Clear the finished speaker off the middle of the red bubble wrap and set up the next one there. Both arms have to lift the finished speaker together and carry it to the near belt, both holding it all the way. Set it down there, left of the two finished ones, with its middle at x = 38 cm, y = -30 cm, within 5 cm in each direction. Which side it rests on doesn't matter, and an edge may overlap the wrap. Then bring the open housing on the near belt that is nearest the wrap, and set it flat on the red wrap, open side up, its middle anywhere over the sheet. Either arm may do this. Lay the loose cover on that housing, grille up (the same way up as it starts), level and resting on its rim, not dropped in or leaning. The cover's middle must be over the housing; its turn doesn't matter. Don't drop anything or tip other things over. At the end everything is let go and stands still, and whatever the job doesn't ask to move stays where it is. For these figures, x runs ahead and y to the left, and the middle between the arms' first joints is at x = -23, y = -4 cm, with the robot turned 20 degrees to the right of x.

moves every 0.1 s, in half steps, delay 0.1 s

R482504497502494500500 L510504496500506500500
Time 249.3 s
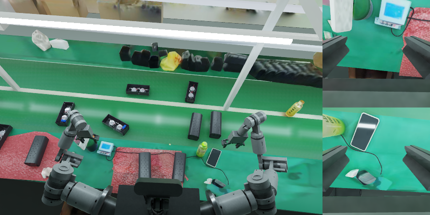C556 R622823379500600501600500498074e654788337 L381824387497600498600503499075e354792350

R464512492504486498500 L524510489500514498500
R441518489508476496493 L537516484502522496500e475494489
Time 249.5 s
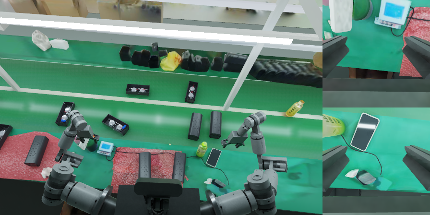C556 R620824378500600502600500499074e653789337 L381824387497600498600503497075e353792349

R423520485510470496493e484506509 L547520480502528494500e467490487
R401526483510462496487e475506515 L557526475502534494500
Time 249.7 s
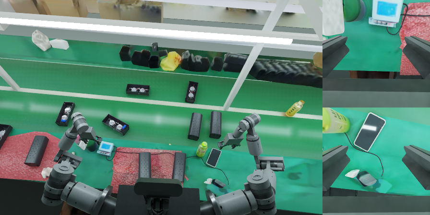C556 R613826377501600505600498509070e650790338 L386826385499600499599501488075e352791348

R387532479512454495493 L567530471504538494500
R379532480514454495488 L573532469504542492494
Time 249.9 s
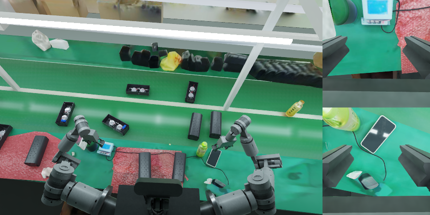C556 R602828376502599510597495523062e647791340 L392829383501600501597500475075e351792347

R383530479514456495493 L571532471504542492494e501510486
R379530480516454495488e441512519 L571532471506540494494e503510488
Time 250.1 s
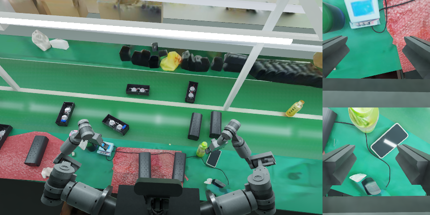C556 R590832374502599515592492539054e640793342 L400833380504600502592497460072e352794345

R379530480516456495493e441510519 L569532469506540494500
R383532477514456495488 L569530471506540494500
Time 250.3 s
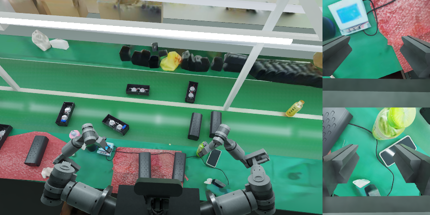C556 R577835373501598521584488553047e633795344 L407836377506600504585497447069e353795344

R383530477514454497493 L569530469506540494500
R379530478516454497488 L571530469504540492500
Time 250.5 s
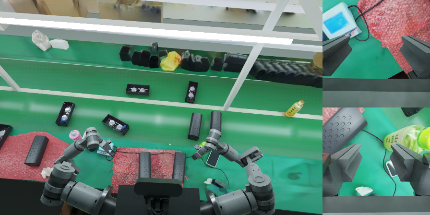C556 R564838371499596527574483565039e626796346 L415839375509599505575497434069e355797342

R381530477516456495493 L573532467504538492500
R381530475516454495488 L571530469506540494495e533526474
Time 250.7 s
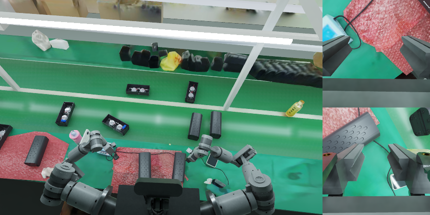C556 R552841370495595532562478576032e619797346 L422843372512599505564496424069e360801339

R381528477516454497493 L571530467506540492495
R379528476514456497488 L571530469508540492494
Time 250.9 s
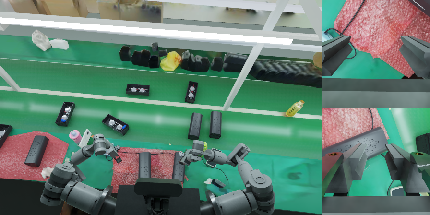C556 R539844368491592537547472583024e612797347 L429846369515599506552497415066e363804337

R381530475514456497493 L567528469510538492500
R379530474516454497490e441516479 L567528471512536491500
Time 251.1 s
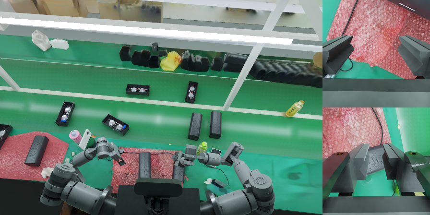C556 R526847367486591540533466588017e605797348 L437850366519598507538499408064e364805335

R381528475516454497495e443520469 L567528471512536491500e501508480
R397524475512462499495 L559524473510532492500e497506484
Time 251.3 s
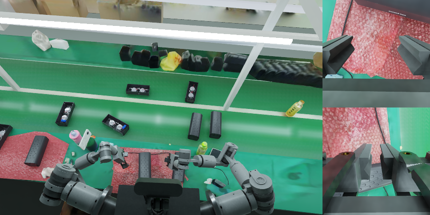C556 R513850366480588543516459590009e599798346 L444853363523597508525502403063e366807332

R413520476510470502500 L547520478510526492500
R441516479506478500495e474520467 L533512482508518494500
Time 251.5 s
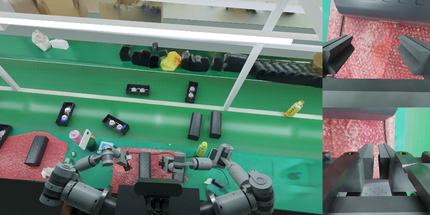C556 R503853364475586544505456590004e594799344 L450855361527596510514506401063e365807330

R459510486504484500500e482526461 L523508487506512496500
R479506489502492500500 L512504491502506498500
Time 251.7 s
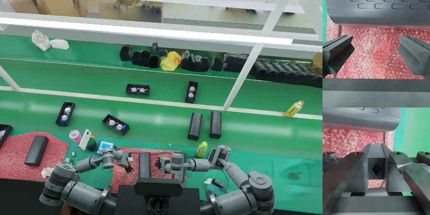C556 R497853364472585544498453588000e592800342 L453857360529595511508509401063e365808329

R493504488 L504500494e506506490
R498502490 L502498496e506506490
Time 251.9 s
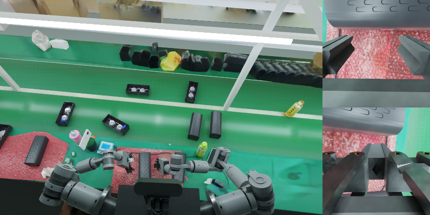C556 R496854363471585544496453588000e591801340 L454857359530595511507509401063e365808328

R498502490 L502498496
R500502492 L502498496
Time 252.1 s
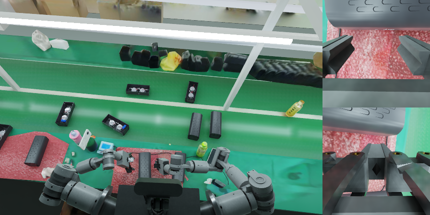C556 R495854363471585544496453588000e591801340 L454857359530595511507509401063e365809328

R500500492 L502498496
R500500494
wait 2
R498516496 L502516498504502490500
R498530494 L504532496507502480500
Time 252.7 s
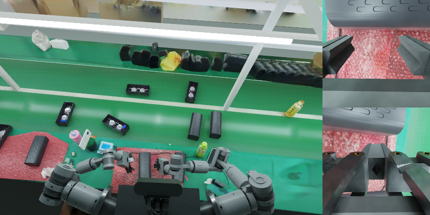C556 R495855362471585544495453588000e591802340 L454857359532594511506510401063e364809326

R498550490 L503552488511502467500
R495566486e511538443 L503566486514504459500
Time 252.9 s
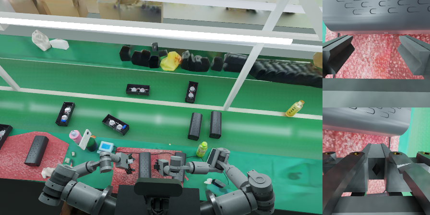C556 R495859362471585544495452588000e592803338 L456861359541590514506513401063e356808317

R489570484e505542432 L503574482512504457500
R485568483 L511572483512504457500
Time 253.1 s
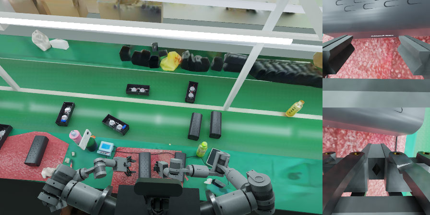C556 R494867360471585544495453588000e593807332 L457868357556581518506517402063e345805303

R479542487 L515546487507502476500e480488451
R474514493 L522514495502500492500
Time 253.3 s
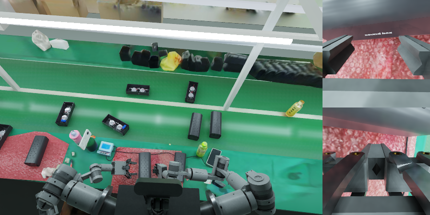C556 R493873359471585544495453588000e592809328 L458875356566573520506521402063e339802296

R478504497e480512465 L524500501
R484500497e486514461 L516500501
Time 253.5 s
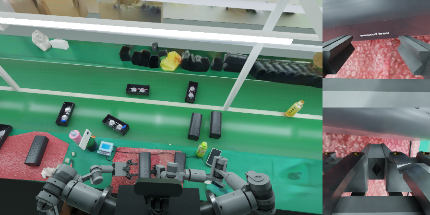C556 R490874359471585544495452588000e590810326 L460876356568571520507521403063e340803294

R490498498 L510498502
R492498498 L506498502
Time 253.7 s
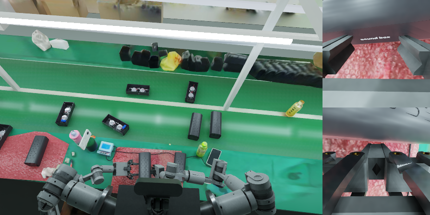C556 R489874358471585544495453588000e588811322 L461876356568570521507522403063e341804294

R496498500 L504498500
Re500504490
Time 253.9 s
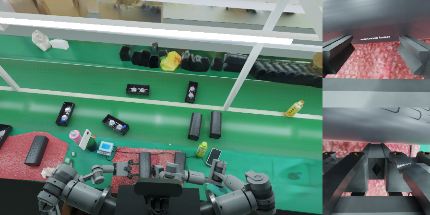C556 R488874358471585544495453588000e588811322 L462876356568571520507521403063e341804294

Re500504490
hold
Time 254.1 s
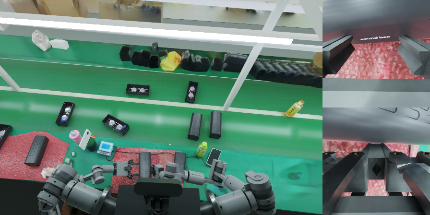C556 R488874358471585544495453588000e588811322 L462876356567571521507521403063e341804294

hold
hold
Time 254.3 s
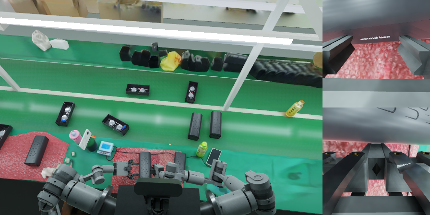C556 R488874359472585544495453588000e588811321 L462876356567571521507521403063e342804294

R498498500 L502500500
R496496498 L504498500
R496492500 L504492502
R496490500 L504488502
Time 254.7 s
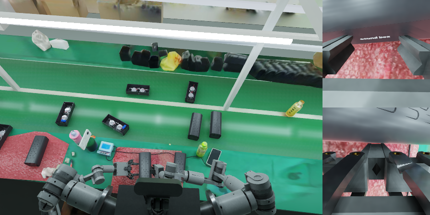C556 R489874358472585544495453588000e587811321 L462876356567571520507521403063e342804294

R498482502e496502492 L504482506
R498474506e496500496 L506476508
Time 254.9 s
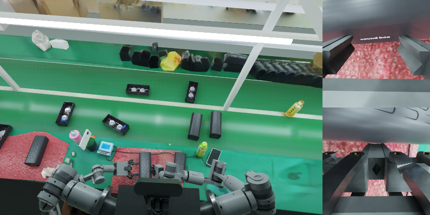C556 R489873359473586544495453588000e587811321 L462875356567571520507521403063e342804295

R503472516 L513470517
R507470524 L515468527
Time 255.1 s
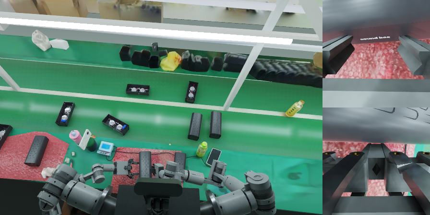C556 R489871360473586544495453588000e587811321 L462873357567572520507521402063e342805296

R509474528 L517472529
R509480526 L517476529
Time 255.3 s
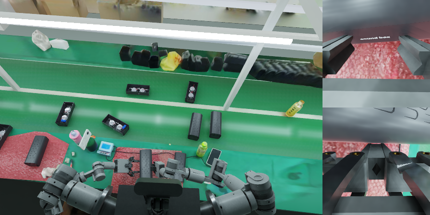C556 R490868363473586544495453588000e587810323 L464870360566572520507521402063e343805299

R503488514 L511486518
R498496504 L506494506
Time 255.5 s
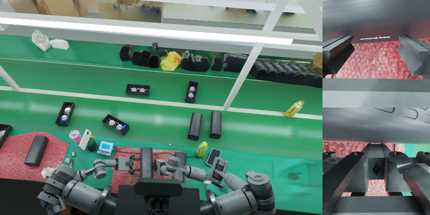C556 R492866365473586544496453588000e588810325 L465868363566572520507521403063e344806301

R496498498 L504496500
R496498498 L502496500
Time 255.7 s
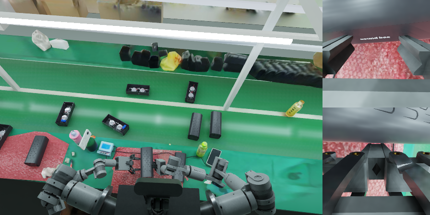C556 R492866365473586544496453588000e588809325 L465868363566572520507521403063e345806302

R496498498 L502496502
R496496498 L504496502
R496498498 L504496500
R496498498 L502496502
R500498510 L509496512
R505498520 L515496521500498498500
R512498538 L522496539
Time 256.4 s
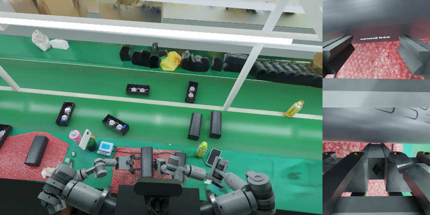C556 R492866367473586544496453588000e589809326 L466868365566572521507521403063e346806303

R516498551500496502500 L528496551500496498500
R527498571500494502500e540482544 L537494570
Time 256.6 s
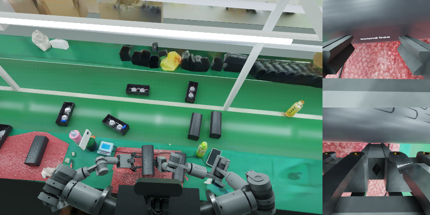C556 R494866371473586544495453588000e591808329 L468869369566572521508521403063e348807307

R532498581 L544494580502496498500
R536496592500494500500 L548490594502494498500
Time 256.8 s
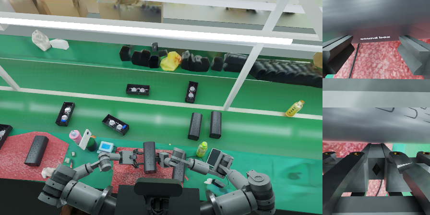C556 R498866379472586543494453588000e596807333 L471869376566572522510521403063e352808313

R538496596500492500500 L551492598500494498500
R541496600 L553490600502494498500
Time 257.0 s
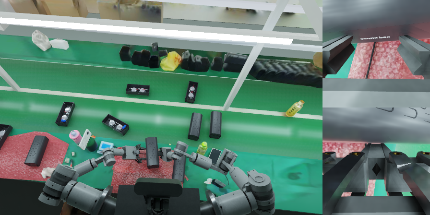C556 R502866390471586543491453588000e600804338 L476869386565572523512521403063e358809320

R541498598500494502500 L553490600
R539496598500494502500 L555490600502496498500
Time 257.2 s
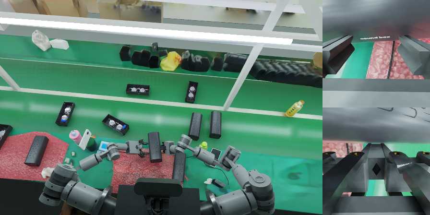C556 R507866401470586542490453588000e604801342 L481869397565572525514521403063e365808328

R539496598500494502500 L553488602502494498500
R539498598500494502500 L553490600500494498500
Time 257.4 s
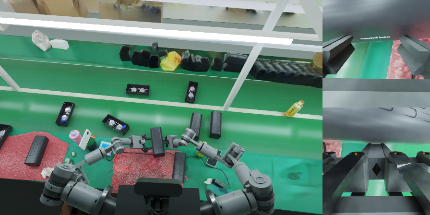C556 R512866412469586541488453588000e608798346 L485869407564572526516521404063e372807335

R539496598500494502500 L555490600500494498500
R539496598 L555488600502494498500
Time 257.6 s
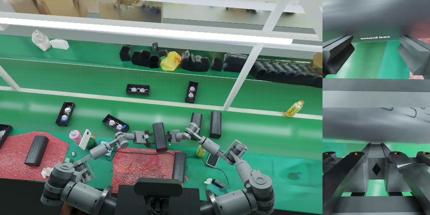C556 R517866422468586541486453587000e610795350 L490870418563572527518521404063e379804343

R539496598500496502500 L553488600502494498500
R534504589498494502500 L550496592502494498500
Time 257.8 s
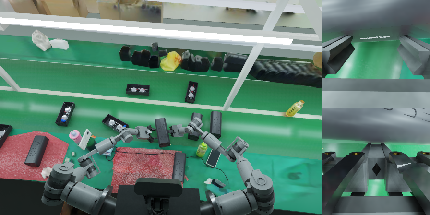C556 R522866433467586540484453587000e611791353 L495870428563572529520521404063e387801349

R530510579e473484513 L548502582500494496500
R521520559500498502500e466494504 L537514564
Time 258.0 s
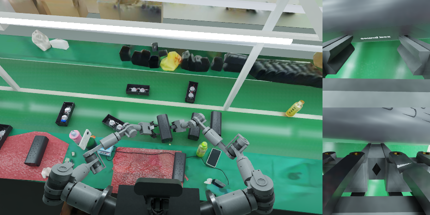C556 R526867443466586539482454587000e610788356 L500871437562572530521522405063e395796355

R514532543500498502500 L528522551500496498500
R507528532 L524520535
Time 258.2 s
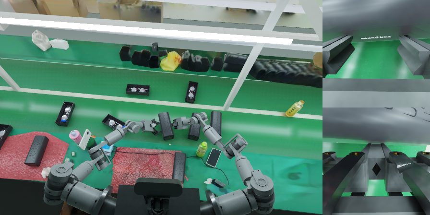C556 R529870449466586539482453587000e607788356 L502873443562572530522521405063e403792358

R503524520500498500500 L519516527
R498518508 L511512516
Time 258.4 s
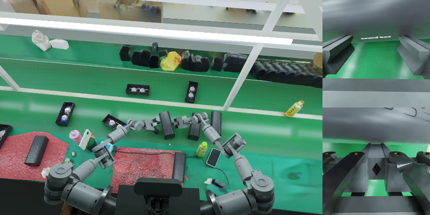C556 R530873452466586539482453587000e604787357 L504876446562572531522521405063e409789360

R498514500 L504506504
R498512498 L502504502
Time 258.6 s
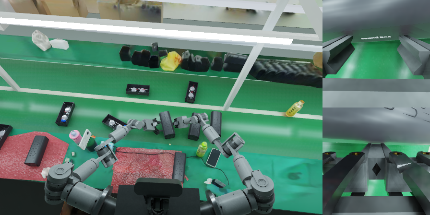C556 R531874453466586539481453586000e603787357 L505878447562572531523521405063e412788360

R498508498 L500504502
R496502496
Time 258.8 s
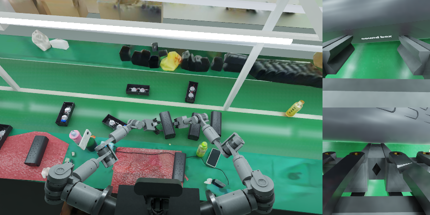C556 R531875453466585539481453586000e602787357 L505878448563571531523521405063e413788360

R496500496e492506492
R496500496e492506492
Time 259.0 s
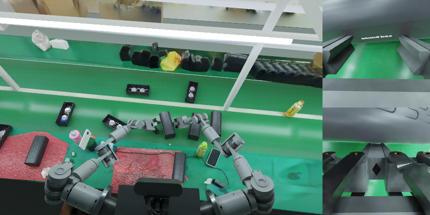C556 R531875454466585539481453586000e602787357 L505878448563571531523521405063e413788360

R496502496
R496500498
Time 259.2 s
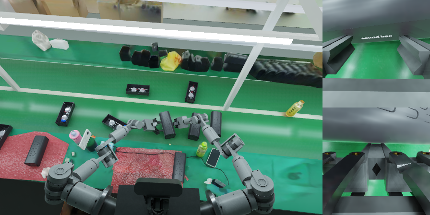C556 R531875454466585539481453586000e601787356 L505878448563571531523521405063e413788360

R496500498
R496500496
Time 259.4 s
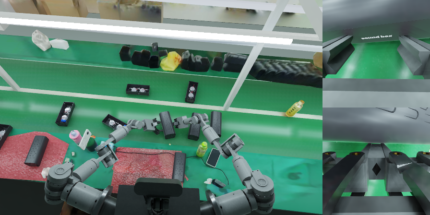C556 R531875454466585539481453586000e601787356 L505878448563571531523521405063e413788360

R496498496
R508500500 L480498495
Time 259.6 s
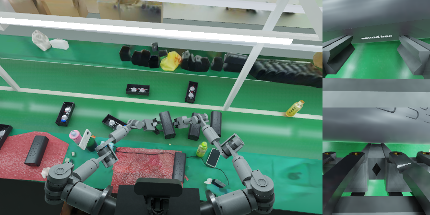C556 R531875454466585539481453586000e602787356 L505878448563571531523521405063e412788360

R524500505 L460498492
R528482507 L428494499504502506500
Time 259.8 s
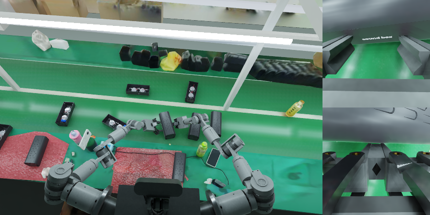C556 R531875453464585538481453586000e602788356 L504877447564570532524521405063e409790359

R524462505498502502500 L414478508506506510500
R516440503498502504500 L391474515509510516494
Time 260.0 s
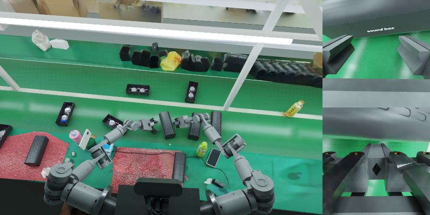C556 R533872453464585538481453586000e605787357 L497875447563571532522523405063e400792359

R506422500500502504500 L377462522513512517494
R492422492498506504500 L373458526513512517494
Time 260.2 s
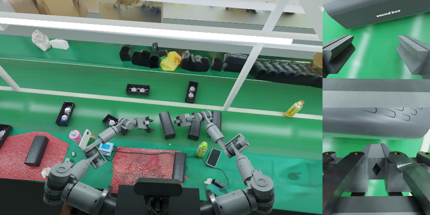C556 R534865453462585538483454587000e609787357 L485871449560573532516528405059e390792359

R479426489498508506500e500500498 L375462524511512520500
R457448476498508510500e485516487 L371460526513512519500
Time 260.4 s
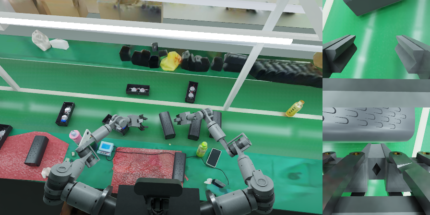C556 R533856453462584538487454588000e611786358 L472867451556576533510533406057e380790360

R440466467497512514500 L373462524513512517500
R430488459497512512500 L369466524511512518500
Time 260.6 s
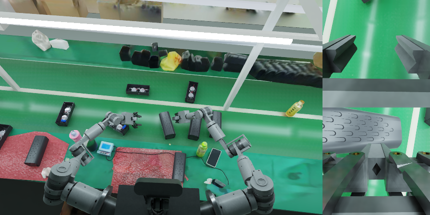C556 R527850450460582540492454588000e609787357 L458862454553578534502539408056e372788361

R430502459497512512500 L369468524511512520500
R428512457497510512500 L369470526513512519495
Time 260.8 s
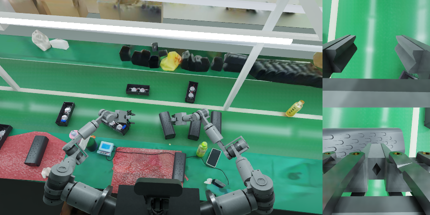C556 R520850446458581540499455589000e606789354 L444859456549580535494543410056e364784361

R428516457497510512500 L373472524513512517495
R428522457497512514500 L369476524511512518495
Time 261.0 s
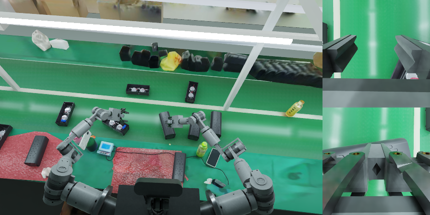C556 R512851442456580541505457590000e603792352 L431856459545582536486546412053e356781360

R430526457495512512500e454530458 L367480524511512520500
R430530457495510512500e452528458 L367482524513512519500
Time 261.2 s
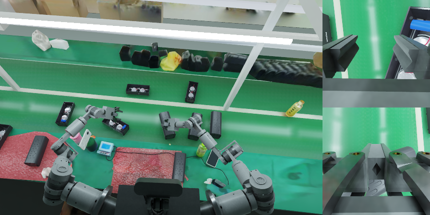C556 R505854437454578542512458590000e599795348 L417853461541583538478549416051e350778360

R430532457497510512500 L371484524513512517500
R430532459497512512500 L371492522513512517495
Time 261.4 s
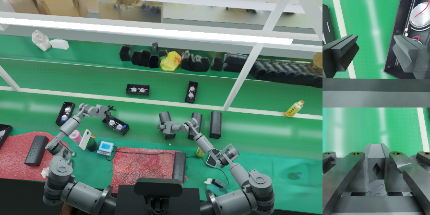C556 R497856433451576543517460590000e594798344 L403851464537584540470551420051e345775358

R434534461497512512500 L369496524513512517495
R444530465496508510500 L403524516509508514500
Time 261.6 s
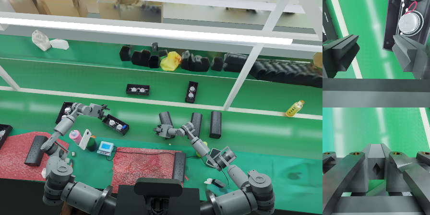C556 R489859429450574545524462589000e590800340 L389851466533584542462553424048e340772357

R455526470498506508500 L436548511504504508500
R467520479498506506500 L468550503
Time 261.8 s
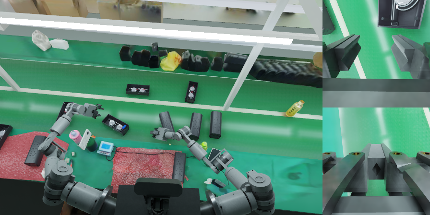C556 R483862426448573545528464589000e586802337 L379854468530585544458553427046e339772356

R479514487 L492540502
R488506493 L500522500
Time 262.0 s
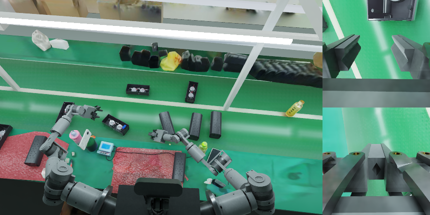C556 R481865423448572546530465589000e584802335 L376859468530585544457553427046e340773356

R496502498 L502504500e506510496
hold
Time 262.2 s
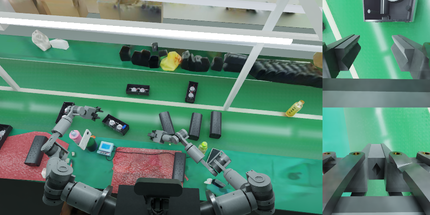C556 R480866423448572546530466589000e583802334 L376861468530585544457553427046e341774356

hold
hold
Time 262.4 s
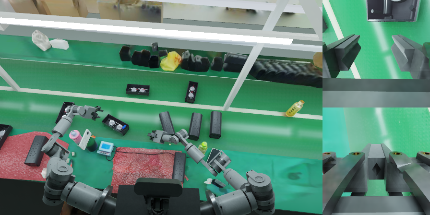C556 R480866423448572546530466589000e583802334 L376860469530584544458553427046e342775356

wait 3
L500514500
L500526500
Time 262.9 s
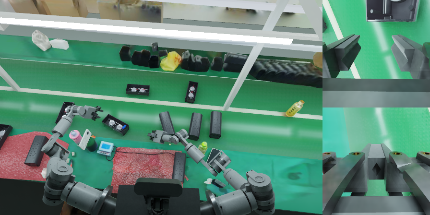C556 R480866423448572546530466589000e583802334 L376861469530585544457553427046e342775356

R500502500 L502542502
R500506500 L502554502
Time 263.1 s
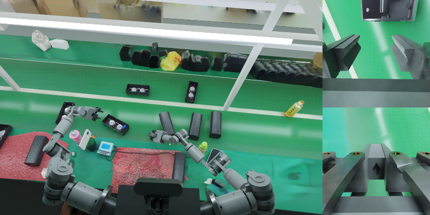C556 R480866423448572546530466589000e583802334 L376865468530585544457553427046e343776356

R500508500 L506556500
R498506500 L506558500
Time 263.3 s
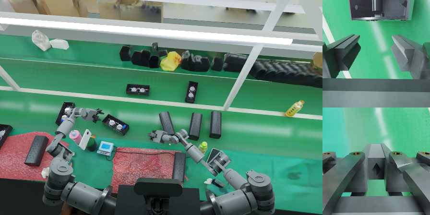C556 R480866423448572546530466589000e583802334 L376871468530585544457553427046e347778357

R498508500 L512538495
R498508502e507496512 L516518491
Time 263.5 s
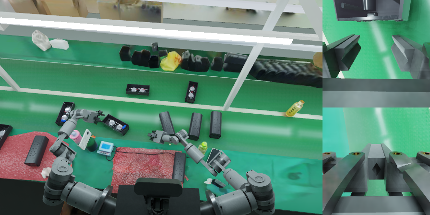C556 R480867423448572546530466589000e583802334 L377877468530585543457553427046e350780358

R498510502e507496512 L516508491
R498510502 L514502491
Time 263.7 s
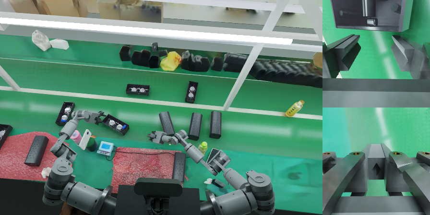C556 R478868422448572545530466589000e583802335 L379878467530585544457553427046e350781357

R498510500 L516500489498500502500
R498510500 L517500487494498504500
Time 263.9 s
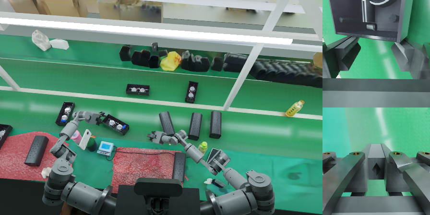C556 R479869423448572545530466589000e583802335 L381878466530585544457553427046e350782356

R498512502 L525500479488496503500
R496512502 L535500472486496503500
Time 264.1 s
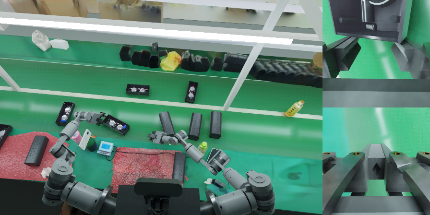C556 R479871423449572546530466589000e583802335 L382878465528587541458550424046e350781356

R496512500 L545500468482496505500
R498510500 L548500466480494505500
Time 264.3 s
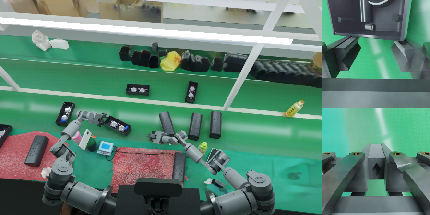C556 R479872424449572546530466589000e582802335 L386878461526589537459544421046e351781357

R498510502e504496510 L552496466480494505500
R496510502e505494512 L552496466480494505500
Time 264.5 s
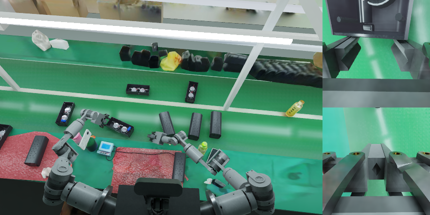C556 R478873423448572546530466589000e582801335 L391878457523592530460537416046e354780360

R498508502 L555496469480494503500
R498508502 L555498469480494503500
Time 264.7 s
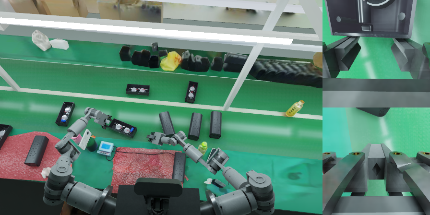C556 R477874423448572545530466589000e582801336 L396878454521595523461530413046e358779362

R498508502 L557498469478492501500
R498508500 L557496471478494501500
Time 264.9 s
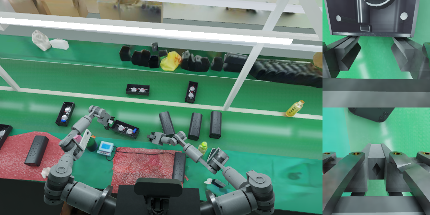C556 R478875424448572546530466589000e582800337 L402878450520597516464523410046e363778366

R500506500 L549496476482494501500
R498504500 L547496478486496501500
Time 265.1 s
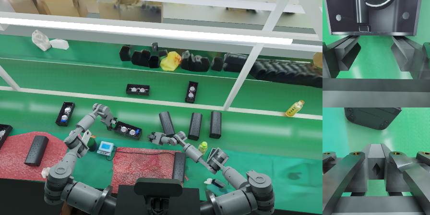C556 R478876424448572546530466589000e582800337 L407878447519598509466515407046e370777369

R498504500 L535498484488496501500
L526496491492496500500
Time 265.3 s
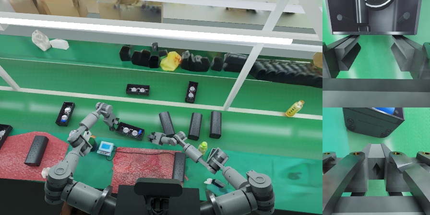C556 R478876424448572546530466589000e581800337 L412878445518598504467510406046e375776371

L514496495
L506500498
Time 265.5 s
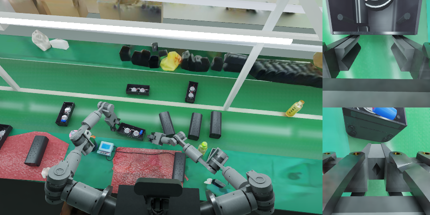C556 R478876424448572546530466589000e581800337 L414878444518598502468508405046e377775372

hold
hold
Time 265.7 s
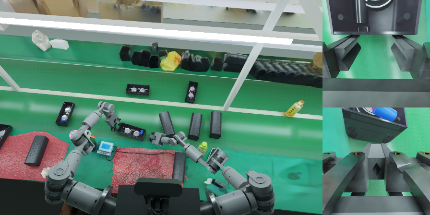C556 R478876424448572546530466589000e581800337 L414878444518598502468508405046e378775372

R494500502 L496494502500500500460
R488500505 L492490502500500500460
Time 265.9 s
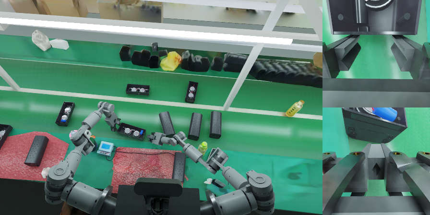C556 R477876424448573546530466589000e581800337 L414878444518598502469508405040e378775372

R486500507 L488488503500500500466
R486500505 L488488503500500500486
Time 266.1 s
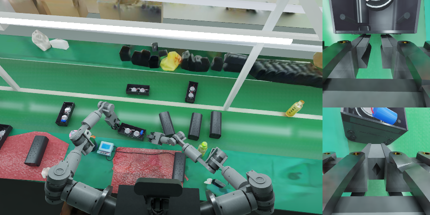C556 R476876425448573546530466589000e579799337 L414877444518598502468508405007e377775372

R488498505 L490490502
R490498504 L492490502
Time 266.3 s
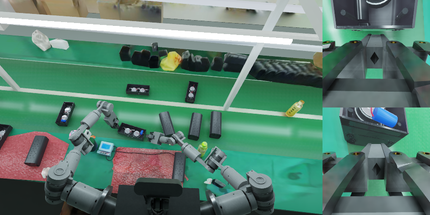C556 R475876425448573546530466589000e578798338 L413876444518598502468508405000e376774372

R488498505 L502492500
R484498505 L512496497
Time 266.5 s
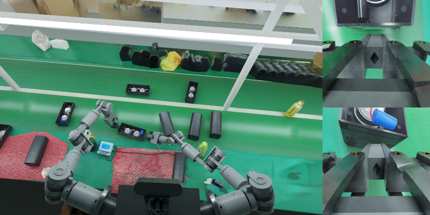C556 R474876426448573546530466589000e576797338 L412875444518598502468508405000e375774372

R490498502 L508500498
hold
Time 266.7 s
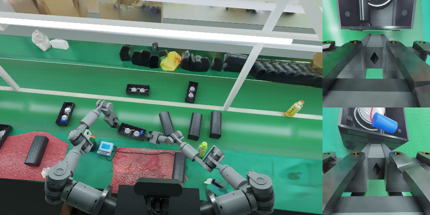C556 R472876426448573546530466589000e575796338 L413874444519598502469508405000e375774372

hold
hold
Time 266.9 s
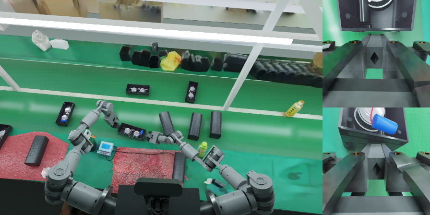C556 R472876426448572546530466589000e575796339 L413874444519598502469508405000e375774372

R498498500 L502498498
R498498500 L504496498
R496492500 L504492500
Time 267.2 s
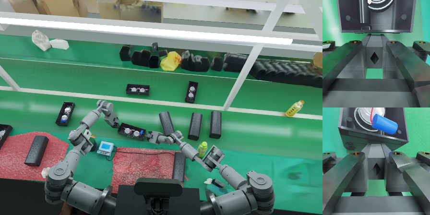C556 R472876426448573546530466589000e575796339 L414874444519598502468508405000e375774372

R496488500 L502490498
R500482498 L504482494
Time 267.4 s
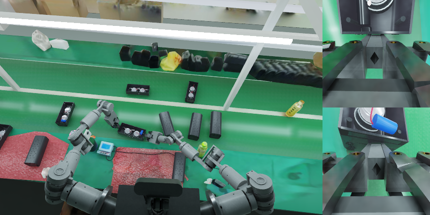C556 R472876426449573545530466589000e575796339 L414873444518598502468508405000e375774372

R502476496 L506476492
R505472486 L507472484
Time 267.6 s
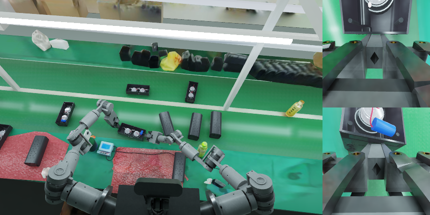C556 R472874425449573545530466589000e575796339 L414871443518598502469508405000e373774372

R509468476 L513468475
R513474475 L513474471
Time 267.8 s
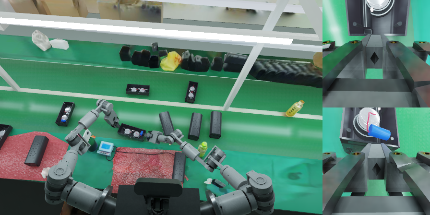C556 R472869424448572546530466589000e577798338 L416867441518598502469508405000e370774371

R513480475 L513482471
R507490486 L503492484
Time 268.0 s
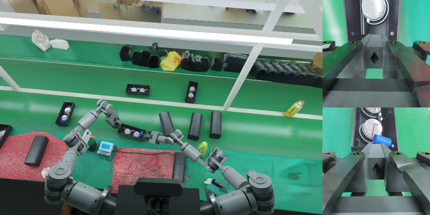C556 R471866420448572546530466589000e580799337 L418865438519598502468508405000e368775370

R502498496 L498500496
hold
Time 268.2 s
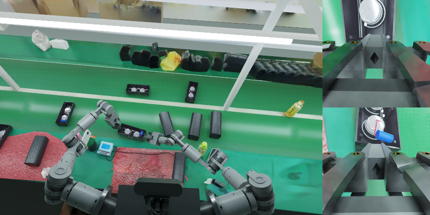C556 R473866419448573545530466589000e581800336 L419864436519598502468508406000e367775369

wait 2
R510496506 L490500508
R521492511 L479500519
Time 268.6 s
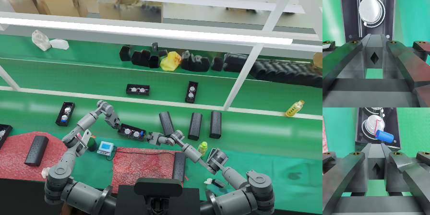C556 R473866419448572545530466589000e581800336 L418864437519598502468508406000e367775369

R521514515 L467508528
R519536515 L460516536500498500500
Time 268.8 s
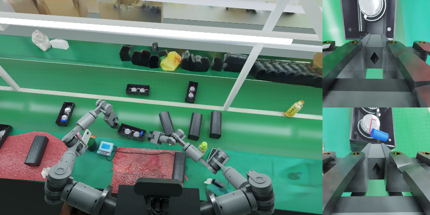C556 R475865421448572546530465589000e583801337 L414865439518598502468507406000e367774370

R502546510 L477538523
R486552507 L496556508
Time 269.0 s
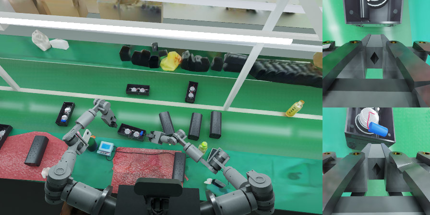C556 R477869423448572546530465589000e583801337 L410867443518598502469507405000e369773371

R482534507 L510540498
R480514507 L518518493
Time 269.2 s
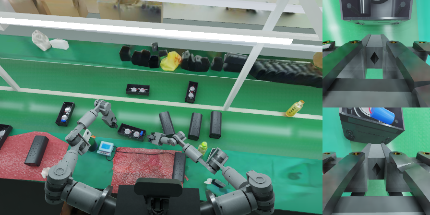C556 R477876423449573546530466589000e581800337 L410873443518598502469507405000e371774371

R482506507 L518508493
R482498505 L516502495
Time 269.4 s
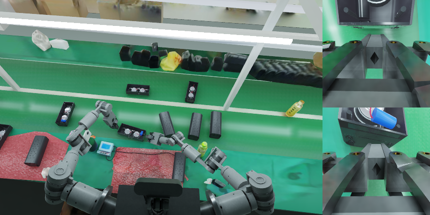C556 R474876424448572546530466589000e578798337 L412874442518598502469507405000e372775371

R488498505 L512498495
R490498502 L512498497
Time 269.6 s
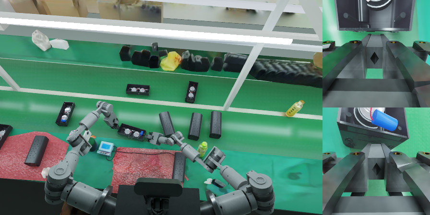C556 R473877424449573546530466589000e576797338 L414874442518598502469508405000e373775371

R494498502e500494508 L506500498
hold
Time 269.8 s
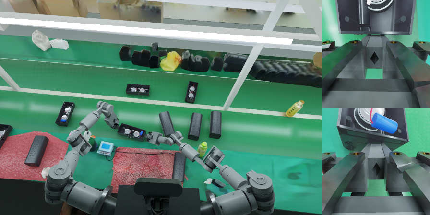C556 R472877425449573546530466589000e575797338 L414874442518598502469508405000e373775371

hold
hold
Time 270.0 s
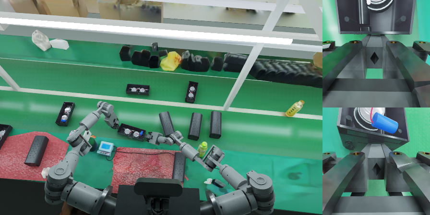C556 R472877425449573546530465589000e575796339 L414874442518598502469508405000e373775371

hold
R498498500 L502498500
R498496500 L504496500
R498492500 L504492498
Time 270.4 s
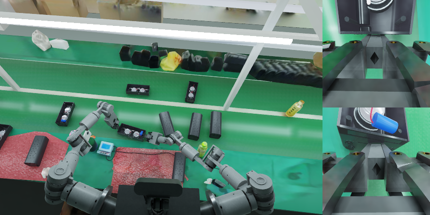C556 R472877425449573546530466589000e575796339 L414874442518598502469508405000e373775371

R498490500 L504488498
R498482496 L506482496
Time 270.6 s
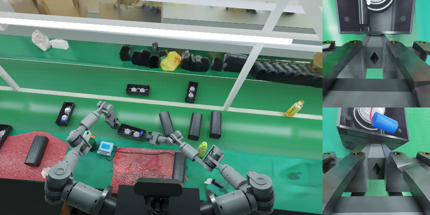C556 R472877425449573545530466589000e576796339 L414873441517598502470507405000e372775371

R500472494 L506476494
R505470486 L509470484
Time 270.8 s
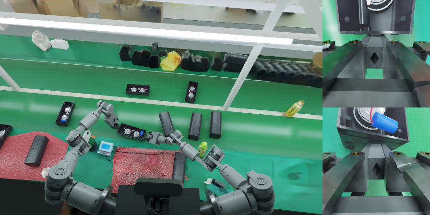C556 R473875424450574545530466589000e577797339 L414871441517598502470507405000e371775370

R507468478 L513468473
R509474476 L513476471
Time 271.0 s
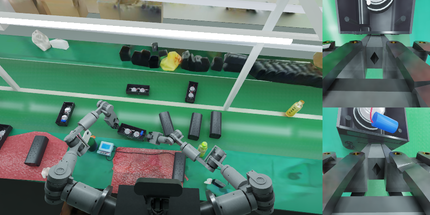C556 R473872422450574545530466589000e579798339 L415868439517599502470507405000e369775370

R509478476 L513482473
R505488486 L509490484
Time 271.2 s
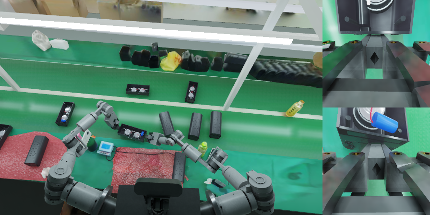C556 R475869419450574545530465589000e581800337 L416865436517599502470507405000e366776369

R500494496 L504498494
R498496500 L504500500
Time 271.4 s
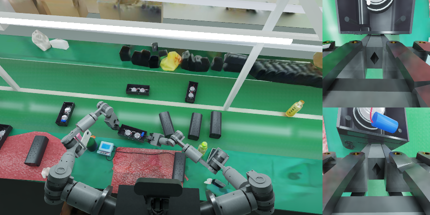C556 R475869418450574545530465589000e583801337 L417865434517599502470507405000e365776368

R498496500
R496496500
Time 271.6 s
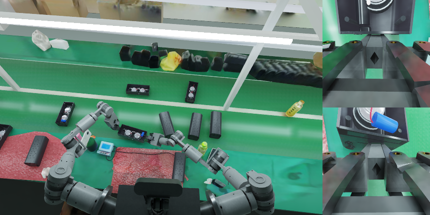C556 R475868418450574545530465589000e583801337 L417865434517599502470507405000e365776368

R496498500
hold
R498496502
R498496502
R502496490 L508498490
R505496480 L511500479
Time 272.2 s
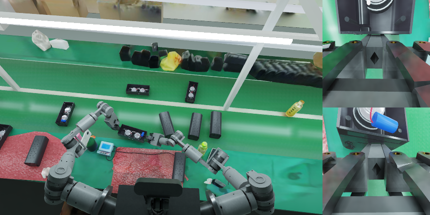C556 R475868418450574545530465589000e583801336 L417865434517599502470507405000e365776368

R512498463 L516502465
R518498451 L524500453
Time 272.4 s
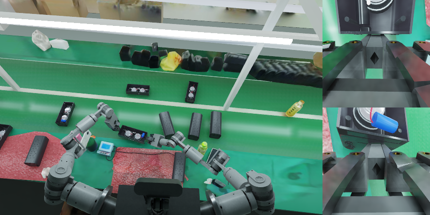C556 R477868415450574545530465589000e585803335 L418865431517599502470507405000e364777367

R525500437 L529500437500504500500
R531498425500502502500 L535500426
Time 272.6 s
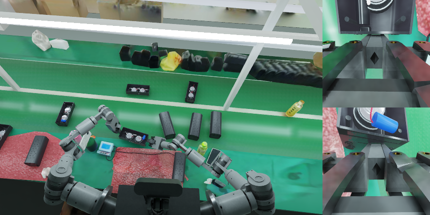C556 R479868409450574545530465589000e588806331 L421865426516599502469507405000e362779364

R536500412 L538502416
R538500404500504500500e552534446 L542502410498504498500
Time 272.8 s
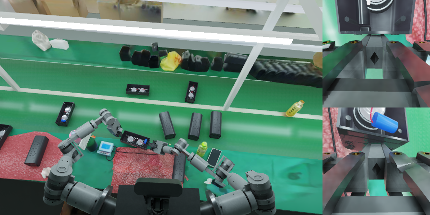C556 R483868400450574546531465589000e593810325 L425864418516599502469507405000e360782361

R540500402e549530444 L544504408
R540500404 L544502408500504500500
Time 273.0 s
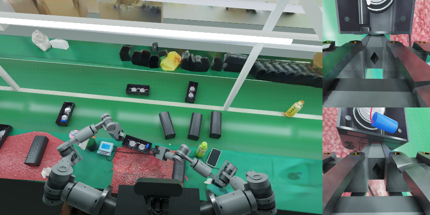C556 R487868390451574547532465588000e599814319 L429864408517599501467507406000e358785358

R540502402500502502500 L546500406
R540500402 L546500408
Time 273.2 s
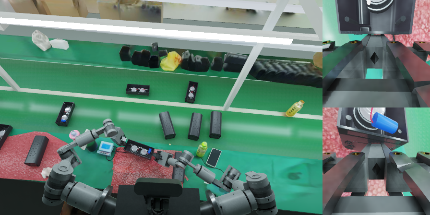C556 R491868380451573547532465588000e604816312 L434864398517599501467507406000e358787355

R540500404498504500500 L544502408500504498500
R538500404 L544502408
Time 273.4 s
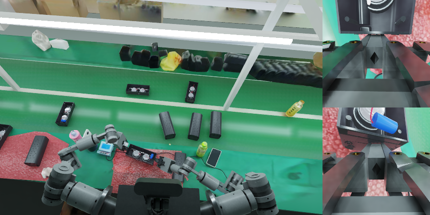C556 R496868369452573548533465588000e608819304 L438865389517599501466507406000e359791352

R532500414 L540502418
R531502425500502500500 L537500428500504498500
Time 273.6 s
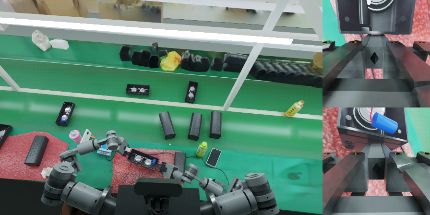C556 R500868359452574548534465587000e612820296 L442865379517599501465507407000e361794350

R523508437 L531506443
R518514451 L524516455e521528471
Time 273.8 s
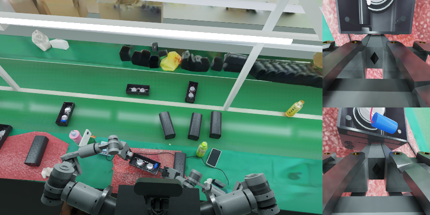C556 R503869352453574548535465587000e615820289 L446865372517599501464508407000e362796347

R511518467 L519520469e517526471
R507522478 L515524475
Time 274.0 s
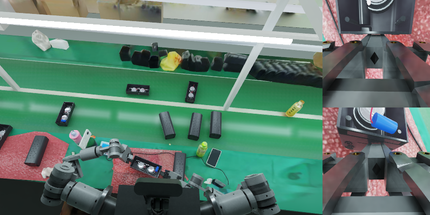C556 R505871347453574548535466587000e617820285 L448867368517599501463508407000e364799345

R502518490 L510520490
R500514496 L506516496
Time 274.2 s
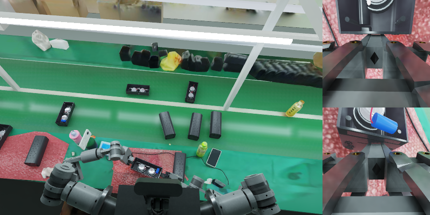C556 R506873345453574548535466587000e619820283 L449870366517599501463507407000e365800343

R498508498 L504510500
R498506500 L502508500
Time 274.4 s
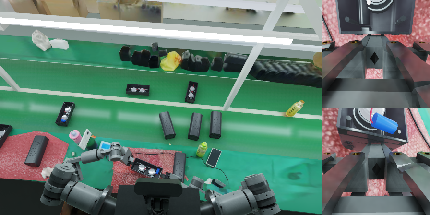C556 R506874345453574548535465587000e619820283 L449871366517599501463507407000e364801342

L504504500
L504500500
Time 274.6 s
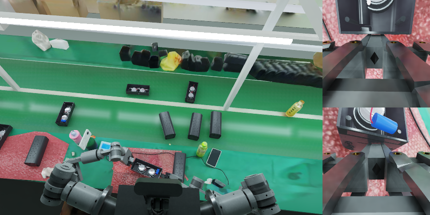C556 R505875345453574548535465587000e619820283 L449872366517599501463507407000e364801342

L504498502
L506498500
L506498500
L504498500
L504498500
L504500500
R518498493 L484496509
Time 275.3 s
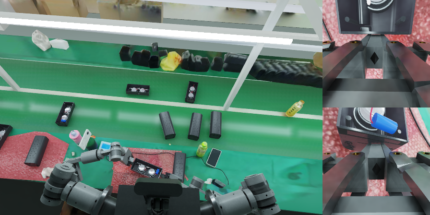C556 R505875345453574548535465587000e620820283 L449872366517599501463507407000e364801342

R537498486 L465494518498498498500
R544488506500482492500 L480464507496478498500
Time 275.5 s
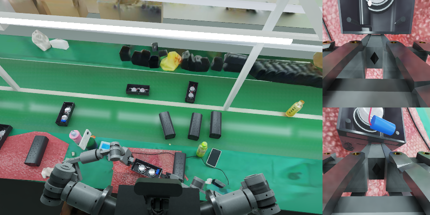C556 R506873345451572549535465587000e622820283 L448871366519598500463508407000e363800341

R541476530499466486500 L500432500494460496500
R543462556499456482500 L555434477492450494500
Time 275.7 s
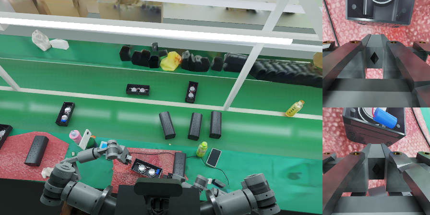C556 R511872344450575543525465590000e627818290 L446866367519598501475506403000e362800341

R541458562497448478500 L596450458490440494500
R543456572499444476500 L620458446490442492500e631548468
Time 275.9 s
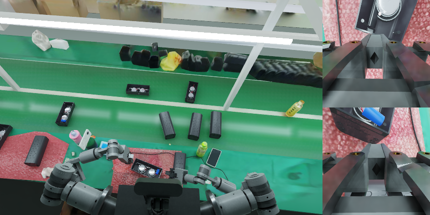C556 R515868350448579533505464593000e632815307 L453860364521598502497502400000e369803341

R543460572499444476500 L622464446490444492500e638540456
R541472574499446478500 L626478444490442490500
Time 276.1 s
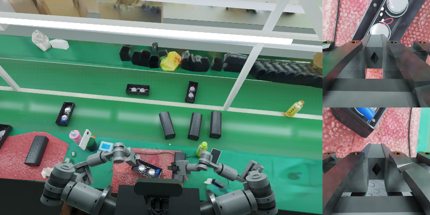C556 R519863358450584522481465592000e635807325 L466855359524597503520498402000e383808337

R541482572499446478500 L624492446490442492500
R541494568497448476500 L622506446490442492500
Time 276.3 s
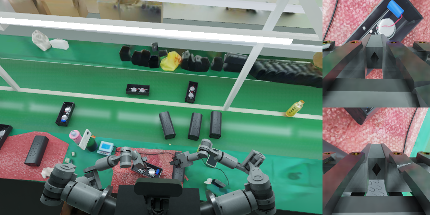C556 R524861365454588511459468585000e636799338 L479854353526596505542493410000e397811331

R543504570497448476500 L622514444490442492500
R541510568497446476500 L622526444488442493500e580494460
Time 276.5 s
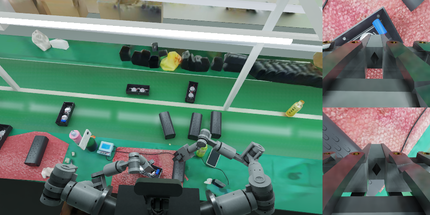C556 R529861372461592501439473575000e634792348 L492855347527596507562488422000e408812324

R541518568497448476500e434466551 L622530444488444493500e573486473
R541522568497448478500e422476538 L614538449492446494500
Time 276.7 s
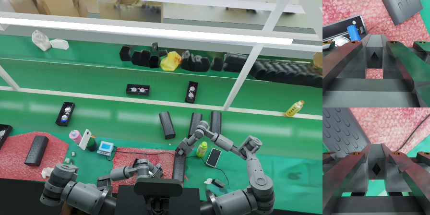C556 R534863380470595493422480560000e628786355 L505858341528596508578483439000e417811319

R539528564497448476500 L614542449492444494500
R534526552499456480500 L596540458492456496500e556448580
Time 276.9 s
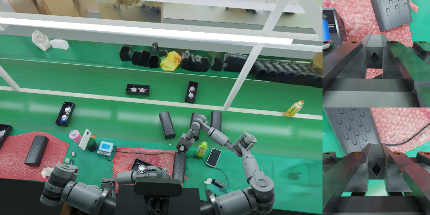C556 R539866387481597487410488542000e620783359 L518863335528595511589478460000e424809319

R524520545499464484500 L579532472496466496500e556434592
R518516533499474488500e434498503 L555524479498476496500
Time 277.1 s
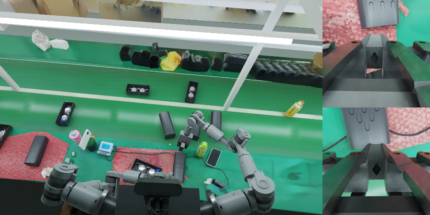C556 R542868393490598485404494527000e612780363 L527867330528595512594476476000e430803326

R511512524500482492500e446510492 L540516490500486498500
R505506512500492496500 L522506495500492498500e526462539
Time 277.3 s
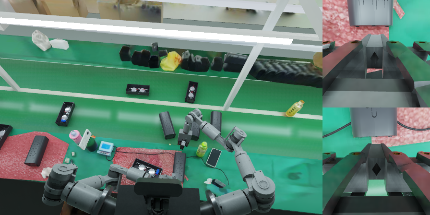C556 R544870396495599484402498518000e606779363 L532870329528595514595475484000e435797333

L506498504
hold
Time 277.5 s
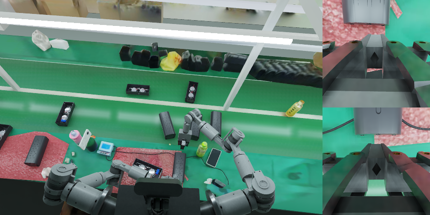C556 R545871397497599483401500516000e604780363 L534870328528595514596474486000e438794336

hold
hold
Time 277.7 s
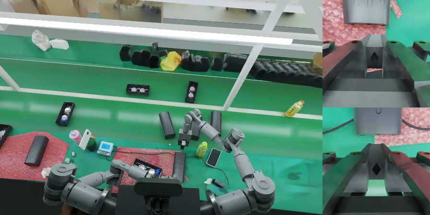C556 R545871397497599483401500516000e604780363 L534870328528595514596474486000e437794336

R500512500 L500512502
R500522500 L498524502
R496534498 L498538504
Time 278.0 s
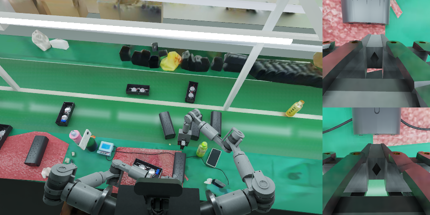C556 R545872397497599484401500516000e604780362 L534871328528595514595474486000e437794336

R498546494e479526479 L498548508e498496510
R497532486e487526479 L499534512e501488520
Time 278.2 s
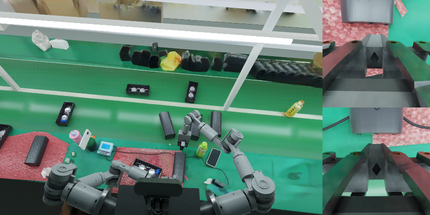C556 R545876397497599484401500516000e602782361 L534876328528595514595474486000e437794336

R499516482 L501514518
R497506484 L503504518
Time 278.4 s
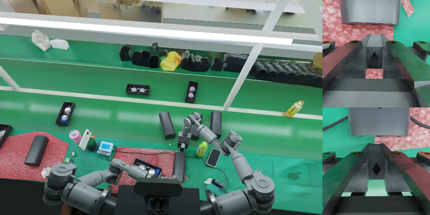C556 R545880395498599483401500516000e601785359 L534879330528595514595474486000e437793338

R497500486 L503502516
R499498488 L503500514
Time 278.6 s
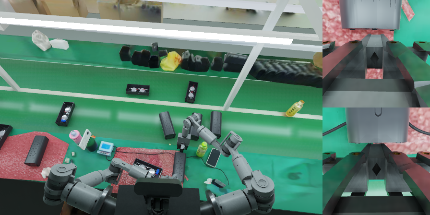C556 R544880393497599483401500516000e602786358 L534880332528595514595474486000e437793339

R500498490e495514486 L501498512e507480522
R500500494e493512488 L500498506e507482520
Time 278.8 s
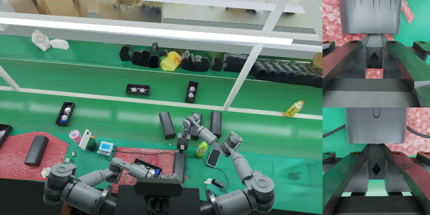C556 R544879393498599484401500516000e602786358 L534880332528595514595474486000e437792340

L500498506
hold
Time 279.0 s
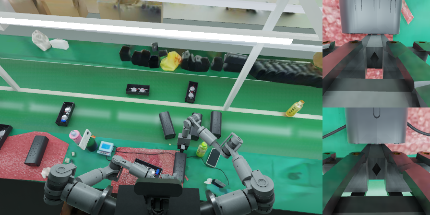C556 R545879393498599484401500516000e602787357 L535880333528595514595474485000e437791341

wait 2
R498498496 L500498502
R498496496 L500496502
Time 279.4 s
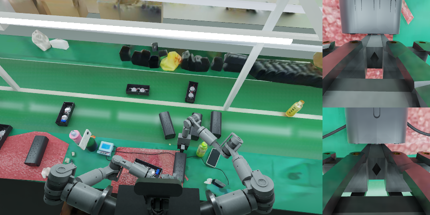C556 R545879393498599484401500516000e602787357 L535879333528595513595474485000e437790342

R500490498 L502490504
R500486498 L500486504e507480518
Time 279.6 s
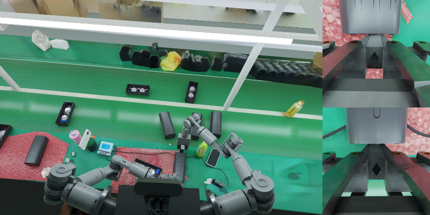C556 R544879392498599484401500516000e602787357 L535879332528595513595474485000e437790342

R498474496 L498474504e507476524
R496462496e496502498 L498462506
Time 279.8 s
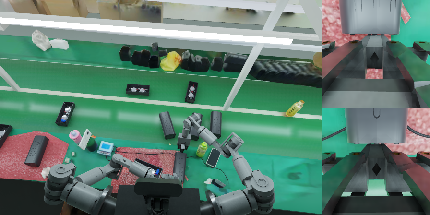C556 R545877392498599484401501516000e603787357 L535877332528595513595474485000e438788344

R492452496e490500498 L494452506
R490448494 L488446505
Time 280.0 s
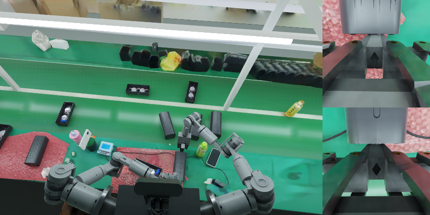C556 R544872392498599484401500516000e602787357 L534872332528595513595474485000e438786346

R486450497 L484450505
R482454497 L482454505
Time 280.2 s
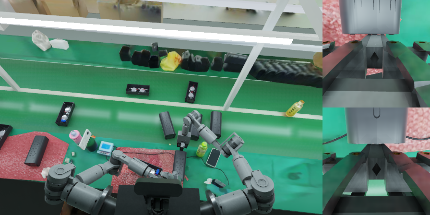C556 R543867392498599485401501516000e602786358 L533867332528595513595474485000e438785348

R482466495 L484466505e497476526
R486476495e478500497 L486478505e499476524
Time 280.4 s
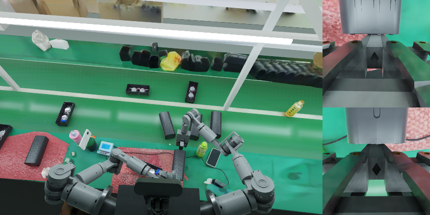C556 R541862392498599485401500516000e600784359 L531862332528595513595474485000e437783350

R492488496e484504493 L492488504
R496496496 L498496506
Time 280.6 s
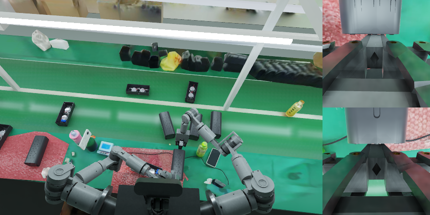C556 R540860392498599485401500516000e599784358 L530860332528595513595474485000e437781352

L500500506
L500500504
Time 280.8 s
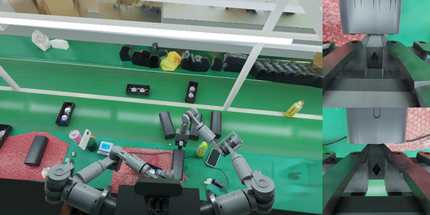C556 R539860392498599485401500516000e598785358 L530860332528595513595474485000e437781353

L500500504
L498500504
L498498504
L500500506
L500500506
L500498504
R498498496498506500500 L488498505500506502500
R498498494498512500500 L476498505500512502500
R496498490500520500500 L458500508502520500500
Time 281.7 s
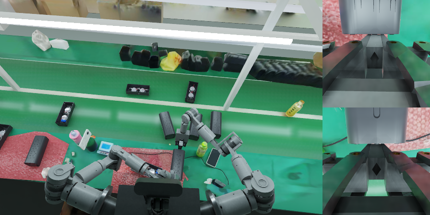C556 R539860391497599484402500519000e598785358 L528860332528595511595474482000e435781354

R495500486500526500500 L444500509502526500500
R493500482498534500500 L427500513500534500500
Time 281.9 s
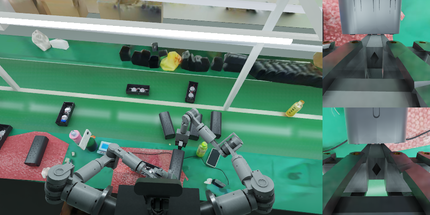C556 R539859391496599485404501528000e599786357 L523860332529595509593474474000e430781358

R491500476498542500500e499534468 L415500516500540500500
R489500468500546502500e498542458 L403500524500546500500
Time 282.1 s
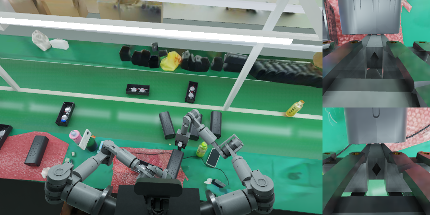C556 R538859389494599485409501542000e600789355 L515860333530595505588474461000e421780363

R486502463500548500500 L401500527500550500500
R482502459498550500500 L401500533502548500500
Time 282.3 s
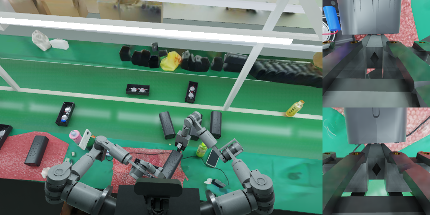C556 R537860385491599487419501558000e600793350 L504860335530595499579474445000e410777369

R478502453498550502500 L405498534500548498500e391470529
R474502451500550502500 L412498538500550500500e401470521
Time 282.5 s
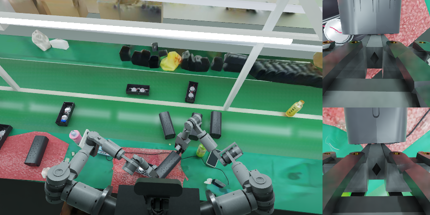C556 R536860381489599489432501573000e600797346 L493860338529595493567475430000e398774373

R470500447500550500500 L412500540500548500500
R465500444500548500500 L418500542500548498500
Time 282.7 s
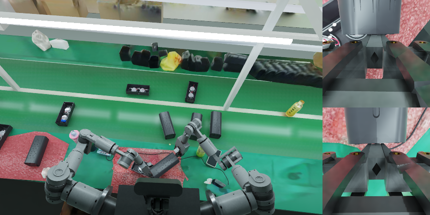C556 R533860376487599491448501585000e599801341 L482861342527596488552475418000e387770375

R461500444500548502500 L424498546500548500500
R455502440498550502500 L430496545500548500500
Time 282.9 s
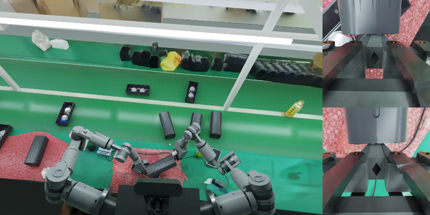C556 R530860370486599494465500594000e596805335 L473861346524595483535475410000e380764377

R451502438498550500500 L436496545500548498500e460474504
R445500438500548500500 L442498545500548498500e470484499
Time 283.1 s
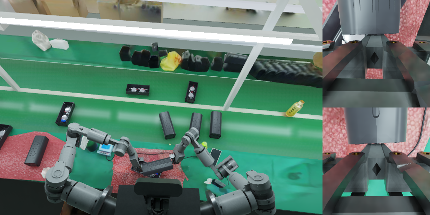C556 R525861363485599497484501599000e592808328 L465861351520596478517475405000e375760379

R439500437500548502500 L444500543500548500500
R441500445500544502500e464508458 L456498538500542500500
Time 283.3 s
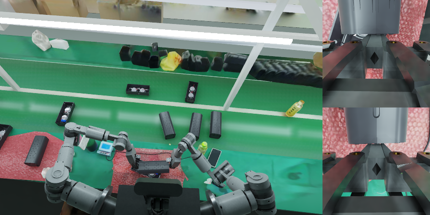C556 R519861356485599500504501600000e587810321 L459861357516596475498475403000e373758379

R446498450500538500500e469502473 L466498534500536500500
R454496464502530500500 L475498527500530500500
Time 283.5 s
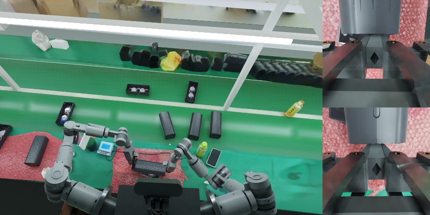C556 R514861350485599502520501598000e583811316 L454861361511596473482475405000e372755380

R459498472502524502500 L483498521498522500500
R471504481500516502500 L491504512498516498500
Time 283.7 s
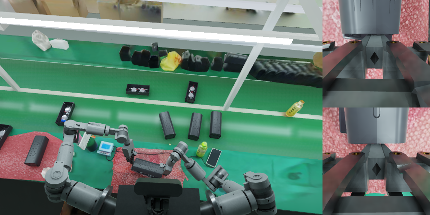C556 R509861346486599504531500595000e579811313 L451860364508596472472475407000e373754380

R479508487500510500500e501498512 L494508508500512498500e502512496
R490512494e513498525 L498512502
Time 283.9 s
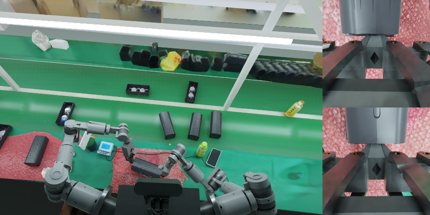C556 R506862344486599505536500593000e578811312 L450861366507596471466475409000e373754380

R498514500 L502516498
R500510502 L504512498
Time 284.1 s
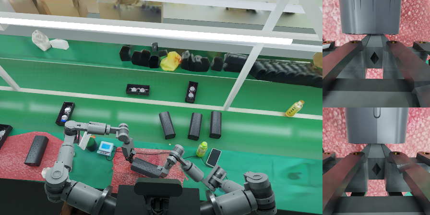C556 R506863344486599506537500593000e579811314 L449862366506596471465475410000e374756380

R498508502 L502508498
R498504502e513498517 L502504498
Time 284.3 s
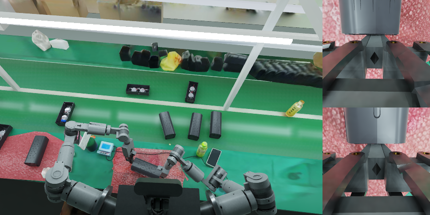C556 R506864344486599506537500593000e580811314 L449863366506596471465475410000e374756380

Re511498518
hold
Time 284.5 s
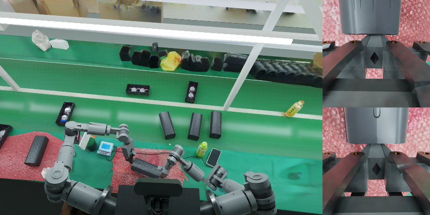C556 R506865344486599506537500593000e580811315 L449864366506596471465475410000e374756380

hold
hold
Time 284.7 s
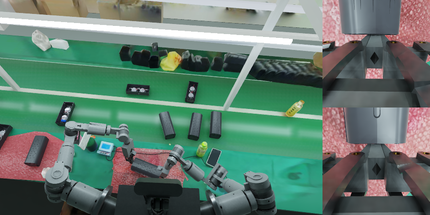C556 R506865344486599506537500593000e581811316 L449864366506596471465475410000e374756380

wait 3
R514500495 L488500507
R530498489 L472500511
R535480486 L466478512
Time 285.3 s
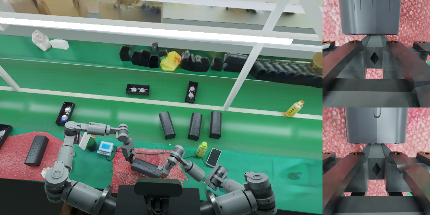C556 R506864343485599506537500593000e582811315 L448864366507595471465475410000e372756379

R535460486e523498523 L465456514
R532434491500500500526e510488540 L471432513500500500526
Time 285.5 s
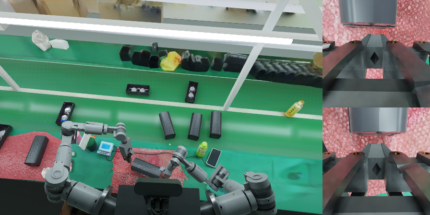C556 R510861341485599506537500593000e584812316 L445861367507595471465475410000e368754379

R528416493500500500526 L474416511500500500526
R522424493500500500540 L478424511500500500540
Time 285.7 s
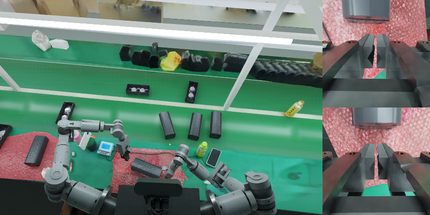C556 R514853340485599506537500593012e585811320 L441853368507595470465475410012e365750379

R518436495500500500537 L482438509500498500536e476482497
R512450497502500500540e494480536 L486452507500498500540e482492495
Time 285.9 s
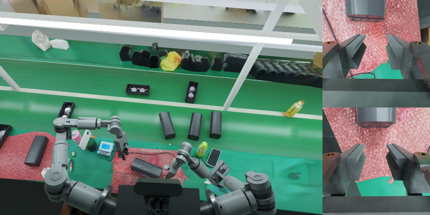C556 R516845340485599506537500593038e583809322 L440845370507595471465475410038e362746379

R508464498502500500529e500482538 L490464502500500500529
R502480500500498502516 L496482502500500500515
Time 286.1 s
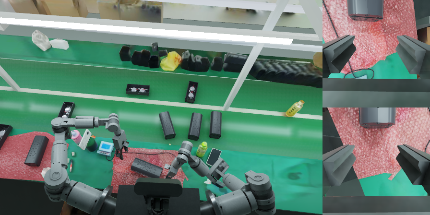C556 R516840339485599506537500593064e581807325 L438840370508595471465475410064e360745379

R500496502500500500506 L498496502500500500505
hold
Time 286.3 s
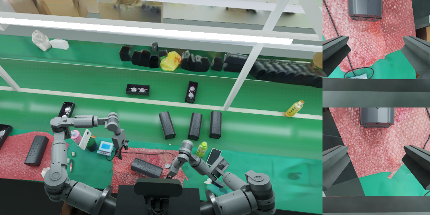C556 R517839339484599506537500593073e581806327 L438838370508595471465475410072e360744379

hold
hold
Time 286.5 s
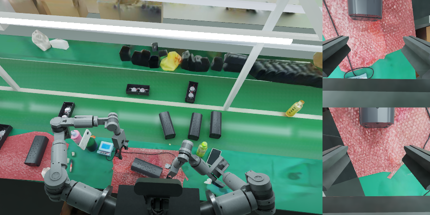C556 R517839339484599506537500593073e582806327 L438838370508595471465475410072e359744379

hold
hold
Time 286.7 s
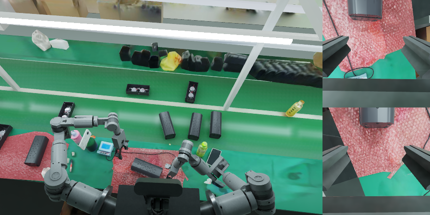C556 R517839339484599506537500593073e582806327 L438838370508595471465475410072e359744379

hold
hold
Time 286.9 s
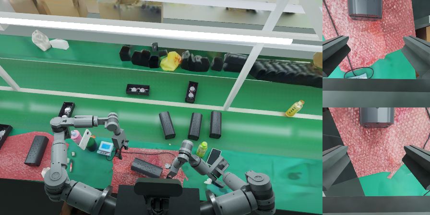C556 R517839339484599506537500593073e582806327 L438838370508595471465475410072e359744379

hold
hold
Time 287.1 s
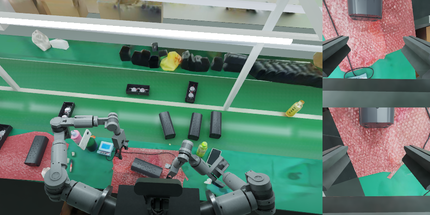C556 R517839339484599506537500593073e581806327 L438838370508595471465475410072e359744379

hold
hold
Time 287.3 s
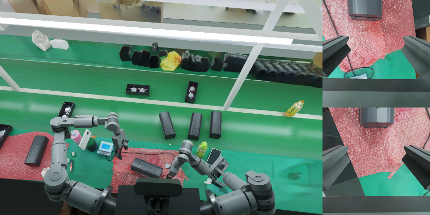C556 R517839339484599506537500593073e581806327 L438838370508595471465475410072e359744379

hold
hold
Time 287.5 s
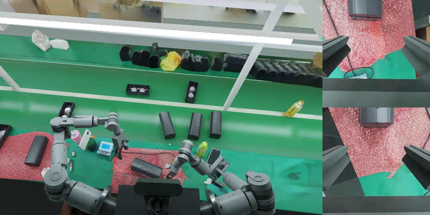C556 R517839339484599506537500593073e581806327 L438838370508595471465475410072e359744379

done
